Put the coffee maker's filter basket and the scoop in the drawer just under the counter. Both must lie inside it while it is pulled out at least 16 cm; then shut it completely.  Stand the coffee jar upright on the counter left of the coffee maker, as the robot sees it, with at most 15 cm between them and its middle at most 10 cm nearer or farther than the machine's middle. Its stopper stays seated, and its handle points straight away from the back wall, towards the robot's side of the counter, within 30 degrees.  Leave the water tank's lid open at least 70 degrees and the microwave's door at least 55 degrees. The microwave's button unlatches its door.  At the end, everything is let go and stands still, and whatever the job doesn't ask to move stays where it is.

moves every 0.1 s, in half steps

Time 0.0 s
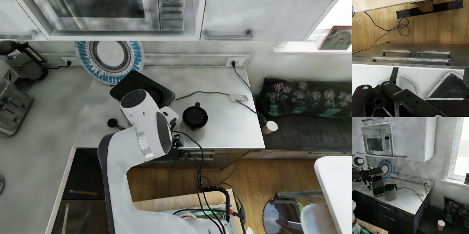C562 R496669300521597490402522502087e515589192

R477532498500488485488
R452564496500476471488
R432592496500464458479
R420610499503458450488
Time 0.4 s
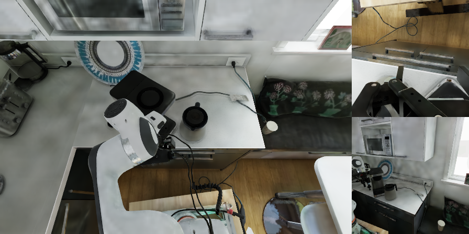C562 R490676298534594492406533491070e513588196

R420614504502458448477
R422612507503458450487
R429614513504458452480
R435614517505458454486
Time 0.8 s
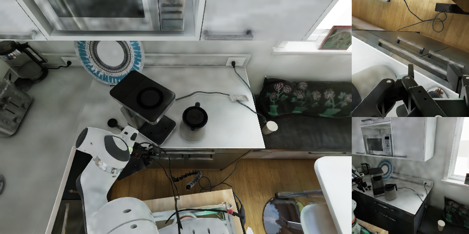C562 R480692297559581504423557472046e507586209

R444618522506458455487
R451620527507458457494
R464626532509456458492
R476630533510458460500
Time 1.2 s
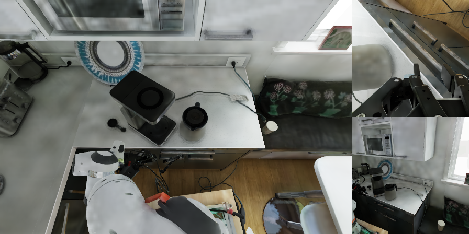C562 R476709300573564524447575460034e500586231

R496634535512458459500
R511634537515458460500
R523636540517458461500
R533638542519458460500
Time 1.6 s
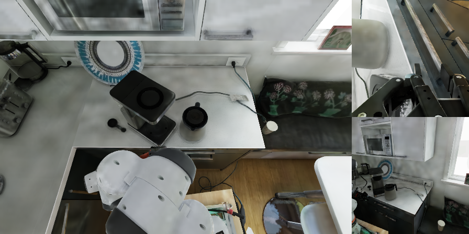C562 R478727305576547546474586456032e493596257

R536628539519460465500
R534616535518462467500
R522586529517472475500
R510558526513480481500
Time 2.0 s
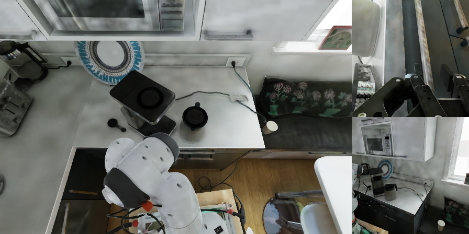C562 R485744308572532561495591459032e483611273

R497528521510488489500
R491508519508492494500
R491496518508496498500
R492492517508496498500
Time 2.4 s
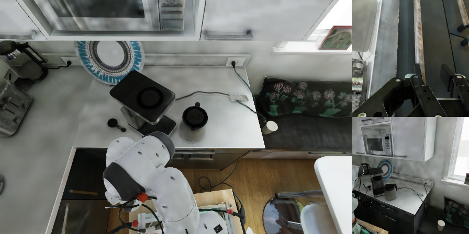C562 R485747309571529564499591459032e480616276

R495492513508498498500
R495492513508496498500
R495494509506498499500
R498498505
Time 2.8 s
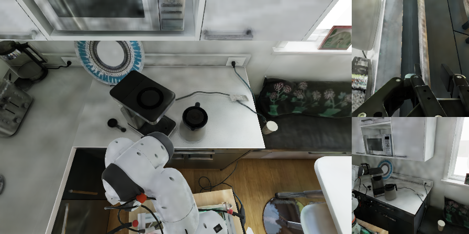C562 R484746310571527566500593462032e480616276

hold
hold
hold
hold
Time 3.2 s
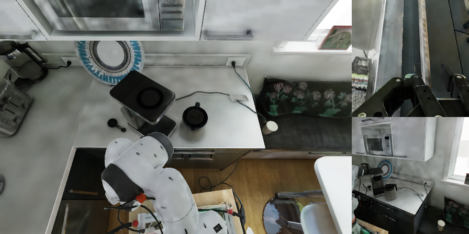C562 R484746311571526566500593463032e479617276

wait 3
R512504512
R526510523
R537514533
R545520536
R543522531
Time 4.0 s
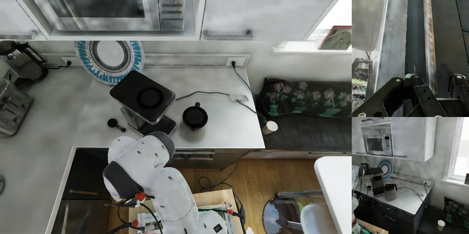C562 R489746316571523567503594465032e480618277

R540524525495502504500
R529522515494502505500
R521518508494502505500
R514516502494502507500
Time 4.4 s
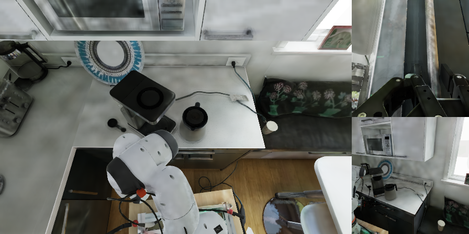C562 R493748319571523567503594465032e482619279

R508514498494500507500
R507512497494500507500
R507512497494502505500
R508512494494502505468
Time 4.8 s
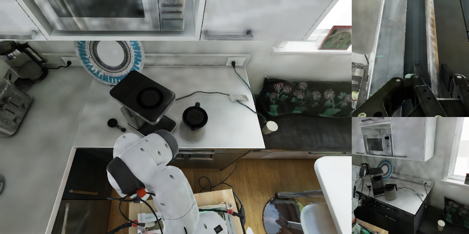C562 R493748320571523567502594465031e482619279

R508510494494502505468
R508508494495502504471
R506502495497500503480
R504506456484500503484
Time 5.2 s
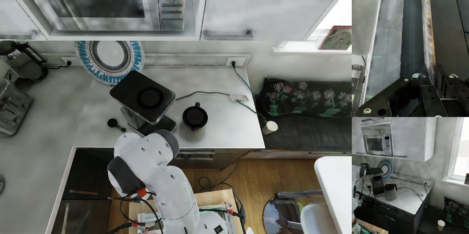C562 R493749319571525566501593464016e483618279

R504508419472500502484
R504510379461500502484
R504512351453502499490
R503514335451504498490
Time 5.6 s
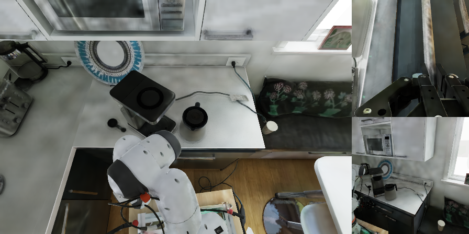C562 R493749308570533564501588453016e484614276

R504516333451504498490
R503518335453506499490
R502518338455506499490
R503520340457506498490
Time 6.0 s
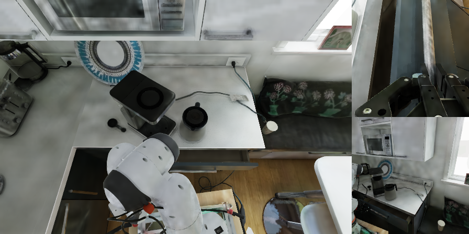C562 R493749289570542558502580440016e484609271

R502522343457506498490
R503522358460506499490
R504524370464506499490
R502524395469506499490
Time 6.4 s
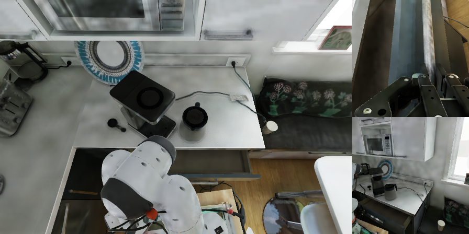C562 R493749273570548552502572431016e483607268

R502524413473506499490
R502524433476506500490
R503524439478506499490
R503524439478506499490
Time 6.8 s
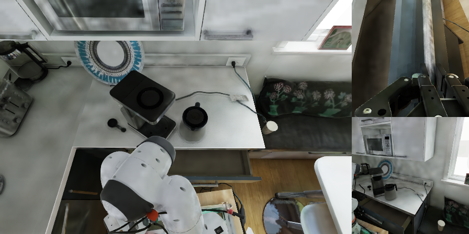C562 R493749271570549552502571430016e483606267

R503524439479508498490
R503524439480508500490
R503524439480508500490
R503524439480508500490
R503524439480508500490
R502512466489504501490
R500502491500500500490
R498500492500500500516
R497498493500500500516
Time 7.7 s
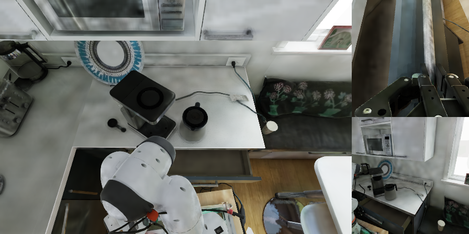C562 R493749271570549552502571429020e483606267

R475482479500500500517
R453462469502500499509
R426436464503500501500
R407414466
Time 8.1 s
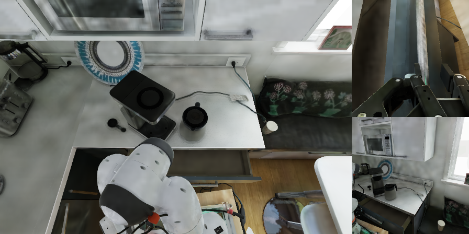C562 R488748267570552550499570429033e483604264

R395386496503500505500
R393366525503500507500
R392356557502504514500
R396358575498506521500
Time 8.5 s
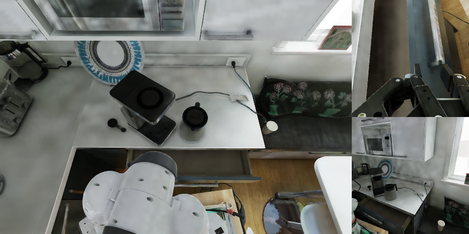C562 R472733270566556550494570429033e489594249

R395380593492510530500
R394400604488512536500
R394428615483514543500
R393452620476516548500
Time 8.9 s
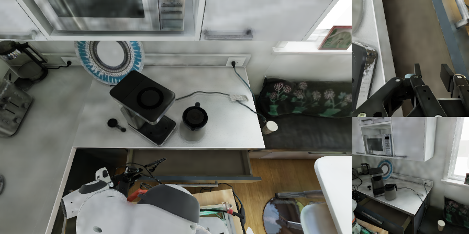C562 R456720287557570543476564427033e497587233

R393472622471518551500
R390484624469518552500
R386492621469518552500
R381498619466518551500
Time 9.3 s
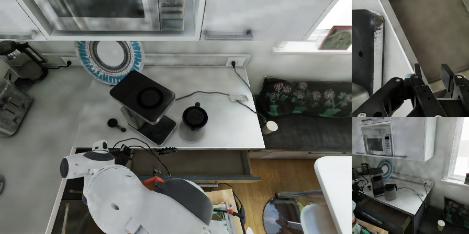C562 R443716308539586532455548425033e500587238

R379504620468516546500
R379506624471514542500
R381508628477512535500
R382508632480512529500
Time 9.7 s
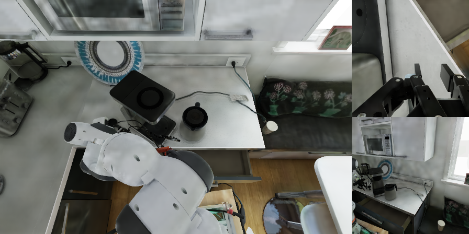C562 R430715329523595523441532426033e501593255

R392508623486508522500
R401508614490506516500
R420508583490502507500
R436508556492500502500
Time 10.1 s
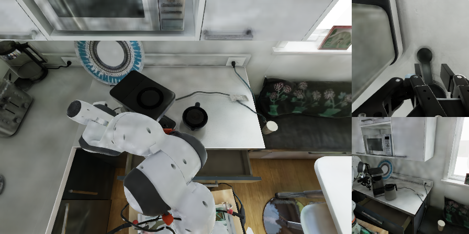C562 R420715346514597519434524429033e500601269

R454504528493498499500
R467502509494498496500
R477500498496496495500
R481498493495496494500
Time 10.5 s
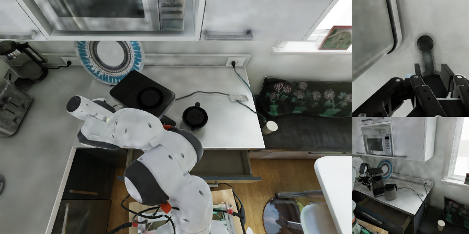C562 R417716349513598518433522429033e498604273

R486496493497496493500
R486496493497496493500
R486498493497496495500
R489500496
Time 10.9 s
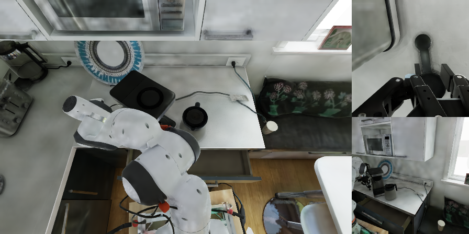C562 R415715348515597517435523428033e497605273

R495502498
hold
hold
hold
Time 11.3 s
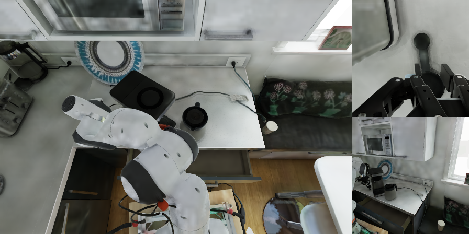C562 R415716349516597517435523427033e496606274

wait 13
R506530504
R514562511
R516578515
R514588520
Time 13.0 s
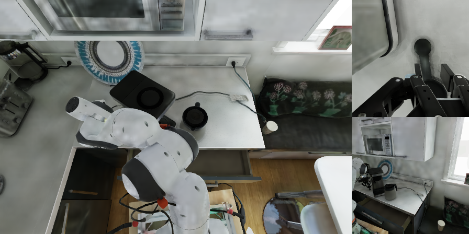C562 R417721348516597515435522427033e496607275

R505568520
R500546520
R499530522505498502500
R500520524505498502500
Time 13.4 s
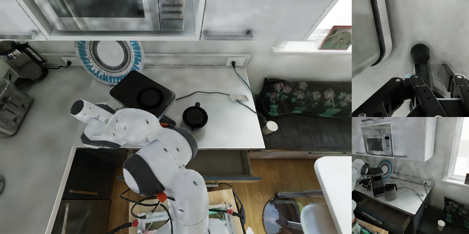C562 R417727348516598514435521427033e496609278

R500518524505498502491
R500516524505498502491
R500516524505498502470
R500516524505498502477
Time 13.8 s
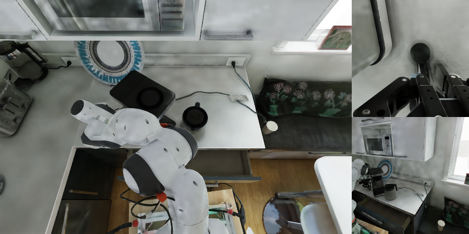C562 R417727348516598515435521427016e496609278

R502516523505498502480
R503516516503498501489
R502492510
R500468504
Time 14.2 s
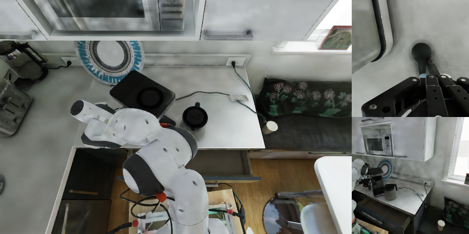C562 R416726349515598516435522428000e495609277

R496442502
R494418496
R497424493
R503442488
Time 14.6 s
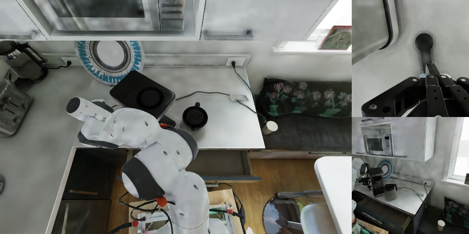C562 R415719351514597519435523428000e496607275

R506466484
R506482480494500496500
R506490480494500496500
R503490483
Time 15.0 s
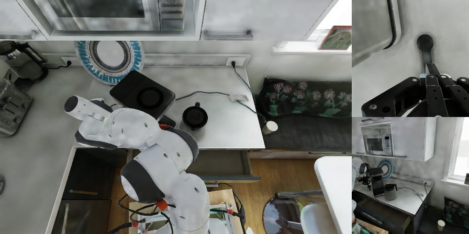C562 R415717350515597518435523427000e496606274

R501490488
R501492493
R501496497
hold
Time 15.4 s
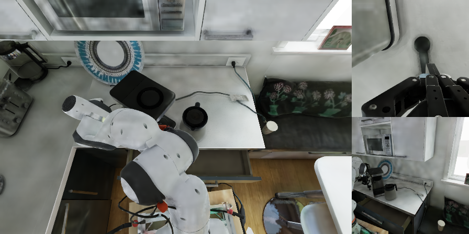C562 R415716349516597517436523427000e496605273

hold
hold
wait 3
R497506503491496495514
R494510507483492488509
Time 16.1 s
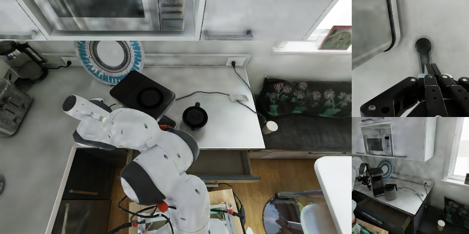C562 R416716348517597516437523426007e496606274

R490510511481492487506
R479514516477490484507
R474518525476486482509
R475520531477486484506
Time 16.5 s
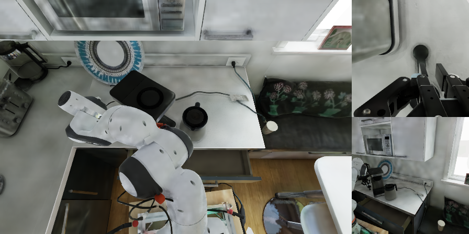C562 R416716346525596507442521421018e492611277

R476524538476486482509
R481526544476486482509
R485526544478488481506
R489530543483492488500
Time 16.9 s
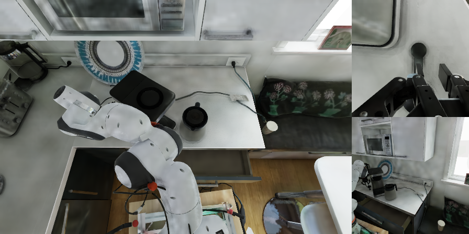C562 R414717348533594497450515415028e486620282

R493534538490496492500
R496534530494498492500
R497532521497498493500
R495528518498498492500
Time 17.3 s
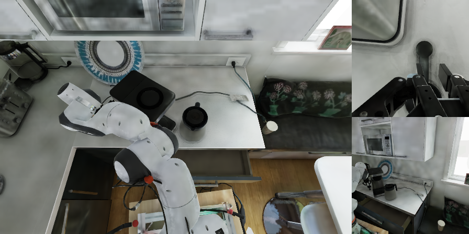C562 R415721350535593492451511413028e483626285

R497528517500498491500
R497524517501498493500
R501524517504498494500
R503524516504500494500
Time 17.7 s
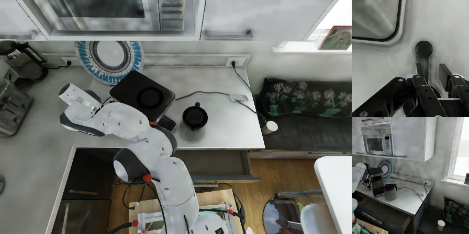C562 R415723350537593491452510413028e482628286

R508526516504500494500
R508528516506500495500
R505524515506500495500
R503522516506500495500
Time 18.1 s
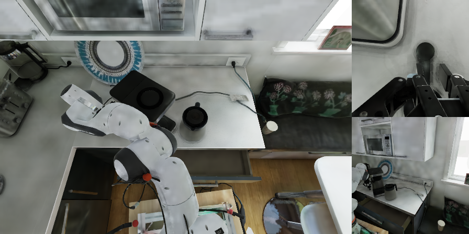C562 R416725350537592490452510413028e482629286

R500522515507500497500
R500522515507500497500
R500522515507500497500
R501524517507500497500
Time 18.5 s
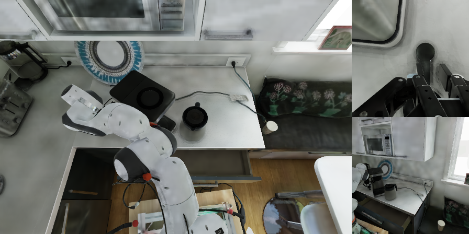C562 R416725350537592489452509413028e482629286

R499524518507500497500
R499524518507498497500
R497524517507498497500
R497524517508498498500
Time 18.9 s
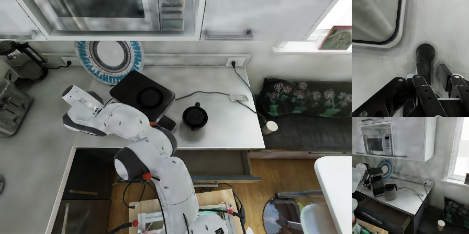C562 R417726349538592489452509413028e482630286

R498524519510498498500
R496522520510498498500
R496522520510498498500
R496520520510498498500
R496520520510498498500
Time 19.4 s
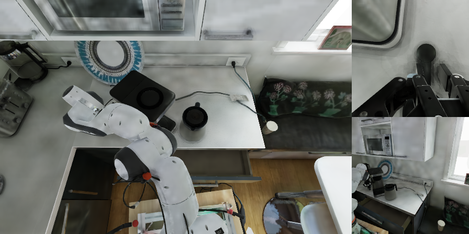C562 R417727349538592489452509413028e482630286

R496520520510498498500
R497518517508500498500
R498514514507500497500
R500500500500500500500
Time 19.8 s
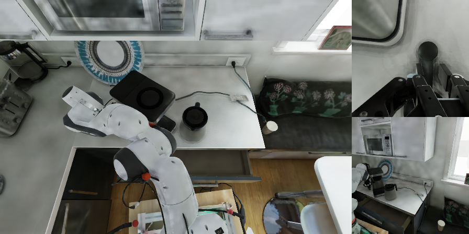C562 R416727350538592490453510412028e481630286

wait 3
R500500504500500500494
R498502510500500500495
R498502510500500500475
R497502508500500500478
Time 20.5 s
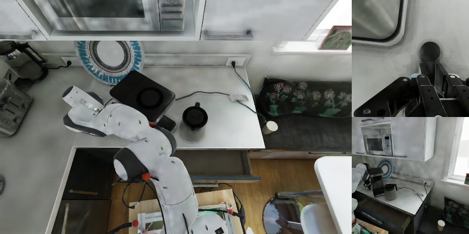C562 R417727350538592490453510412017e481630286

R496502506500500500481
R496502506500500500485
R496502506500500500485
R496502506500500500485
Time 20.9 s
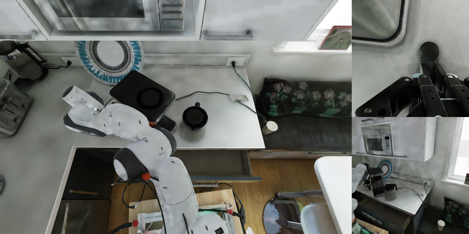C562 R417727351538592491453510412015e481630286

R485478507
R475454507
R470432507
R469420504
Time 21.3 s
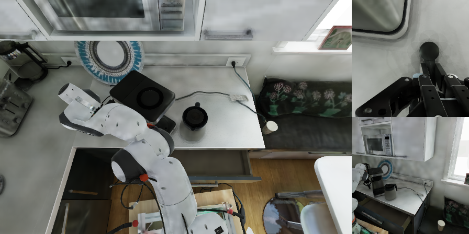C562 R413722353538592492454512412015e479631285

R478440499
R488466497
R497490495495504498490
R504502494493504499490
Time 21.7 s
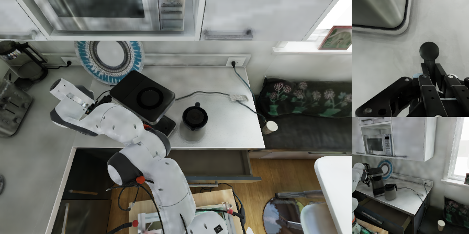C562 R411716353538592493454513412015e476631284

R506502493493504499490
R506500493493504499490
R504496494
R500496496
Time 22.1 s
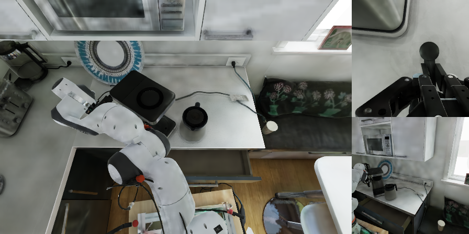C562 R411716353538592490453510412015e476633284

R498496496
hold
hold
hold
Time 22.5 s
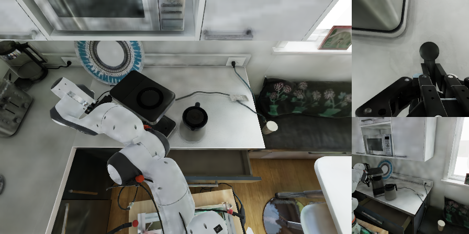C562 R411716352538592490453510412015e476633284

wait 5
R505502454509502496490
R507504448509504496490
R511504400516506492490
R519502365524510491490
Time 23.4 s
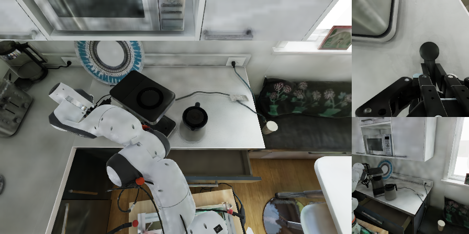C562 R410718346541591491452513413015e476628282

R527500335530512488490
R551502320533512489490
R573506319533512491490
R605518332530514499490
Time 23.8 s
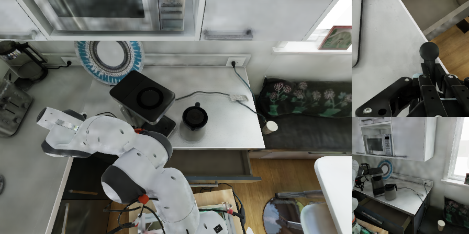C562 R411719322545589500448526418015e481613273

R630528347527514505490
R660538373524514513490
R680542393520514519490
R687552409515516524490
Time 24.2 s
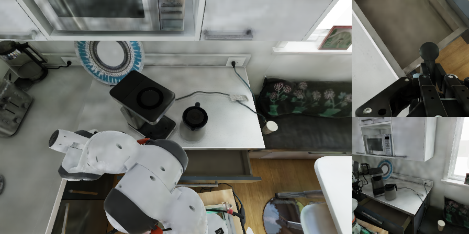C562 R427726305539592503441528424015e491599261

R687558418514518526490
R656574441507524534490
R624590463500526542490
R588602486492528545490
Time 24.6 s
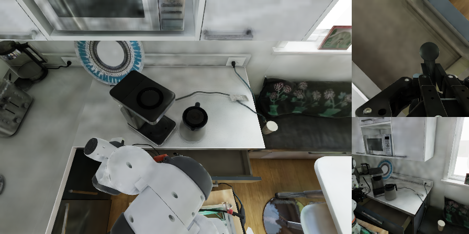C562 R446737298523597499428517433015e500591250

R561610503486528546490
R536606501487520535490
R515602493489512525490
R497592484493504514490
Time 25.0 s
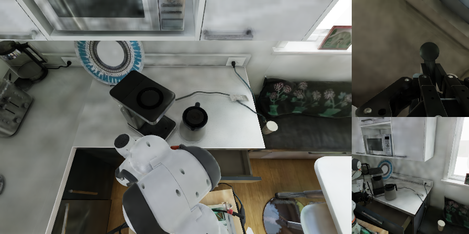C562 R454751301507599492419501442015e503594260

R489584481497498508490
R485564483
R483548486
R483530488
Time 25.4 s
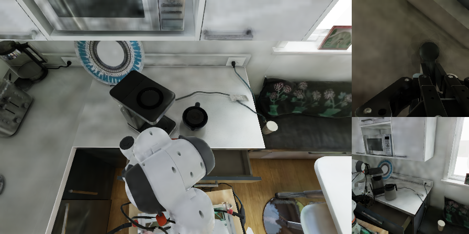C562 R454760300506599490419499441015e502600268

R486518489
R488508488503498503519
R490504487503498503519
R490502487503498503519
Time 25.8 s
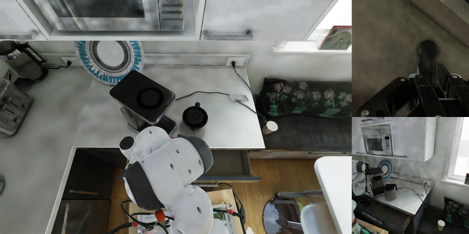C562 R453761300506599490419499441027e501601269

R491502486503498503511
R493502485
R498502486
R499502489
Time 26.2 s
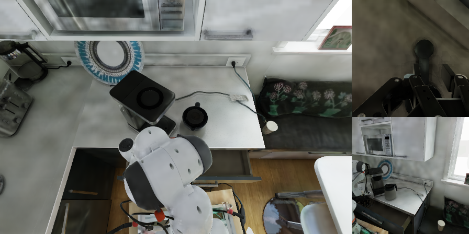C562 R452762299505600492419499441035e501601269

R502500495
hold
hold
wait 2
R501446502
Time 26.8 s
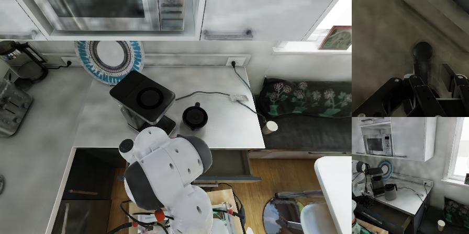C562 R452762299504600492419499441035e501600268

R501396502
R499350507506498495495
R507322515512494483495
R505324524523488469485
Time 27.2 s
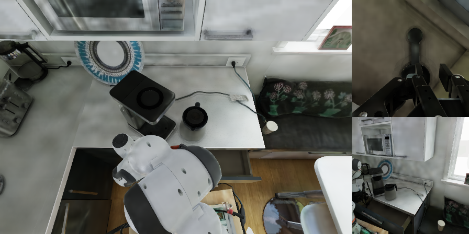C562 R448745302505600495419501441027e504593256

R495336531533486461489
R483350539539484456482
R472360548543486454490
R470362554543488454486
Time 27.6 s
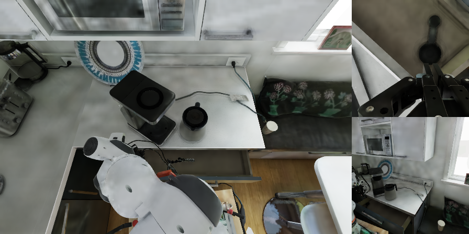C562 R445723308524596516428529437007e502587238

R470362560543488454494
R477354564543490456493
R482348566543490456500
R488340565544490458500
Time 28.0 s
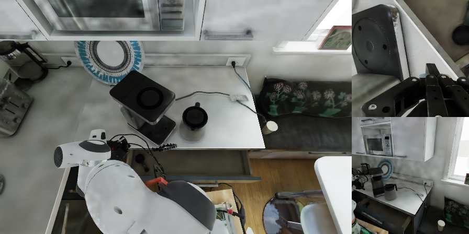C562 R442703317542582540442558443000e500586235

R493334565544490458500
R494332564544490458500
R495330562544490458500
R495332560544490458500
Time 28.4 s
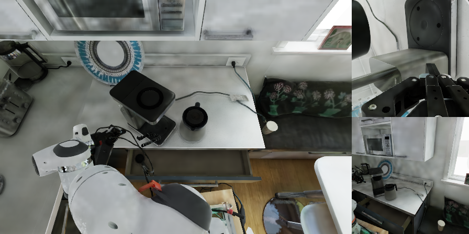C562 R441679328553559561460581457000e499586233

R494334558543490460500
R493352552538492463500
R493368547532494465500
R495402533522498472500
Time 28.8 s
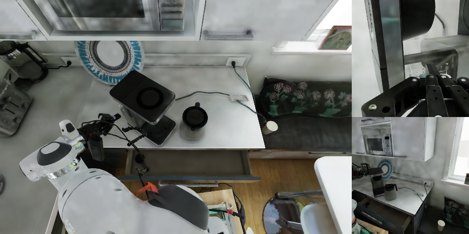C562 R440657337556534575476594476000e499586233

R496432524513500476500
R496462511504502485500
R497480503499502487500
R499490498496504491500
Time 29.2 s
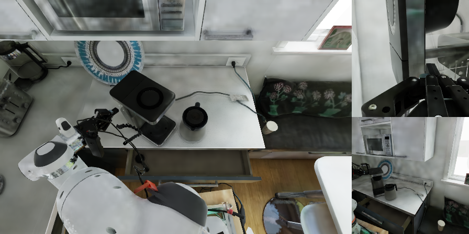C562 R440651340557526578481596481000e498587234

R498492496496504491500
R500494496494504492500
R498494496494504492500
R498496496495504494500
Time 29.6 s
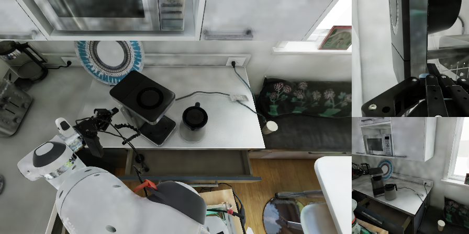C562 R440650339558525577484597481000e498587234

hold
hold
hold
hold
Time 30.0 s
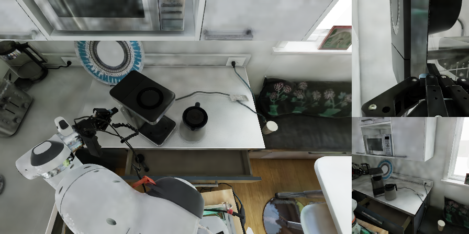C562 R440650339559526576485597479000e497587236

hold
hold
hold
hold
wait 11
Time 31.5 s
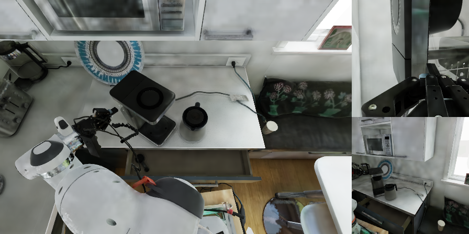C562 R440650339559526576485597480000e498587236

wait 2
R511500515
R521498530
R524498537
R526498541
R518500540
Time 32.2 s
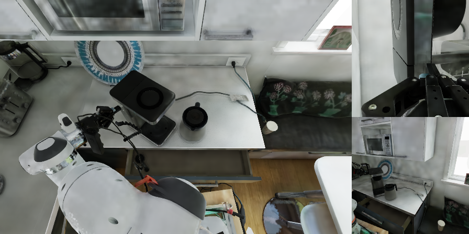C562 R443650342561526575484597480000e498587236

R516498539500494500500
R508490532500492500500
R503482525499492498500
R500474520501492497500
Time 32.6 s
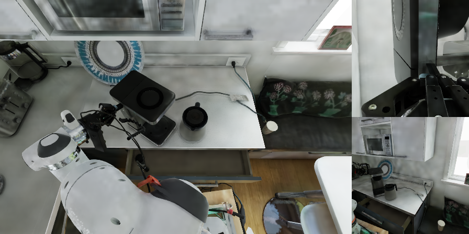C562 R445649344561526575483596480000e499587235

R499472518501494497500
R499472518500494500500
R498472521
R499468522
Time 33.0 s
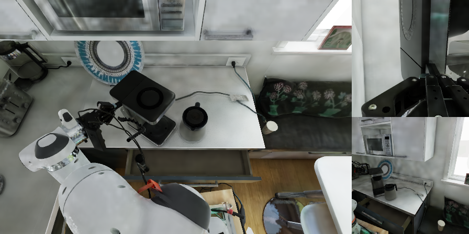C562 R445645344561525576484597481000e499586233

R500464524
R496458528
R491452533
R480452538
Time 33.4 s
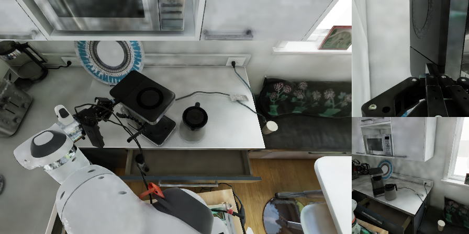C562 R445639345560524576485597481000e500586231

R474452543
R465458547
R457466551
R449476557
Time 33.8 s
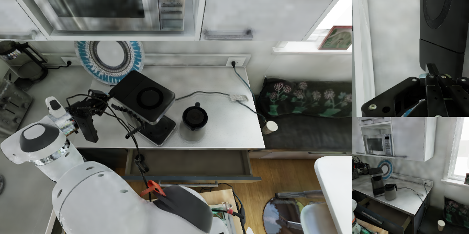C562 R441631348559526577483597480000e499586233

R442484560
R451492551
R464500541
R463504497
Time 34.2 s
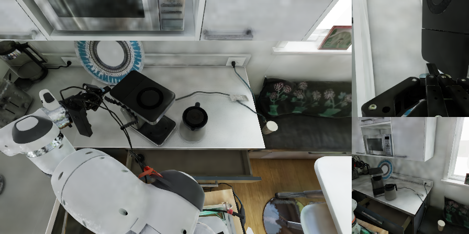C562 R436630352559527576482596479000e497588240

R459502455
R470528430504498494500
R486558418507498492500
R524602434512498492500
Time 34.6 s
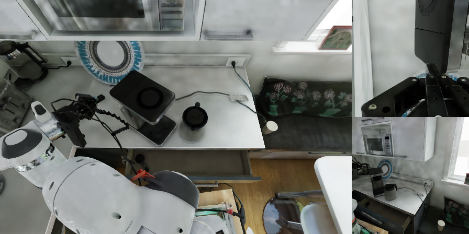C562 R431634342558525577486597479000e496588239

R555628452515496491500
R576638465519496489500
R580640472519494489500
R569622482520490491500
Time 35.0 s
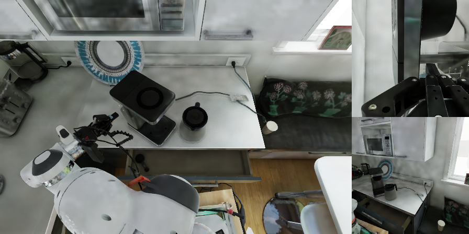C562 R442655334561517578491598485000e496588237

R559606488520488491500
R539578498515488495500
R521556503512488497500
R502532510509490500500
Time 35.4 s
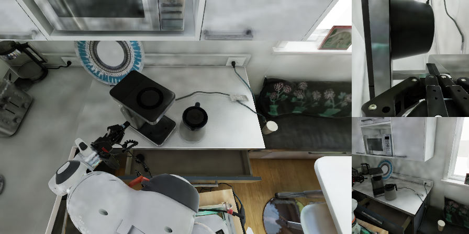C562 R450667331560510580496599491000e496588237

R491518515507492501500
R486510517505492502500
R484508518503494503500
R483508516503494503500
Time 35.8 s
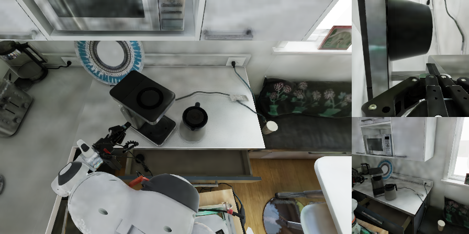C562 R450668331559509580496600492000e496588238

R483508516503494503500
R487510515503494501500
R490510511
R492506506
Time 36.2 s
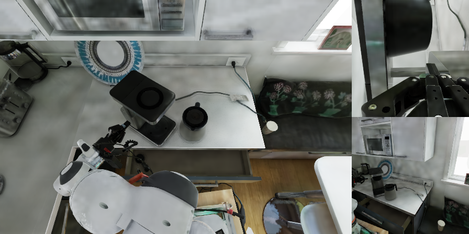C562 R449669333557508582496600493000e496588239

R495502503
R496498500
R496496502
hold
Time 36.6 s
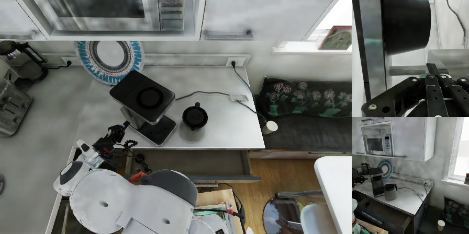C562 R448669333556508582495600493000e495589240

hold
hold
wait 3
R486466509491504504500
R470432521485506509500
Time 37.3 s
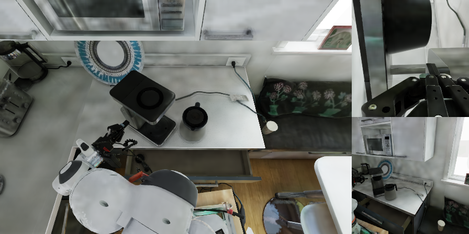C562 R447668334556509582494600492000e496588239

R460402527478508515500
R458388528474512516500
R470406521478510515500
R480434514481508511500
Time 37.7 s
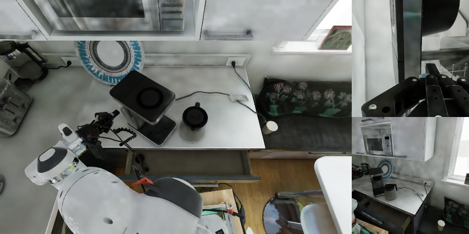C562 R440652339558520579487598485000e497587236

R494472505485506507500
R503496501488504503500
R507508497490504502500
R509510496492504502500
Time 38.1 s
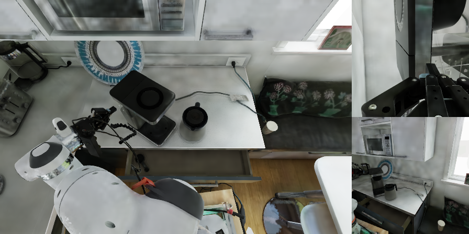C562 R438649340558523578485597483000e497587235

R509510496492504502500
R509508496492504502500
R507506497494502501500
R503502497
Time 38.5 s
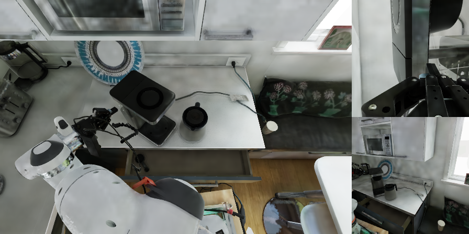C562 R439650340559526577484597480000e497587236

R502500495
R499498494
R500496496
R501496497
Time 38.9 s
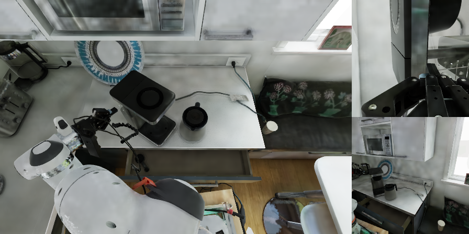C562 R439650339559526577484596479000e498587235

hold
hold
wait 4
R513502514
R523502531
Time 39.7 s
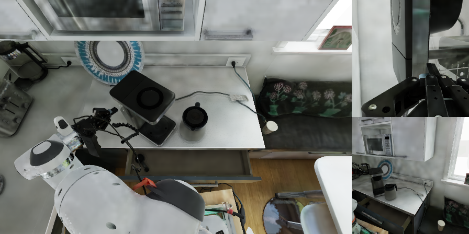C562 R440650340559526576484596479000e498587235

R527500538
R527498538
R520494535
R517492532
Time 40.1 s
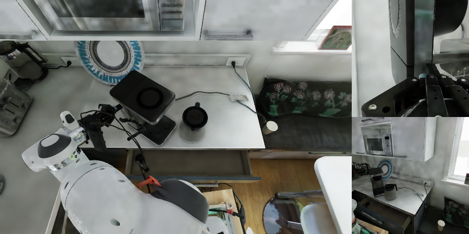C562 R444651344560528575483596478000e499587235

R509484524
R506476517505496496500
R506470517505498496500
R506464517505498496500
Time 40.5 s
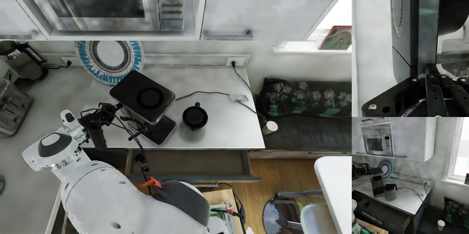C562 R444649345559528576483596478000e499587234

R506462517
R506460517
R507456519
R506452522
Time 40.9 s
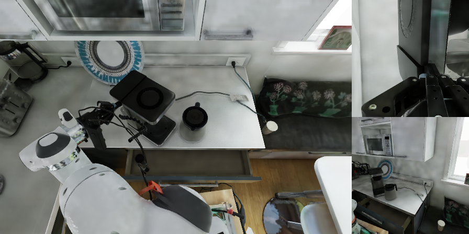C562 R444645345559526576485596478000e499586232

R502444528
R497438532
R487438535
R478440539
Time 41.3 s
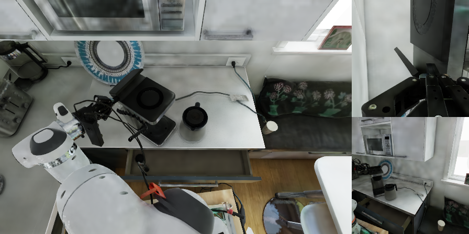C562 R444638347559526577485597479000e500586232

R468448541
R459454545
R452466549
R445476552
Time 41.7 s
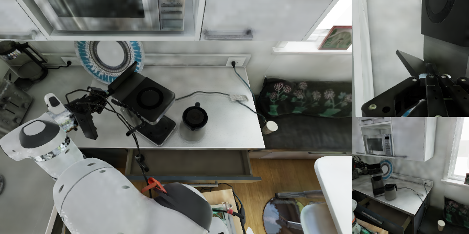C562 R440631351558527577484596479000e499587234

R453488542
R463496530
R463502486
R459502444
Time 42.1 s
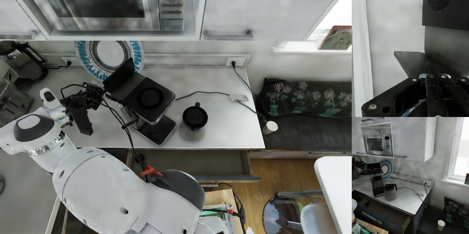C562 R435630353558528577484596478000e497588240

R469528419506502495500
R488558407511502495500
R526600422515502493500
R558624440518502492500
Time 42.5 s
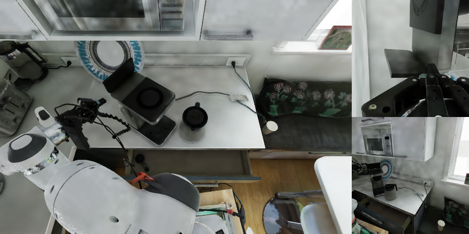C562 R432639341557525578487597479000e496588238

R579634452522500490500
R583634460524498489500
R572616469524494489500
R558600478523492492500
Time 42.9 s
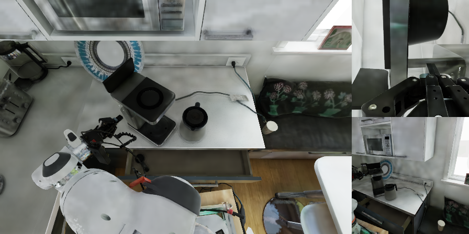C562 R444661334559517579493599485000e497588237

R538568487520492495500
R522546494516492497500
R503522503513494499500
R493508508511494499500
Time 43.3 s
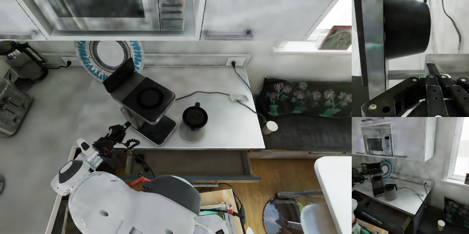C562 R450669332558512580495599488000e497588237

R486500509512496501500
R485498509510496502500
R486498509510496502500
R486500509509496500500
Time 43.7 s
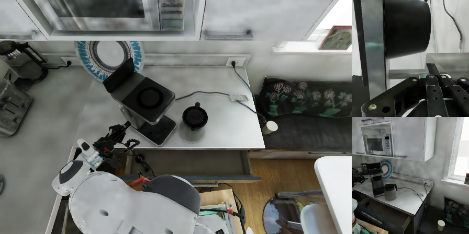C562 R450669332557511581495599490000e496588237

R488500508507496501500
R493502503
R496500500
R497496499
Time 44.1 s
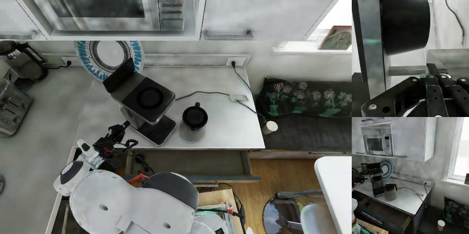C562 R448669333556509582495600492000e496588239

R500496500
R500496500
R501496502
R499496503
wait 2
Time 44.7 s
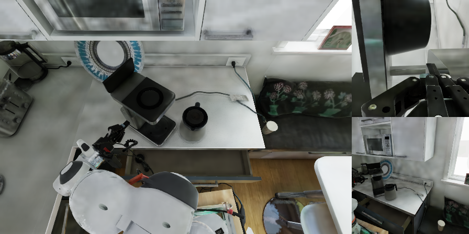C562 R448669333556509582495600493000e496588239

hold
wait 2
R519500522
R536500545
R549500563
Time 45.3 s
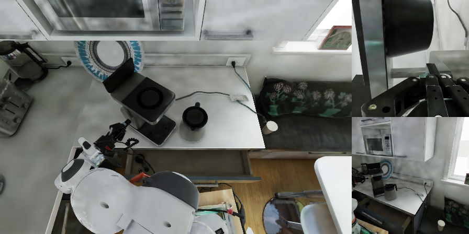C562 R451668336557508582495600494000e496588239

R553504572
R552504569
R548502561497494499500
R537502542497494497500
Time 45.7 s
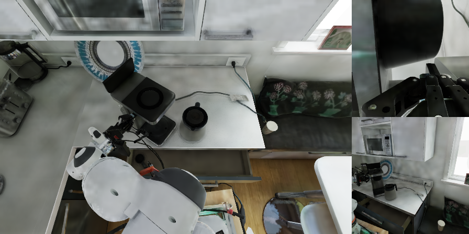C562 R458669347558508581494600494000e498588241

R527500525497494497500
R522500505497494497500
R519500493497494499500
R524498485497494499500
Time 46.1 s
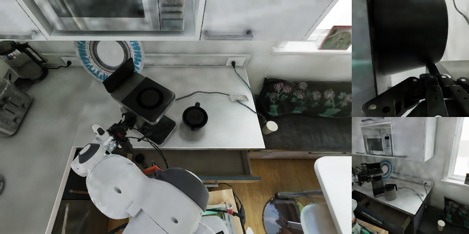C562 R460669349558508581495600494000e498588241

R530498479497494499500
R536498479497494499500
R542500476
R539500480
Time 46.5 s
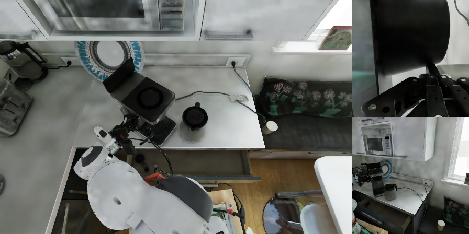C562 R463668347557507582496600494000e500587237

R533502480
R526504484
R521506488
R517506490
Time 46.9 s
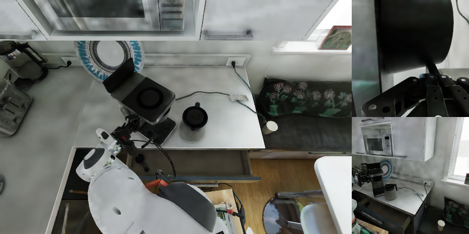C562 R465668345556506583497600494000e500586234

R515508493495500504500
R515508493495500504500
R515510493495500504500
R514506491
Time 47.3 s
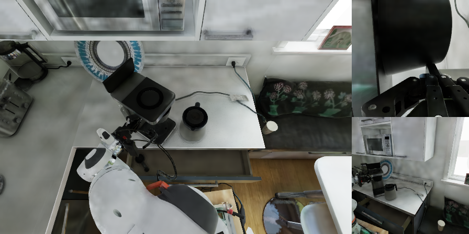C562 R466668345556508583496600493000e501586233

R509504491
R506500493
R500500496
hold
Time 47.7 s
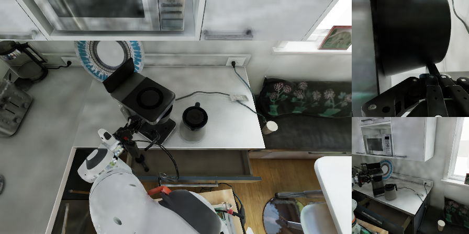C562 R467668344556509582495600493000e501586231

hold
R496502502
R496502502
R496502502
R496502502
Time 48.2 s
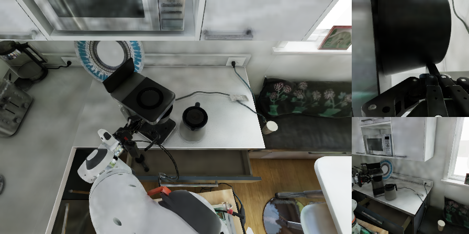C562 R467668344556509583495600493000e501586231

hold
hold
hold
hold
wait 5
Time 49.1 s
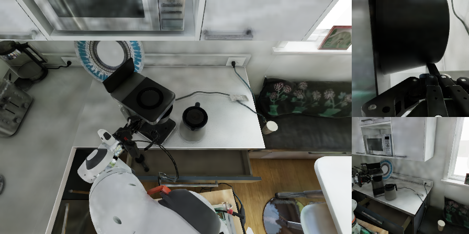C562 R467669344556509583495600492000e501586231

hold
hold
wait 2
R473498460500504504500
R443496419497508508500
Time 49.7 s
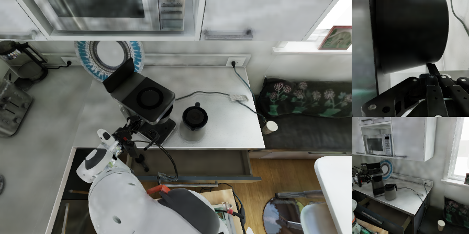C562 R466669343557510582494599492000e501586231

R440494409492516521500
R450490415487524535500
R473486437484530542500
R490480454484534547500
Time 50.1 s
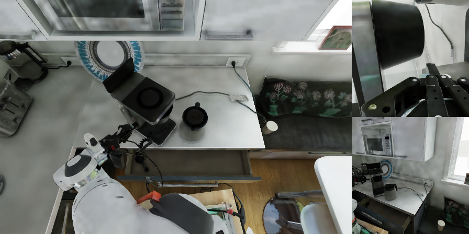C562 R458669330564525573477596487000e500586228

R494478459483536550500
R493480461481534550500
R494480463482534552500
R495480465482532552500
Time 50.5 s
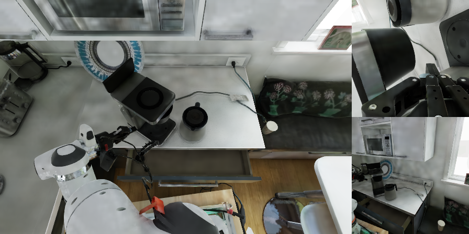C562 R458668323568547556451586487000e502585224

R501478469483530554500
R505474469485528553500
R516468473486528555500
R523464474488528556500
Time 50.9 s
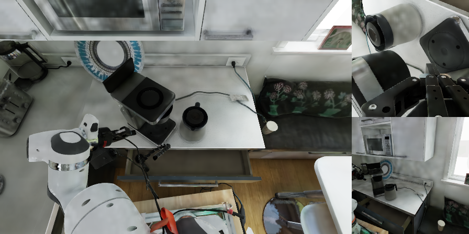C562 R459666318562569538429569491000e505585218

R535460475491526557514
R543456478494526558500
R554454479496526559500
R565454479496526559494
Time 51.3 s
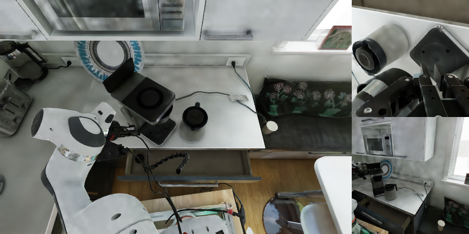C562 R464660315546586523412547501013e511585209

R576454478499526560494
R583452479502526561500
R588452481504526560505
R593450481506526561500
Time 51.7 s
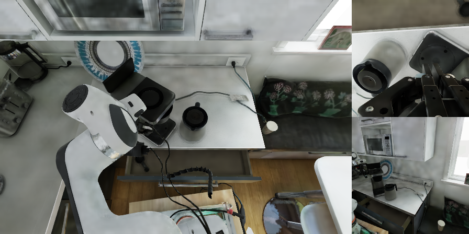C562 R476652313523596514403521516010e518587198

R594452485506526561505
R593452488506526561500
R589460501508526560505
R584468514508528560500
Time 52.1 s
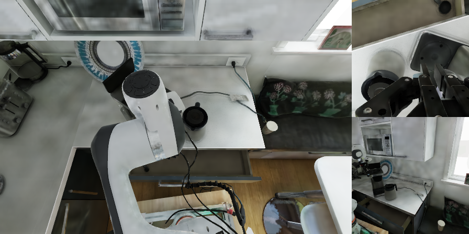C562 R490644312497599513405493531016e525591189

R570488547510530559500
R558504577512530559500
R542522600514530553500
R531534614513528547500
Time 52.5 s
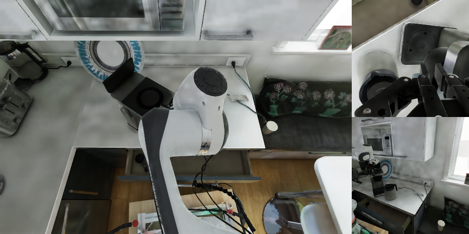C562 R498643321472594520417466545017e528592189

R519534597510522535500
R512530578507516525500
R507518549507508515500
R504508529506504508500
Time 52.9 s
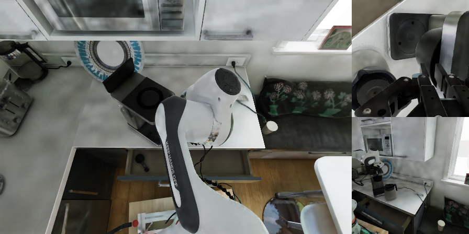C562 R500647331463590524426456551017e528589195

R503500516507500506500
R503496512507500506500
R502496510506500504500
R504496509506500504500
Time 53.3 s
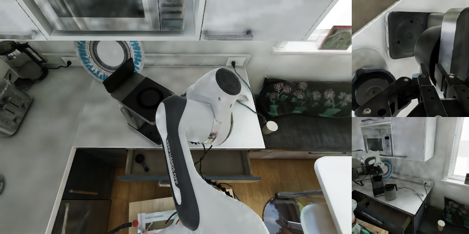C562 R500647332463589525426455551017e528589195

R503498507504500505500
hold
hold
R495502498
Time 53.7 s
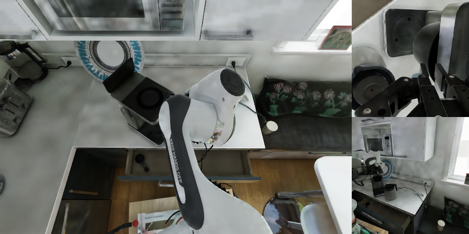C562 R501647334461588526427453550017e528589196

R494502496
R497502497
hold
hold
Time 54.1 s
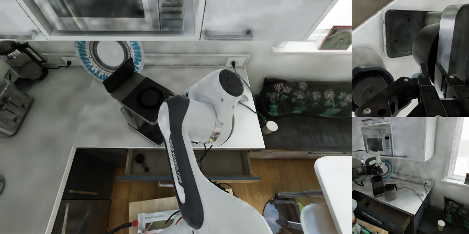C562 R500647333461588526427453550017e529589196

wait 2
R496514500
R488528503
R485538505
R482540508
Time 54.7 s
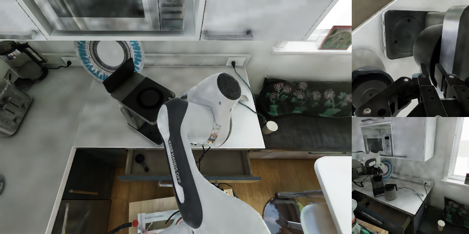C562 R499650333460588526428452550017e529589195

R483538510
R484536512
R488528512
R492522510
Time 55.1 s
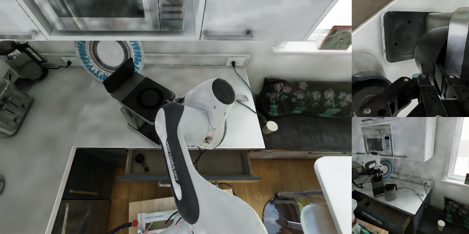C562 R497655334460588527428452550017e529589196

R495518509
R495514509
R497514508
R497514508
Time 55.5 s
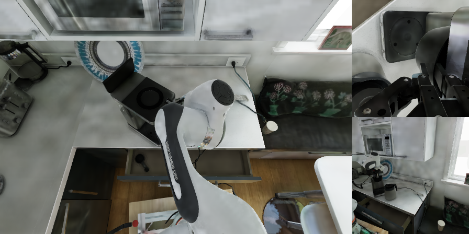C562 R497655334460588527428452550017e529589196

R497512508
R497512508
R498512505498500496483
R498510505498500496483
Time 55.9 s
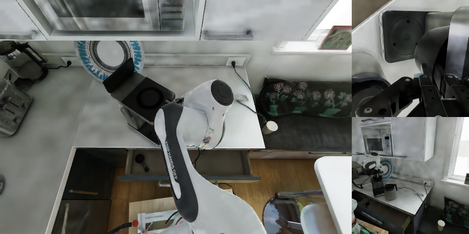C562 R496655335460587528428451550009e529589197

R502512504498500496487
R506514499496500495495
R523512487495500494500
R540510477493500490500
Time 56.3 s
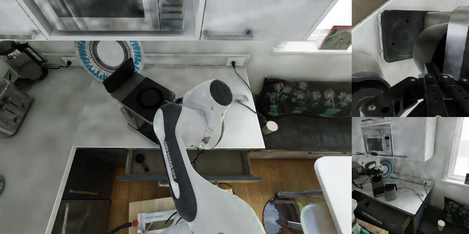C562 R496655335460587528428451550003e529589197

R560510463492500488500
R579510448489500485497
R602508429489500485497
R614504417491500486497
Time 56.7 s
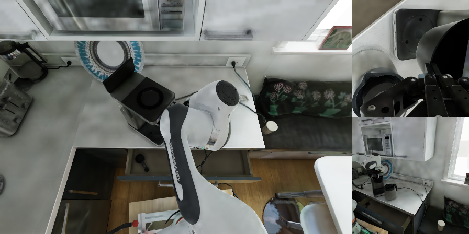C562 R505658331464590524426457552003e528589194

R615496411493500490497
R614492408496500491497
R591486420498500492497
R571486434
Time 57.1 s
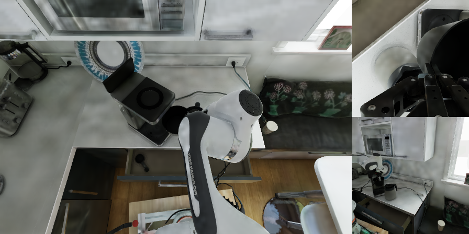C562 R520659321468592521425461553003e527592187

R543486454
R527488468
R518488476
R515488480
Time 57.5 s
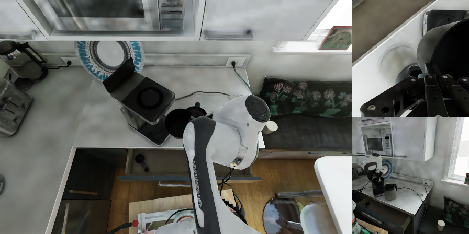C562 R523659318469593521424462553003e527594184

R513488485
R510490489
R506492495
hold
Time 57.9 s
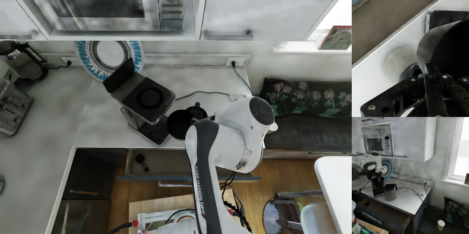C562 R524657316469593522424462552003e527595182

hold
R499502503
R499502503
R499502503
R499502503
R499502503
R499502503
hold
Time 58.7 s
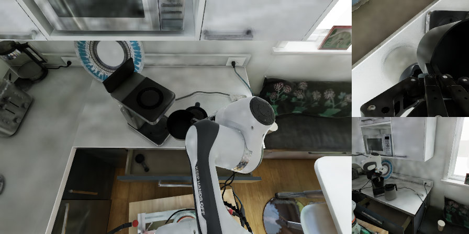C562 R524658316469593522424462553003e527595182

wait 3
R499498503
R499498503
R499498503
R499498503
R499498503
R499498503
R518496505
R537496509
R580494520
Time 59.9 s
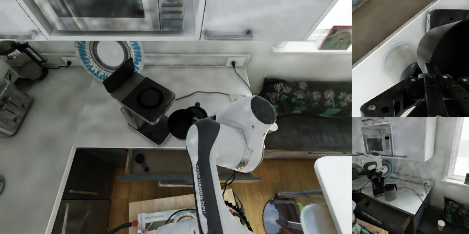C562 R526657316470593522424463553003e527594183

R617494530497498499497
R642492536
R651494540493496499497
R652496542492496497497
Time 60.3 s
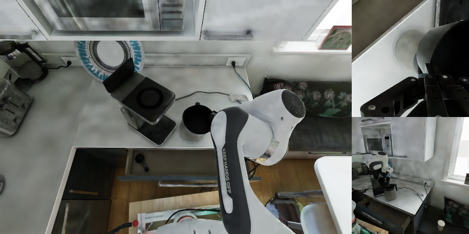C562 R545656321470593523425462555003e529591191

R652498542492494497497
R649510541492492497498
R646520540492490497497
R637540540493486499497
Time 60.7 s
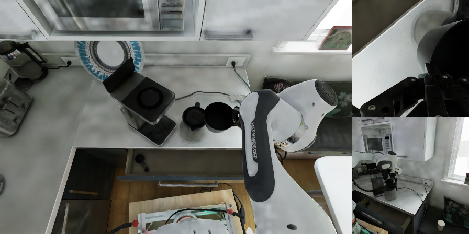C562 R568657326473594520424467555003e531587206

R625556541495482503497
R611578539495480504497
R600596535498478505497
R589610530498476505498
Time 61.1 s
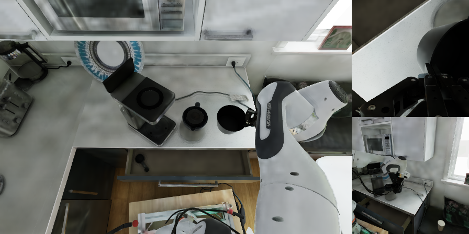C562 R584669329471594515420467550003e531585224

R581620527500474504498
R577626524501474502498
R576630522501474502498
R577630519503476501497
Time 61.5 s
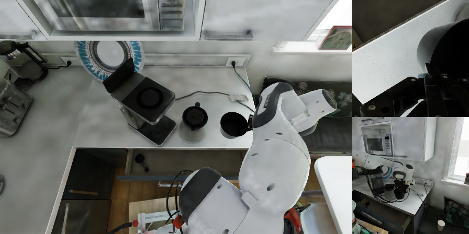C562 R593687331467594510415466541003e531589245

R580630516503478501497
R561606514503484501498
R543580513505488502498
R525556515507494501498
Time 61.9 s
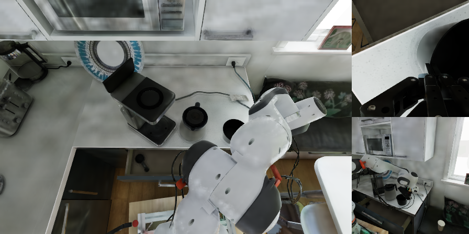C562 R600704331467594505412467535003e532596262

R516538515509496500498
R513528514510498502498
R512526512512500501498
R513520509512500501498
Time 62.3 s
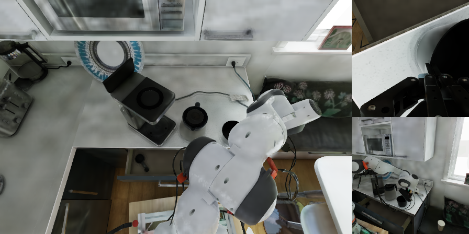C562 R600709332466594504412467535003e533598265

R512516508511500499498
R510510508509500500498
R509506509512500501498
R509504509512500501498
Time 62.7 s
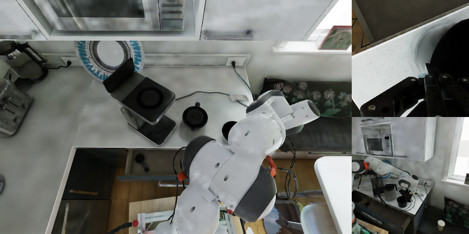C562 R601711332466594504412467534003e533599266

R508502507512500501498
R510502507509500500498
R510502507509500500498
R510502507509500500498
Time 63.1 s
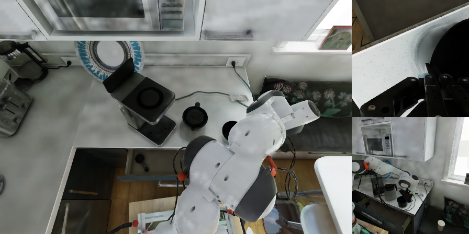C562 R601711332466594505412467534003e533599266

R507502506509500500498
R503500503507500501498
hold
hold
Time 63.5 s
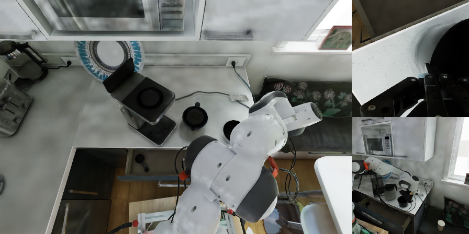C562 R602711333466594508412465533003e534599266

R495500498
R495500498
R496498500
R497498499
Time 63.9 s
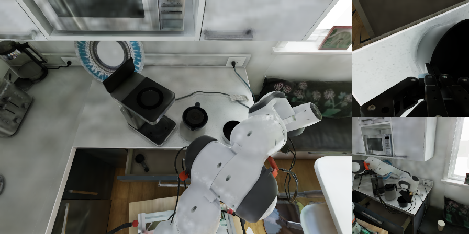C562 R602711333466594508412465533003e534599266

R497496499
R497496499
R497496499
R497496499
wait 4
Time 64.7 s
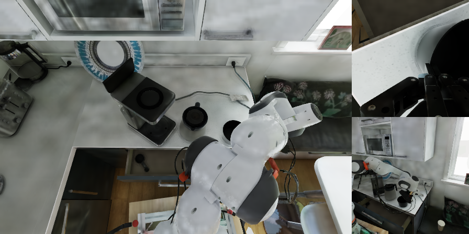C562 R602711333466594509412465533003e534598266

hold
hold
R500502500497500499518
R500500500497500499518
R498506501499500494515
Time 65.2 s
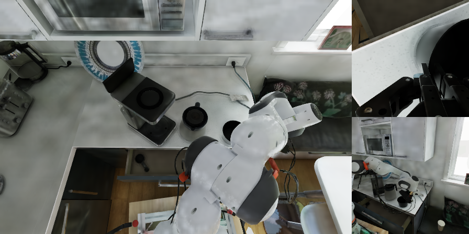C562 R602711333466594509412465532017e533598266

R497512499499500489506
R495518498500500487500
R490520493498500486500
R491514491497500488500
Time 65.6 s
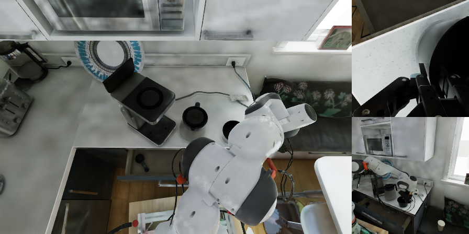C562 R601713335471595511410469532020e532597265

R496508486497500493500
R500502485496502495500
R504500485495502498500
R504498485495502498480
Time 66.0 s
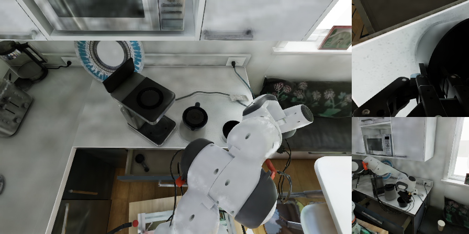C562 R600714334472595511410470531019e531597264

R505500487494502496480
R504500489495502498483
R501500493497502497492
R501476497
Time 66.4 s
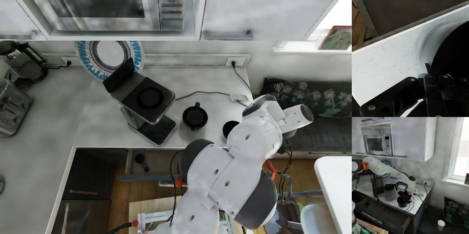C562 R601714333474596509410472533004e531596263

R500452500
R501430502
R499416503
R496434502
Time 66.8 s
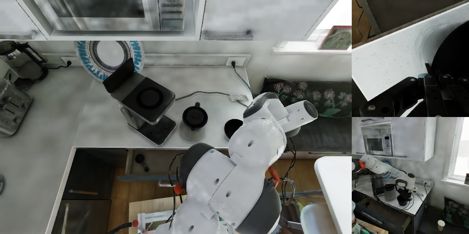C562 R602707333476597510409474533004e531594259

R494456501501498506497
R494476501498498505497
R496490500496498506497
R496496500495498504497
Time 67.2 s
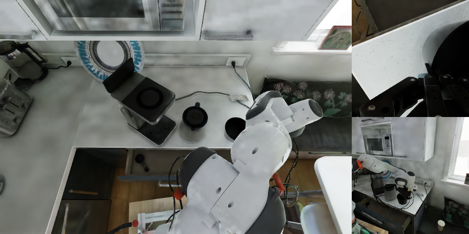C562 R601703333475596511409473533004e531592256

R498496501
R501496502
R503496503
R508500503
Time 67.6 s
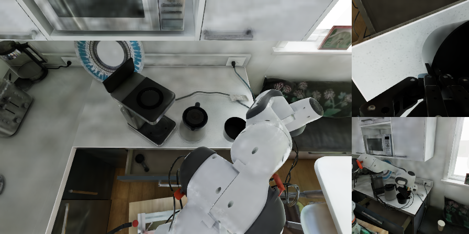C562 R600702333473596510410472532004e531592256

R507504501
R506504499
R504504498
hold
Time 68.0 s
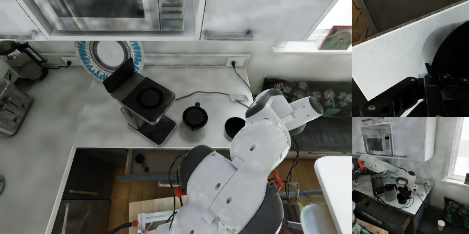C562 R601703333474596509410473533004e531593258

hold
hold
hold
hold
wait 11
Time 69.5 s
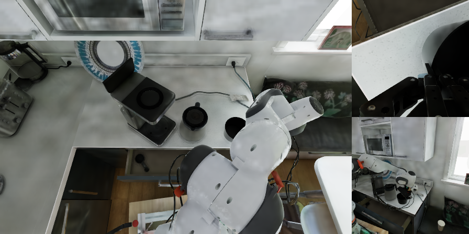C562 R601702333474596509410472533004e531593257

hold
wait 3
R484492446484510499497
R467482394465520496497
R456480348451528490497
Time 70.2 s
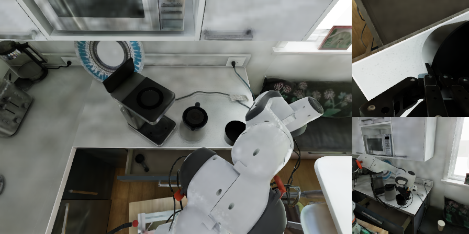C562 R600702325475597500411478539004e531591253

R446480331448532487497
R445498334448532482497
R449518343449532480497
R456526377448532478497
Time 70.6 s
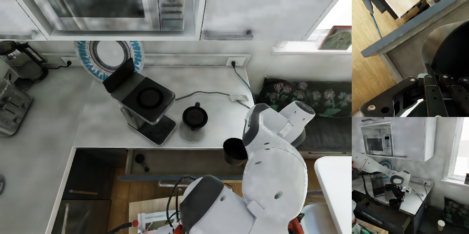C562 R594701300481595475417498556004e531587239

R463526409445532477497
R470520444443532476497
R478516466440530475497
R489532485440528475497
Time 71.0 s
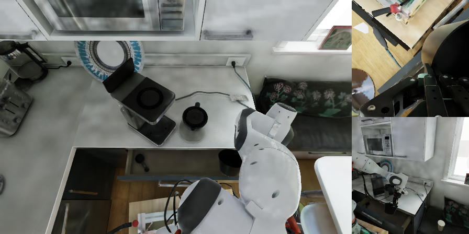C562 R587704290482588456428519566004e530587240

R499546498440526475497
R509572515452518478497
R512594532466512485497
R515598542482508491497
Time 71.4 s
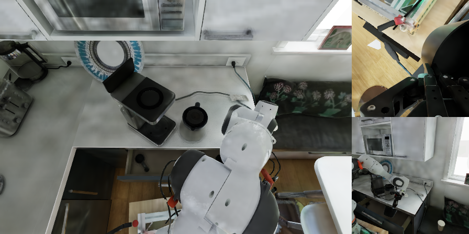C562 R585712290484578440435537566004e527592257

R520594548494506492497
R524588548506504493497
R524582546514502496497
R520578544527502496497
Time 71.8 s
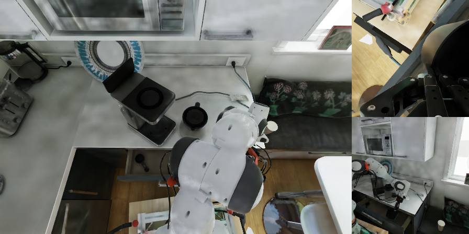C562 R585725295485580441437538568004e526598268

R518578538539502498497
R513574529547500498497
R507568521551500501497
R500558515554500502497
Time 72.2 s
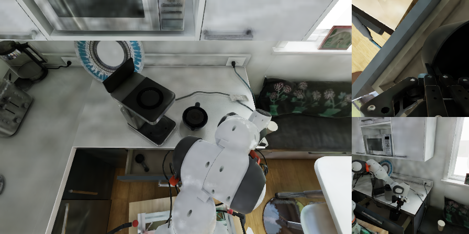C562 R588736300486590458437524574004e528598267

R496550515555502501497
R495546513557502500497
R494542511557502500497
R495542509557500500497
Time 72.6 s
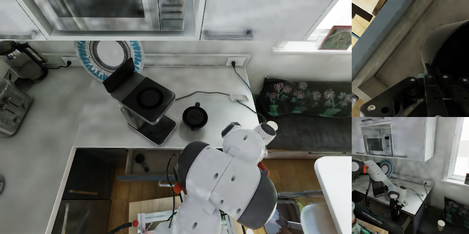C562 R587743303484597484437503578004e531596262

R498540505555500499497
R502538504551500496497
R505538502548500495497
R508526498534500493497
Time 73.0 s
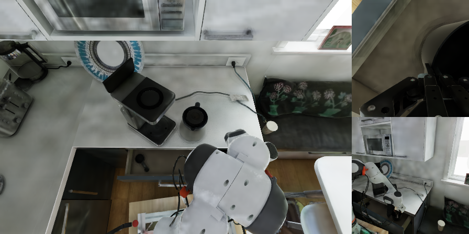C562 R586749305482598510438481576004e534595260

R512516492519500493497
R514508491507500492497
R513506494504500494497
R511506495501500493514
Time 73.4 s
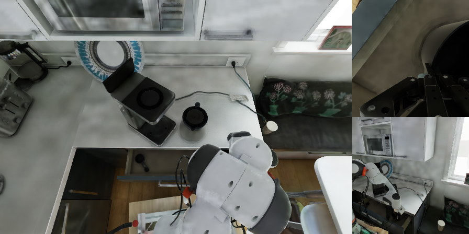C562 R586750305482597515438477575004e536595259

R510506493501500493513
R512504492501502493511
R513504490501502493500
R508504490
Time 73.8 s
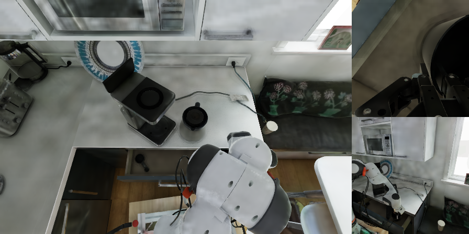C562 R587750305484597516437478575017e536595259

R505504491
R502502495
hold
hold
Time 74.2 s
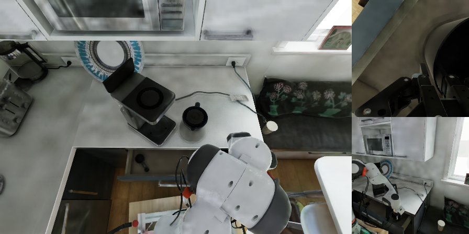C562 R587750304486598516437479575017e536595258

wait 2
R505470496
R508440490
R518414459503488503500
R520398429509478505500
R517404389516464510489
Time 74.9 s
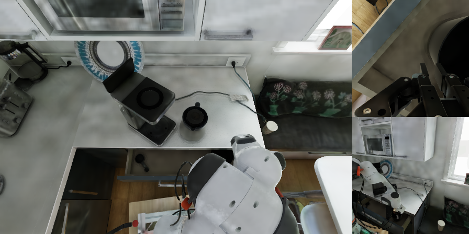C562 R593741299487598517432479570015e535591249

R518416357521450512489
R512436349524442513488
R508450355525436511500
R494474386523434507500
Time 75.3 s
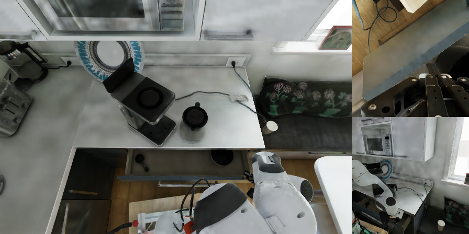C562 R597733278478595524417469546001e535586233

R483494415521432502500
R470522444519430498500
R463542458515430495500
R467572482512446497499
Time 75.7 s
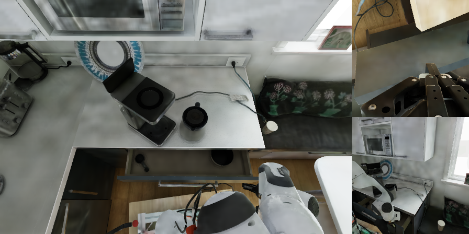C562 R593734270473592527406469512001e535586231

R479598498506462499499
R492602506500476500499
R504600509494484501499
R513580514494490501499
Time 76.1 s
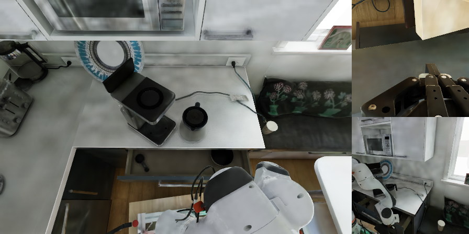C562 R589746272470591528405469499001e540590243

R520562519496494500499
R522540523500498500499
R522524528503500501499
R520514528506500499499
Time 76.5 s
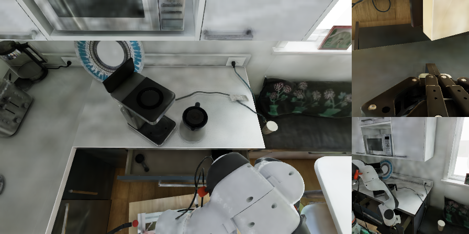C562 R589751275469591527405469498001e544594251

R519508531509500500499
R517504547516500501499
R515504561519500502499
R513504586528498503499
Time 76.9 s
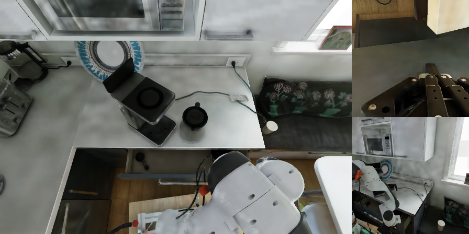C562 R590752278471590533405470496001e545595252

R514504606535498504499
R513504628542498505499
R514504644546498505499
R513504653551496505499
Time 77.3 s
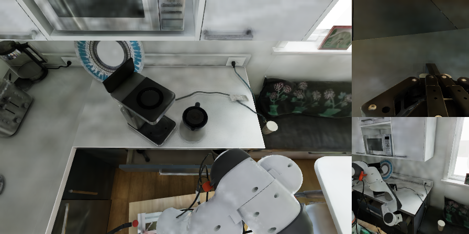C562 R590753293471582549404472491001e548598255

R513506657553496504499
R514504644548496504499
R514504630544496504499
R514504606533496505499
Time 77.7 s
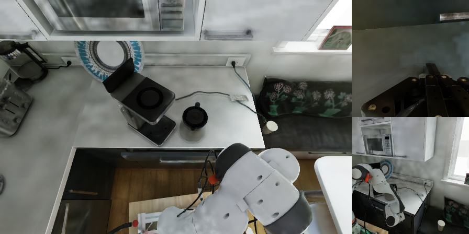C562 R590753310471570565405474485001e552603260

R512504589524498504499
R513502571517498503499
R511502561512498503499
R509500558509498505499
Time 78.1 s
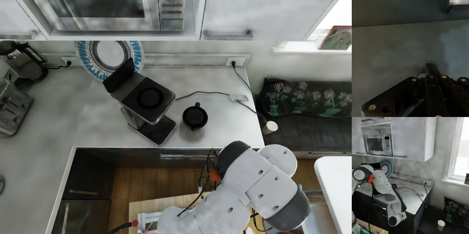C562 R590753318471566569405475483001e554605263

R508500556508498503499
R507500549506498504499
R509500544506500504499
R508500536504500505499
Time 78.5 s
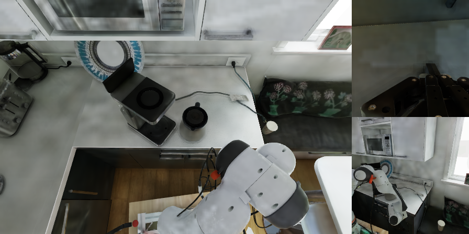C562 R590753321470566569405476482001e554606264

R508500532504500505499
R506500528504500505499
R506500528504500505499
R506500528504500505499
R506500528504500505499
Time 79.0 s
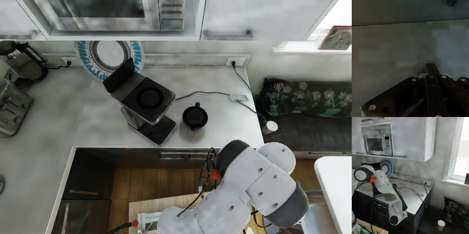C562 R591753322471565570405476482001e555606264

R505500524503500505499
R502502519
R502498519
R500496520
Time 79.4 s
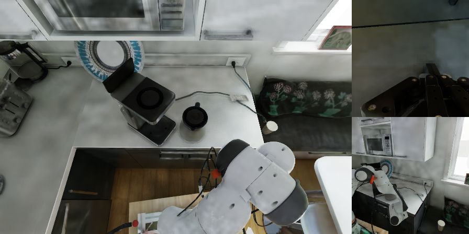C562 R591754323470565570405475483001e555607265

R500494520
R500494520
R500494520
R500480480
R500466443
R497444407499496503499
R490426373495496503499
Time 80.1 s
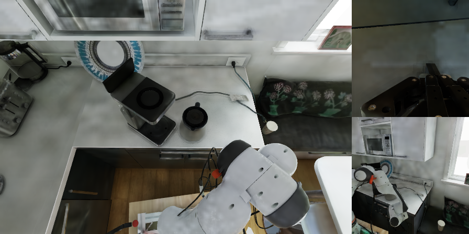C562 R593752319470565570405475482001e554605263

R464384389477492508514
R439348420465490514506
R419320467452486516509
R410312495444484513500
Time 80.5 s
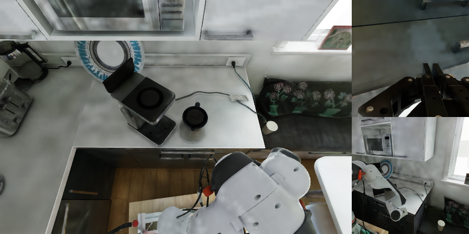C562 R589733311459571557409463481011e545594250

R404318511442488507509
R403332514442492503505
R403350519443498496506
R403360525444502493500
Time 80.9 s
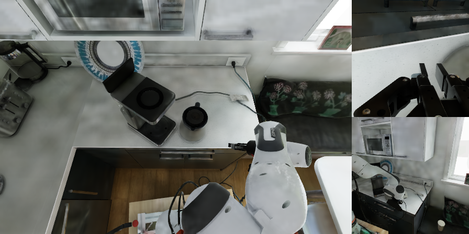C562 R575707319454582533411455488020e530586234

R401374535447506485500
R402384541448508478500
R401394548450512473500
R404400553452514467500
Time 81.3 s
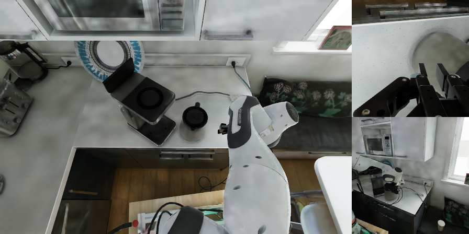C562 R557688330461591514408461501020e522584227

R416414552455516466500
R429426551458516467500
R459466535465514472500
R487502524472512478500
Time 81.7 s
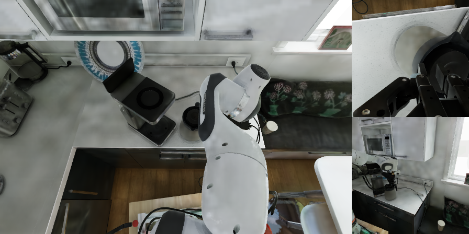C562 R542675340474596500404474513020e519584229

R514522507479508483500
R527526496485504487500
R530518488489502490500
R528510485491502491500
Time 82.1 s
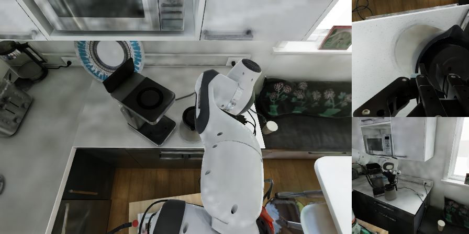C562 R541678342476597496404477517020e520585234

R527506481494500492500
R527504481494500492500
R523504483495500494500
R516502486
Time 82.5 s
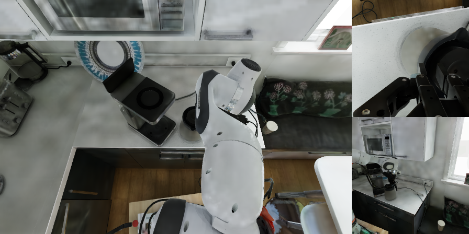C562 R544678341479597493403480517020e520585234

R509502491
R503500497
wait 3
R498508510
R497518521
R497526528502498499500
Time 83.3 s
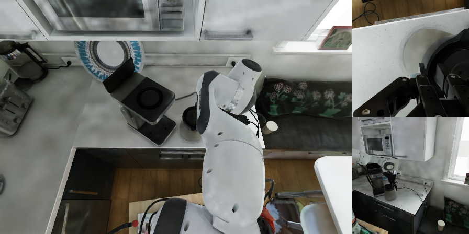C562 R545679340479598492403481517020e521585235

R496534535
R496538535
R496538535
R496538530
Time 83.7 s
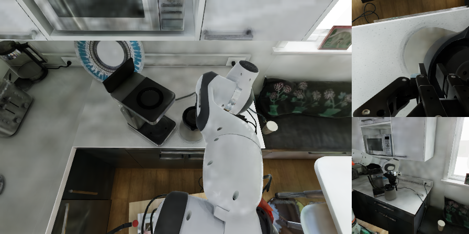C562 R545683342479597491403481517020e521585238

R497536526
R497538521
R496538520
R494532516
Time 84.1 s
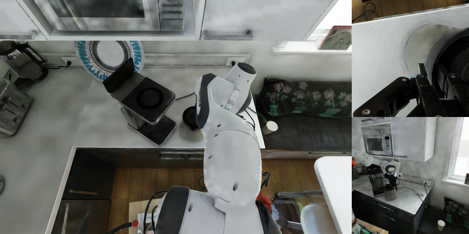C562 R545687343479597491403481518020e522586240

R493526514
R494520511
R494516511
R494516511
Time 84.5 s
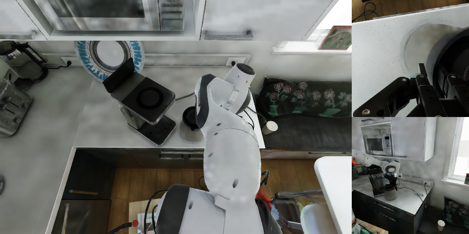C562 R545688344480597491403481518020e522586241

R494516511
R493514510504498500480
R494508505503498501480
R495500504501498502483
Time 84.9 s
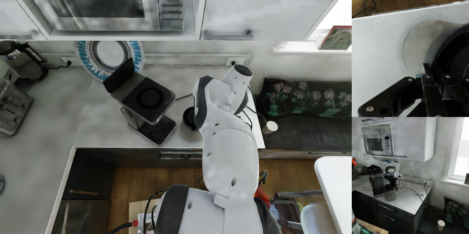C562 R544690345480598492403482517009e522586241

R499498503501500502492
R498498501501500502492
R498496501501500502492
R497480499
R498464496
R499446483
R498428472
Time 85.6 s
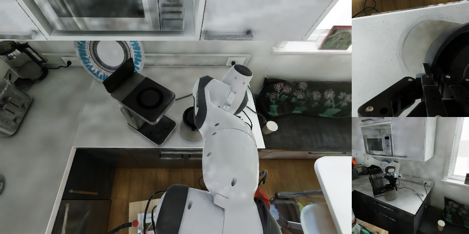C562 R544690345480598492403482517009e522586241

R497428470
R498432472
R501442478
R502452479
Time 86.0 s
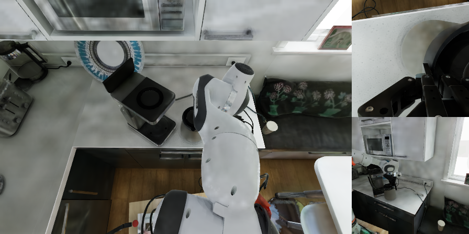C562 R543686343480598493403482516009e521585238

R502456481
R504462485
R503470492
R502482499
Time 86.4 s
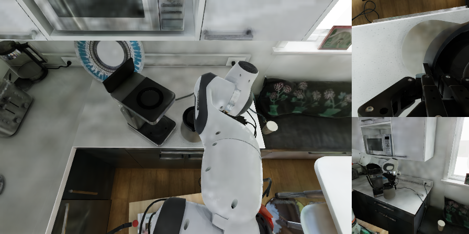C562 R543681341480598493403481517009e520585235

R502494504
R501502506
R501506506
R502506508
R465496472499480503491
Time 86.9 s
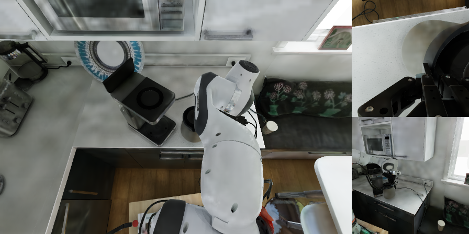C562 R543680340480598493403481516009e520585234

R429484438498460505491
R395474407499442507491
R374466384501434506491
R366468372504432505491
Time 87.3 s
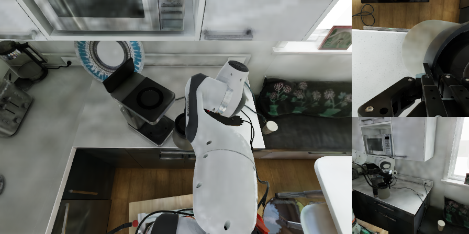C562 R531677331479597485403477491009e517584227

R367474365506432504491
R374484366506432504491
R378494369505432502491
R382502374505432502491
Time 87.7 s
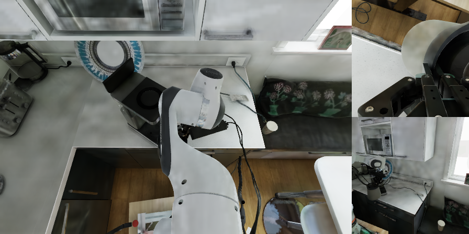C562 R512673314483596479412476459009e513585211

R382508378505430502491
R384510382503430503491
R385510384503432503491
R383510391503432503491
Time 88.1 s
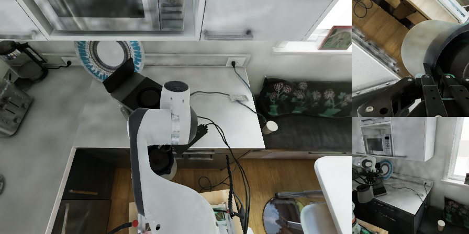C562 R494673298493596474432476431009e514587199

R381510399503432505491
R380512412503432505491
R381512427501432506491
R382514449500432504491
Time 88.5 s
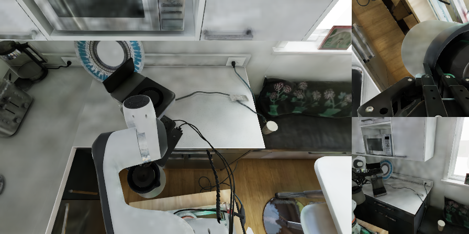C562 R477674286502597474460477411009e516589193

R383514466498434505491
R378514493498432505491
R372514518496432506491
R367516546496432506491
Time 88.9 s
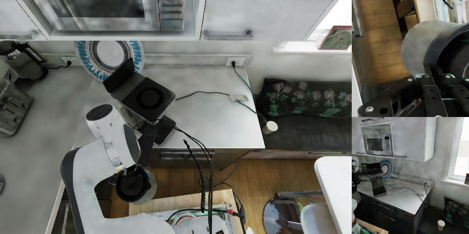C562 R460675282510597477492477403009e516587198

R366520567495432504491
R369522594496430502491
R369524611498430501491
R365526628498430501491
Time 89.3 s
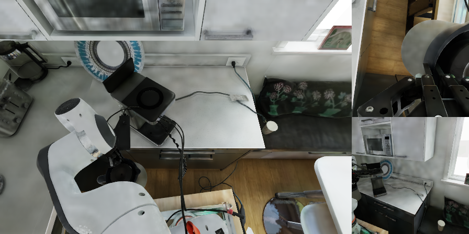C562 R444676292516597481524477406009e510585217

R363528638496430502491
R361528642496428500491
R356528641496428500491
R355528640496428500491
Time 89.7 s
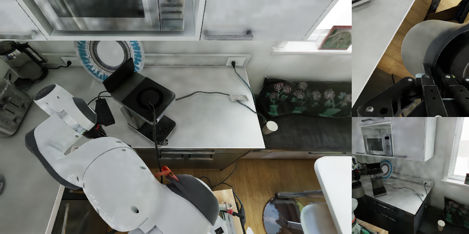C562 R426679311522597488555478420009e499588241

R356524633496428500491
R359522629495428498491
R360520626497430497491
R366516615497430497491
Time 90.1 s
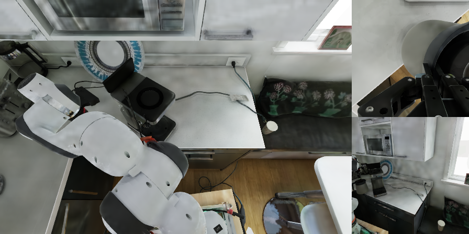C562 R409682331525597496579477443009e487601261

R371516602497430497491
R383512581497428497491
R395508564497428499491
R405510548497430499491
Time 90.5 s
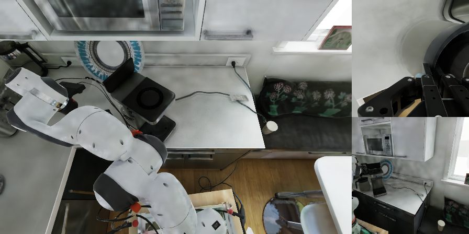C562 R395684343525597504593477473009e475616271

R413512540497432499491
R434522524499450498491
R453532513499466498491
R470534503501480497491
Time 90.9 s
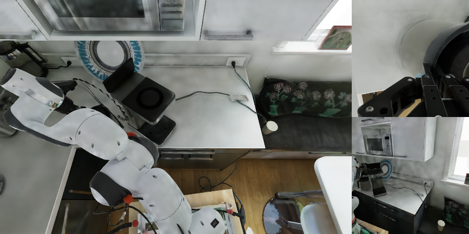C562 R388687348524597507597476494009e468625273

R479528498502486499491
R480516496504490500491
R479506497504490500491
R479506497504490500491
R479506497504490500491
R479506497504490500491
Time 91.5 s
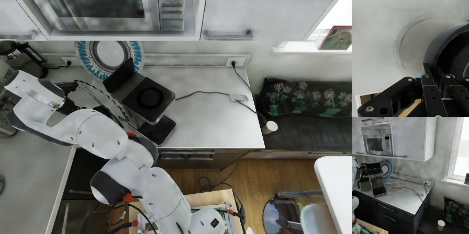C562 R388689348525597507597476495009e467626274

R479506497504490500491
R480506496504492500491
R483506497503494501491
R488506499
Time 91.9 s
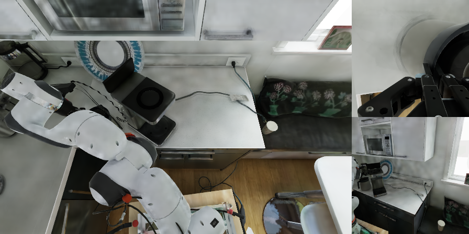C562 R386689347525596509597475498009e467626273

R496504500
R499504503
R501504502
R501504502
R498504501501500502514
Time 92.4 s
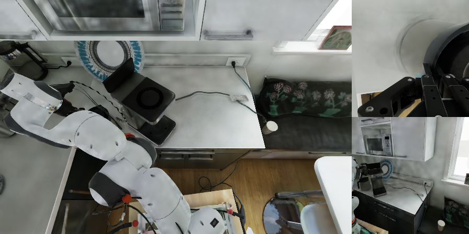C562 R385689347524596510597476499009e466626273

R496504502501500502513
R494504501500500500513
R494506496500502500505
R494482496
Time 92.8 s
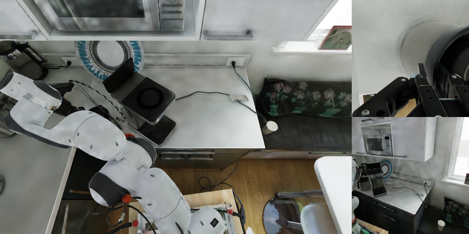C562 R384688348523597511597477499022e466626273

R495458494
R504428494498508501500
R514406491497514503500
R531396496497532512500
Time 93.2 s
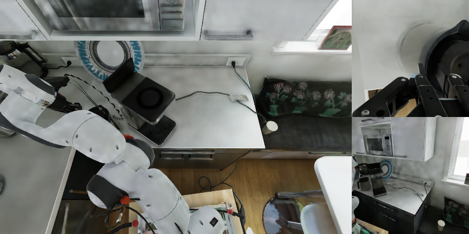C562 R384677349521597512598479495022e466626272

R547394496498546521500
R559394490497558526494
R570392485495562531494
R573394482496564530493
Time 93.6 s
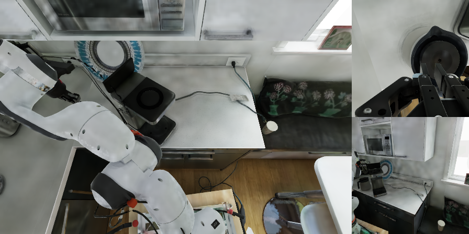C562 R390659353509599510595494471015e473618271

R574400479496564530500
R574404475496566530495
R572410474498566529500
R572412474498566529500
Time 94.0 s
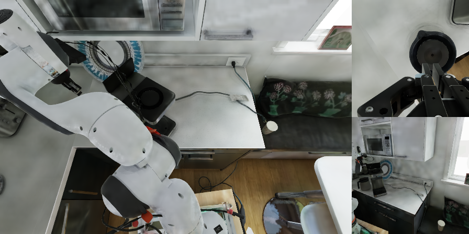C562 R399640354495599512582511444010e486605267

R572412475496566530500
R576416478496566530495
R578418482496568530495
R585426487495568533495
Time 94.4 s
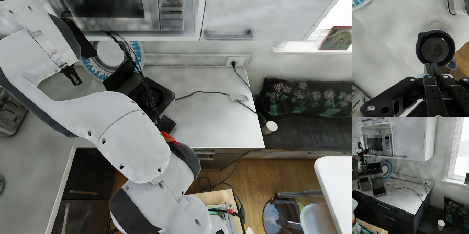C562 R409623355483597517560524423005e496596259

R589432492495568533500
R598440499496568535500
R606446501494568536500
R615456506495566537500
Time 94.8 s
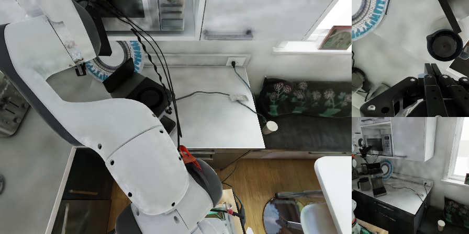C562 R421610358472593525530533410004e503589248

R621464508494566540500
R629476513494564540490
R637484516493564543497
R645494519494564545500
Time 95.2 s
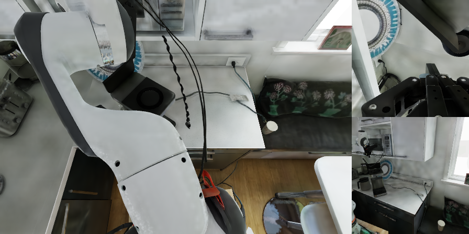C562 R440602364464586535497536407000e509585237

R651500521495564546500
R651504523495562546500
R651504521494562549500
R645500519494562549500
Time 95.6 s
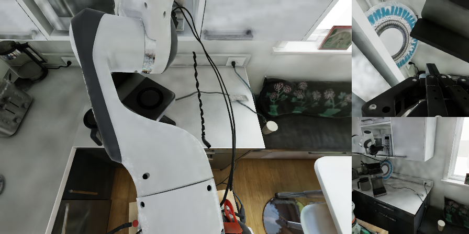C562 R462598371458578547463533413000e512584227

R638496518496562548500
R633488516496562548500
R626484515497560550500
R622478512497560550500
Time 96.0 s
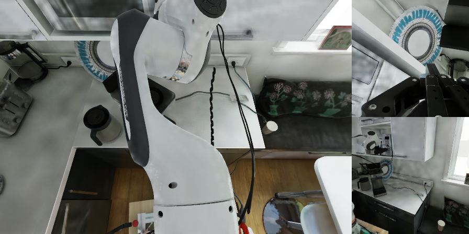C562 R483593376459569560435524428000e514584222

R620476513497560550500
R611478511498556547500
R599480509499552545500
R574490503497540537500
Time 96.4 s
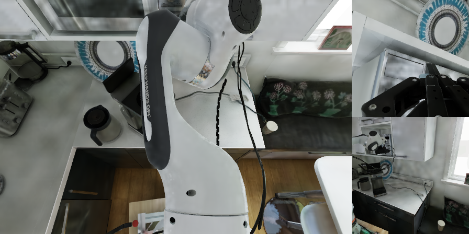C562 R500587379464560571415511448000e514584219

R553498500496530530500
R529508496495520522500
R515512493495512518500
R507516492496508515500
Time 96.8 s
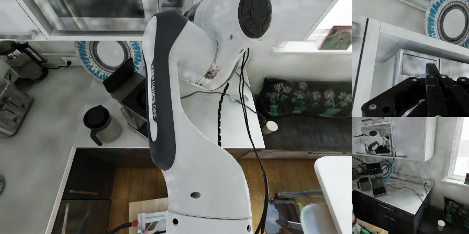C562 R504586380466558574411506455000e514584218

R505516491497506512500
R505516491497506512500
R505516491497506512500
R505516491496504511500
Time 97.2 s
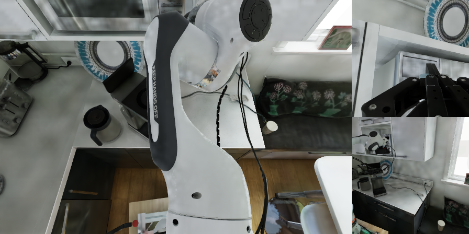C562 R504587380466558574410502457000e514584218

R503510492498502505500
R502504495
hold
hold
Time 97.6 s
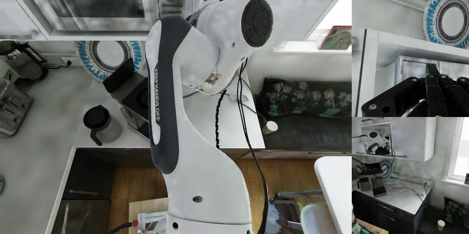C562 R505588379465557574410500457000e514584217

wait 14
R496506524
R491514542
R487516557
R479516565
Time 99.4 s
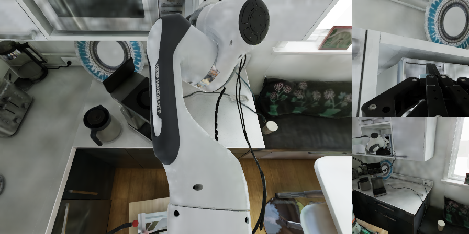C562 R505590383465558574409500458000e514584220

R478510557
R478504548
R483498534
R485494525
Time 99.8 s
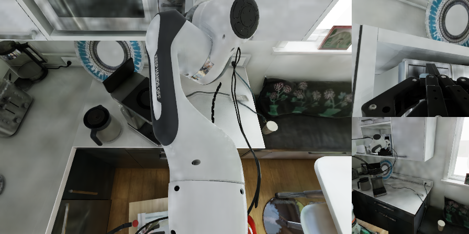C562 R503592389465557574410499457000e515584226

R487492519
R488494517
R491494518
R490496520
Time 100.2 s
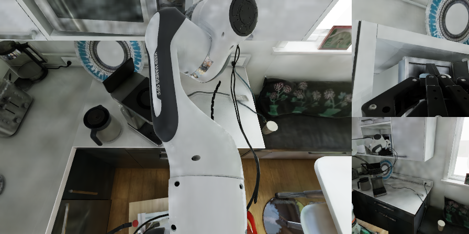C562 R502591390464557574410499457000e515584227

R490496520
R490496520
R490496520
R490496520
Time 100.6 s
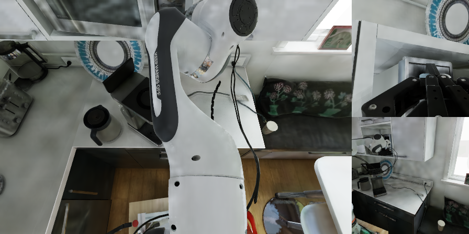C562 R502591390464557574410499457000e515584227

R490496520
R490496520
R490496520
R490496520
R487496495499494498500
R482498471499488498500
R464500470499468498500
R446500470500450500500
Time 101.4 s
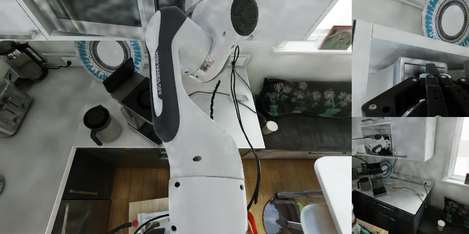C562 R500592389460558571413500451000e515584228

R439498478500446500500
R436496490500450500500
R434496495500462500500
R433496493500472500500
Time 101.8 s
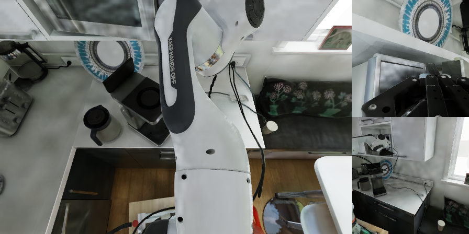C562 R492592387446557561425500434000e516584230

R441494477500480500500
R448492460498484501500
R456490428498490501500
R467492401
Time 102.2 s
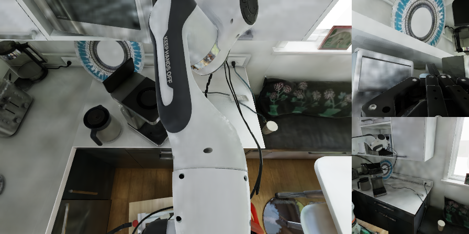C562 R488592385443557559428501430000e516584229

R462494366498506501500
R455500340498516501500
R443506324498526501500
R435512316498534501500
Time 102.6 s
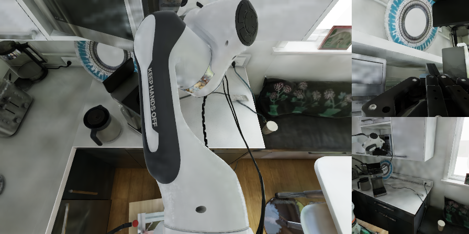C562 R483589368446556563424500435000e514585212

R422518318497536499500
R414520324499536498500
R407522336498536496500
R404522349499536498500
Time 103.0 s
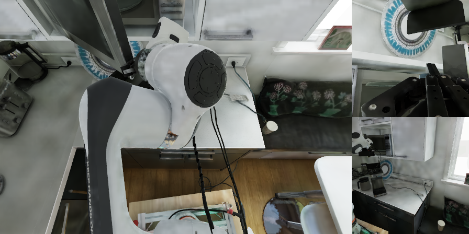C562 R472588344456557569415499447000e508592187

R401522363499536498500
R401522376501536497500
R406522396500536496500
R413522408500536496500
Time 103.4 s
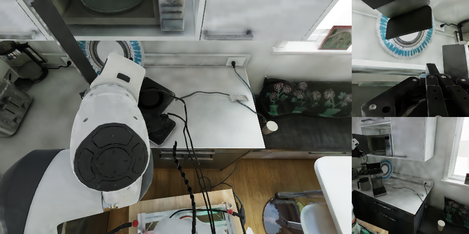C562 R454588325465556575409499458000e500604171

R424524425498536496500
R430524435497534495500
R442522445496532495500
R450516453496530495500
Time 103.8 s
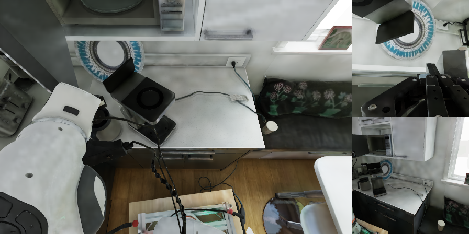C562 R440590314473556579405498469000e492613165

R468510464496526495500
R482508475497522495500
R535514495497516495500
R582522511497514495500
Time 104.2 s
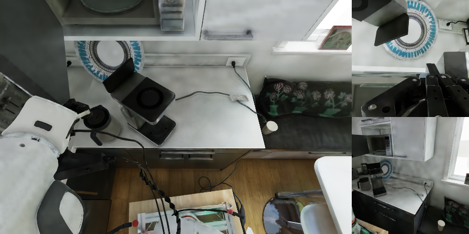C562 R437590311478556580403499475000e488617163

R615528515496512495521
R630532515496508495521
R617530505497504495538
R597530495499502494529
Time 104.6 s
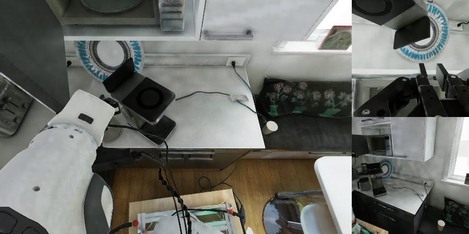C562 R453592314481557580402498478024e490617162

R581528489499502494540
R574526488501502493533
R572524489502502495540
R573522491502500495535
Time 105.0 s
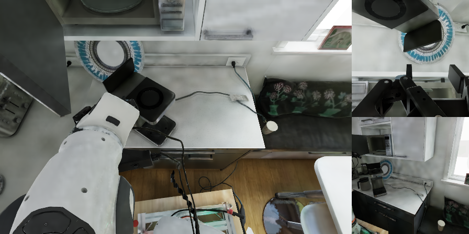C562 R462593314481557580402498479058e493618160

R560520492502500495533
R549520493502500495525
R532518494501500493517
R522516494501502493508
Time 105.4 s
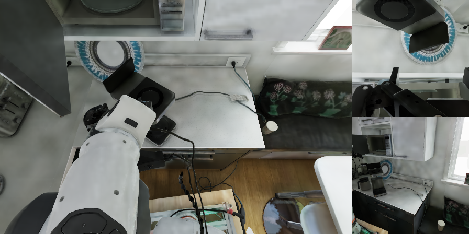C562 R468594313481557580402498478087e495618159

R515512495501502493500
R513512494
R513512494
R513512494
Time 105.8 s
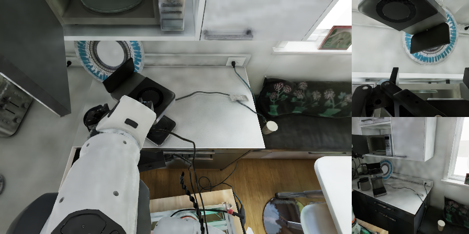C562 R468595313482557580402499479087e495619159

R509510496
R507508497
R504504498
hold
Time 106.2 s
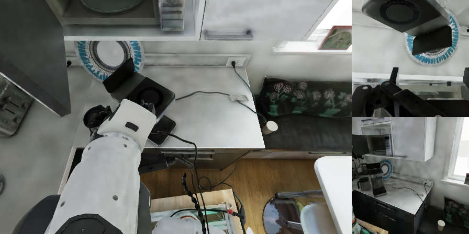C562 R469596313483557580402501479087e496619158

hold
hold
hold
hold
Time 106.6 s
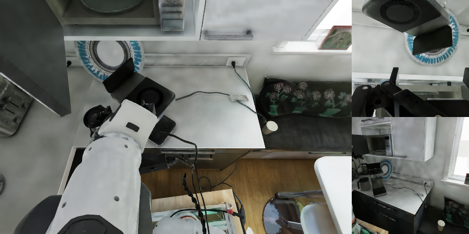C562 R469596313483557580402501479087e496620158

hold
hold
hold
hold
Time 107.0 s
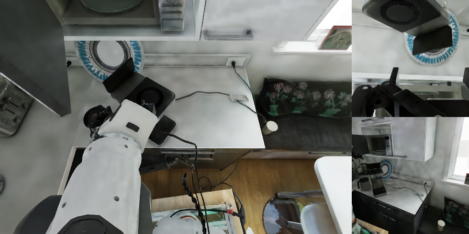C562 R470596313483557580402501479087e496620158

hold
hold
hold
hold
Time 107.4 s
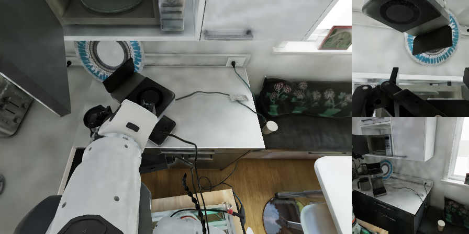C562 R470596313483557580402501479087e496620158

done
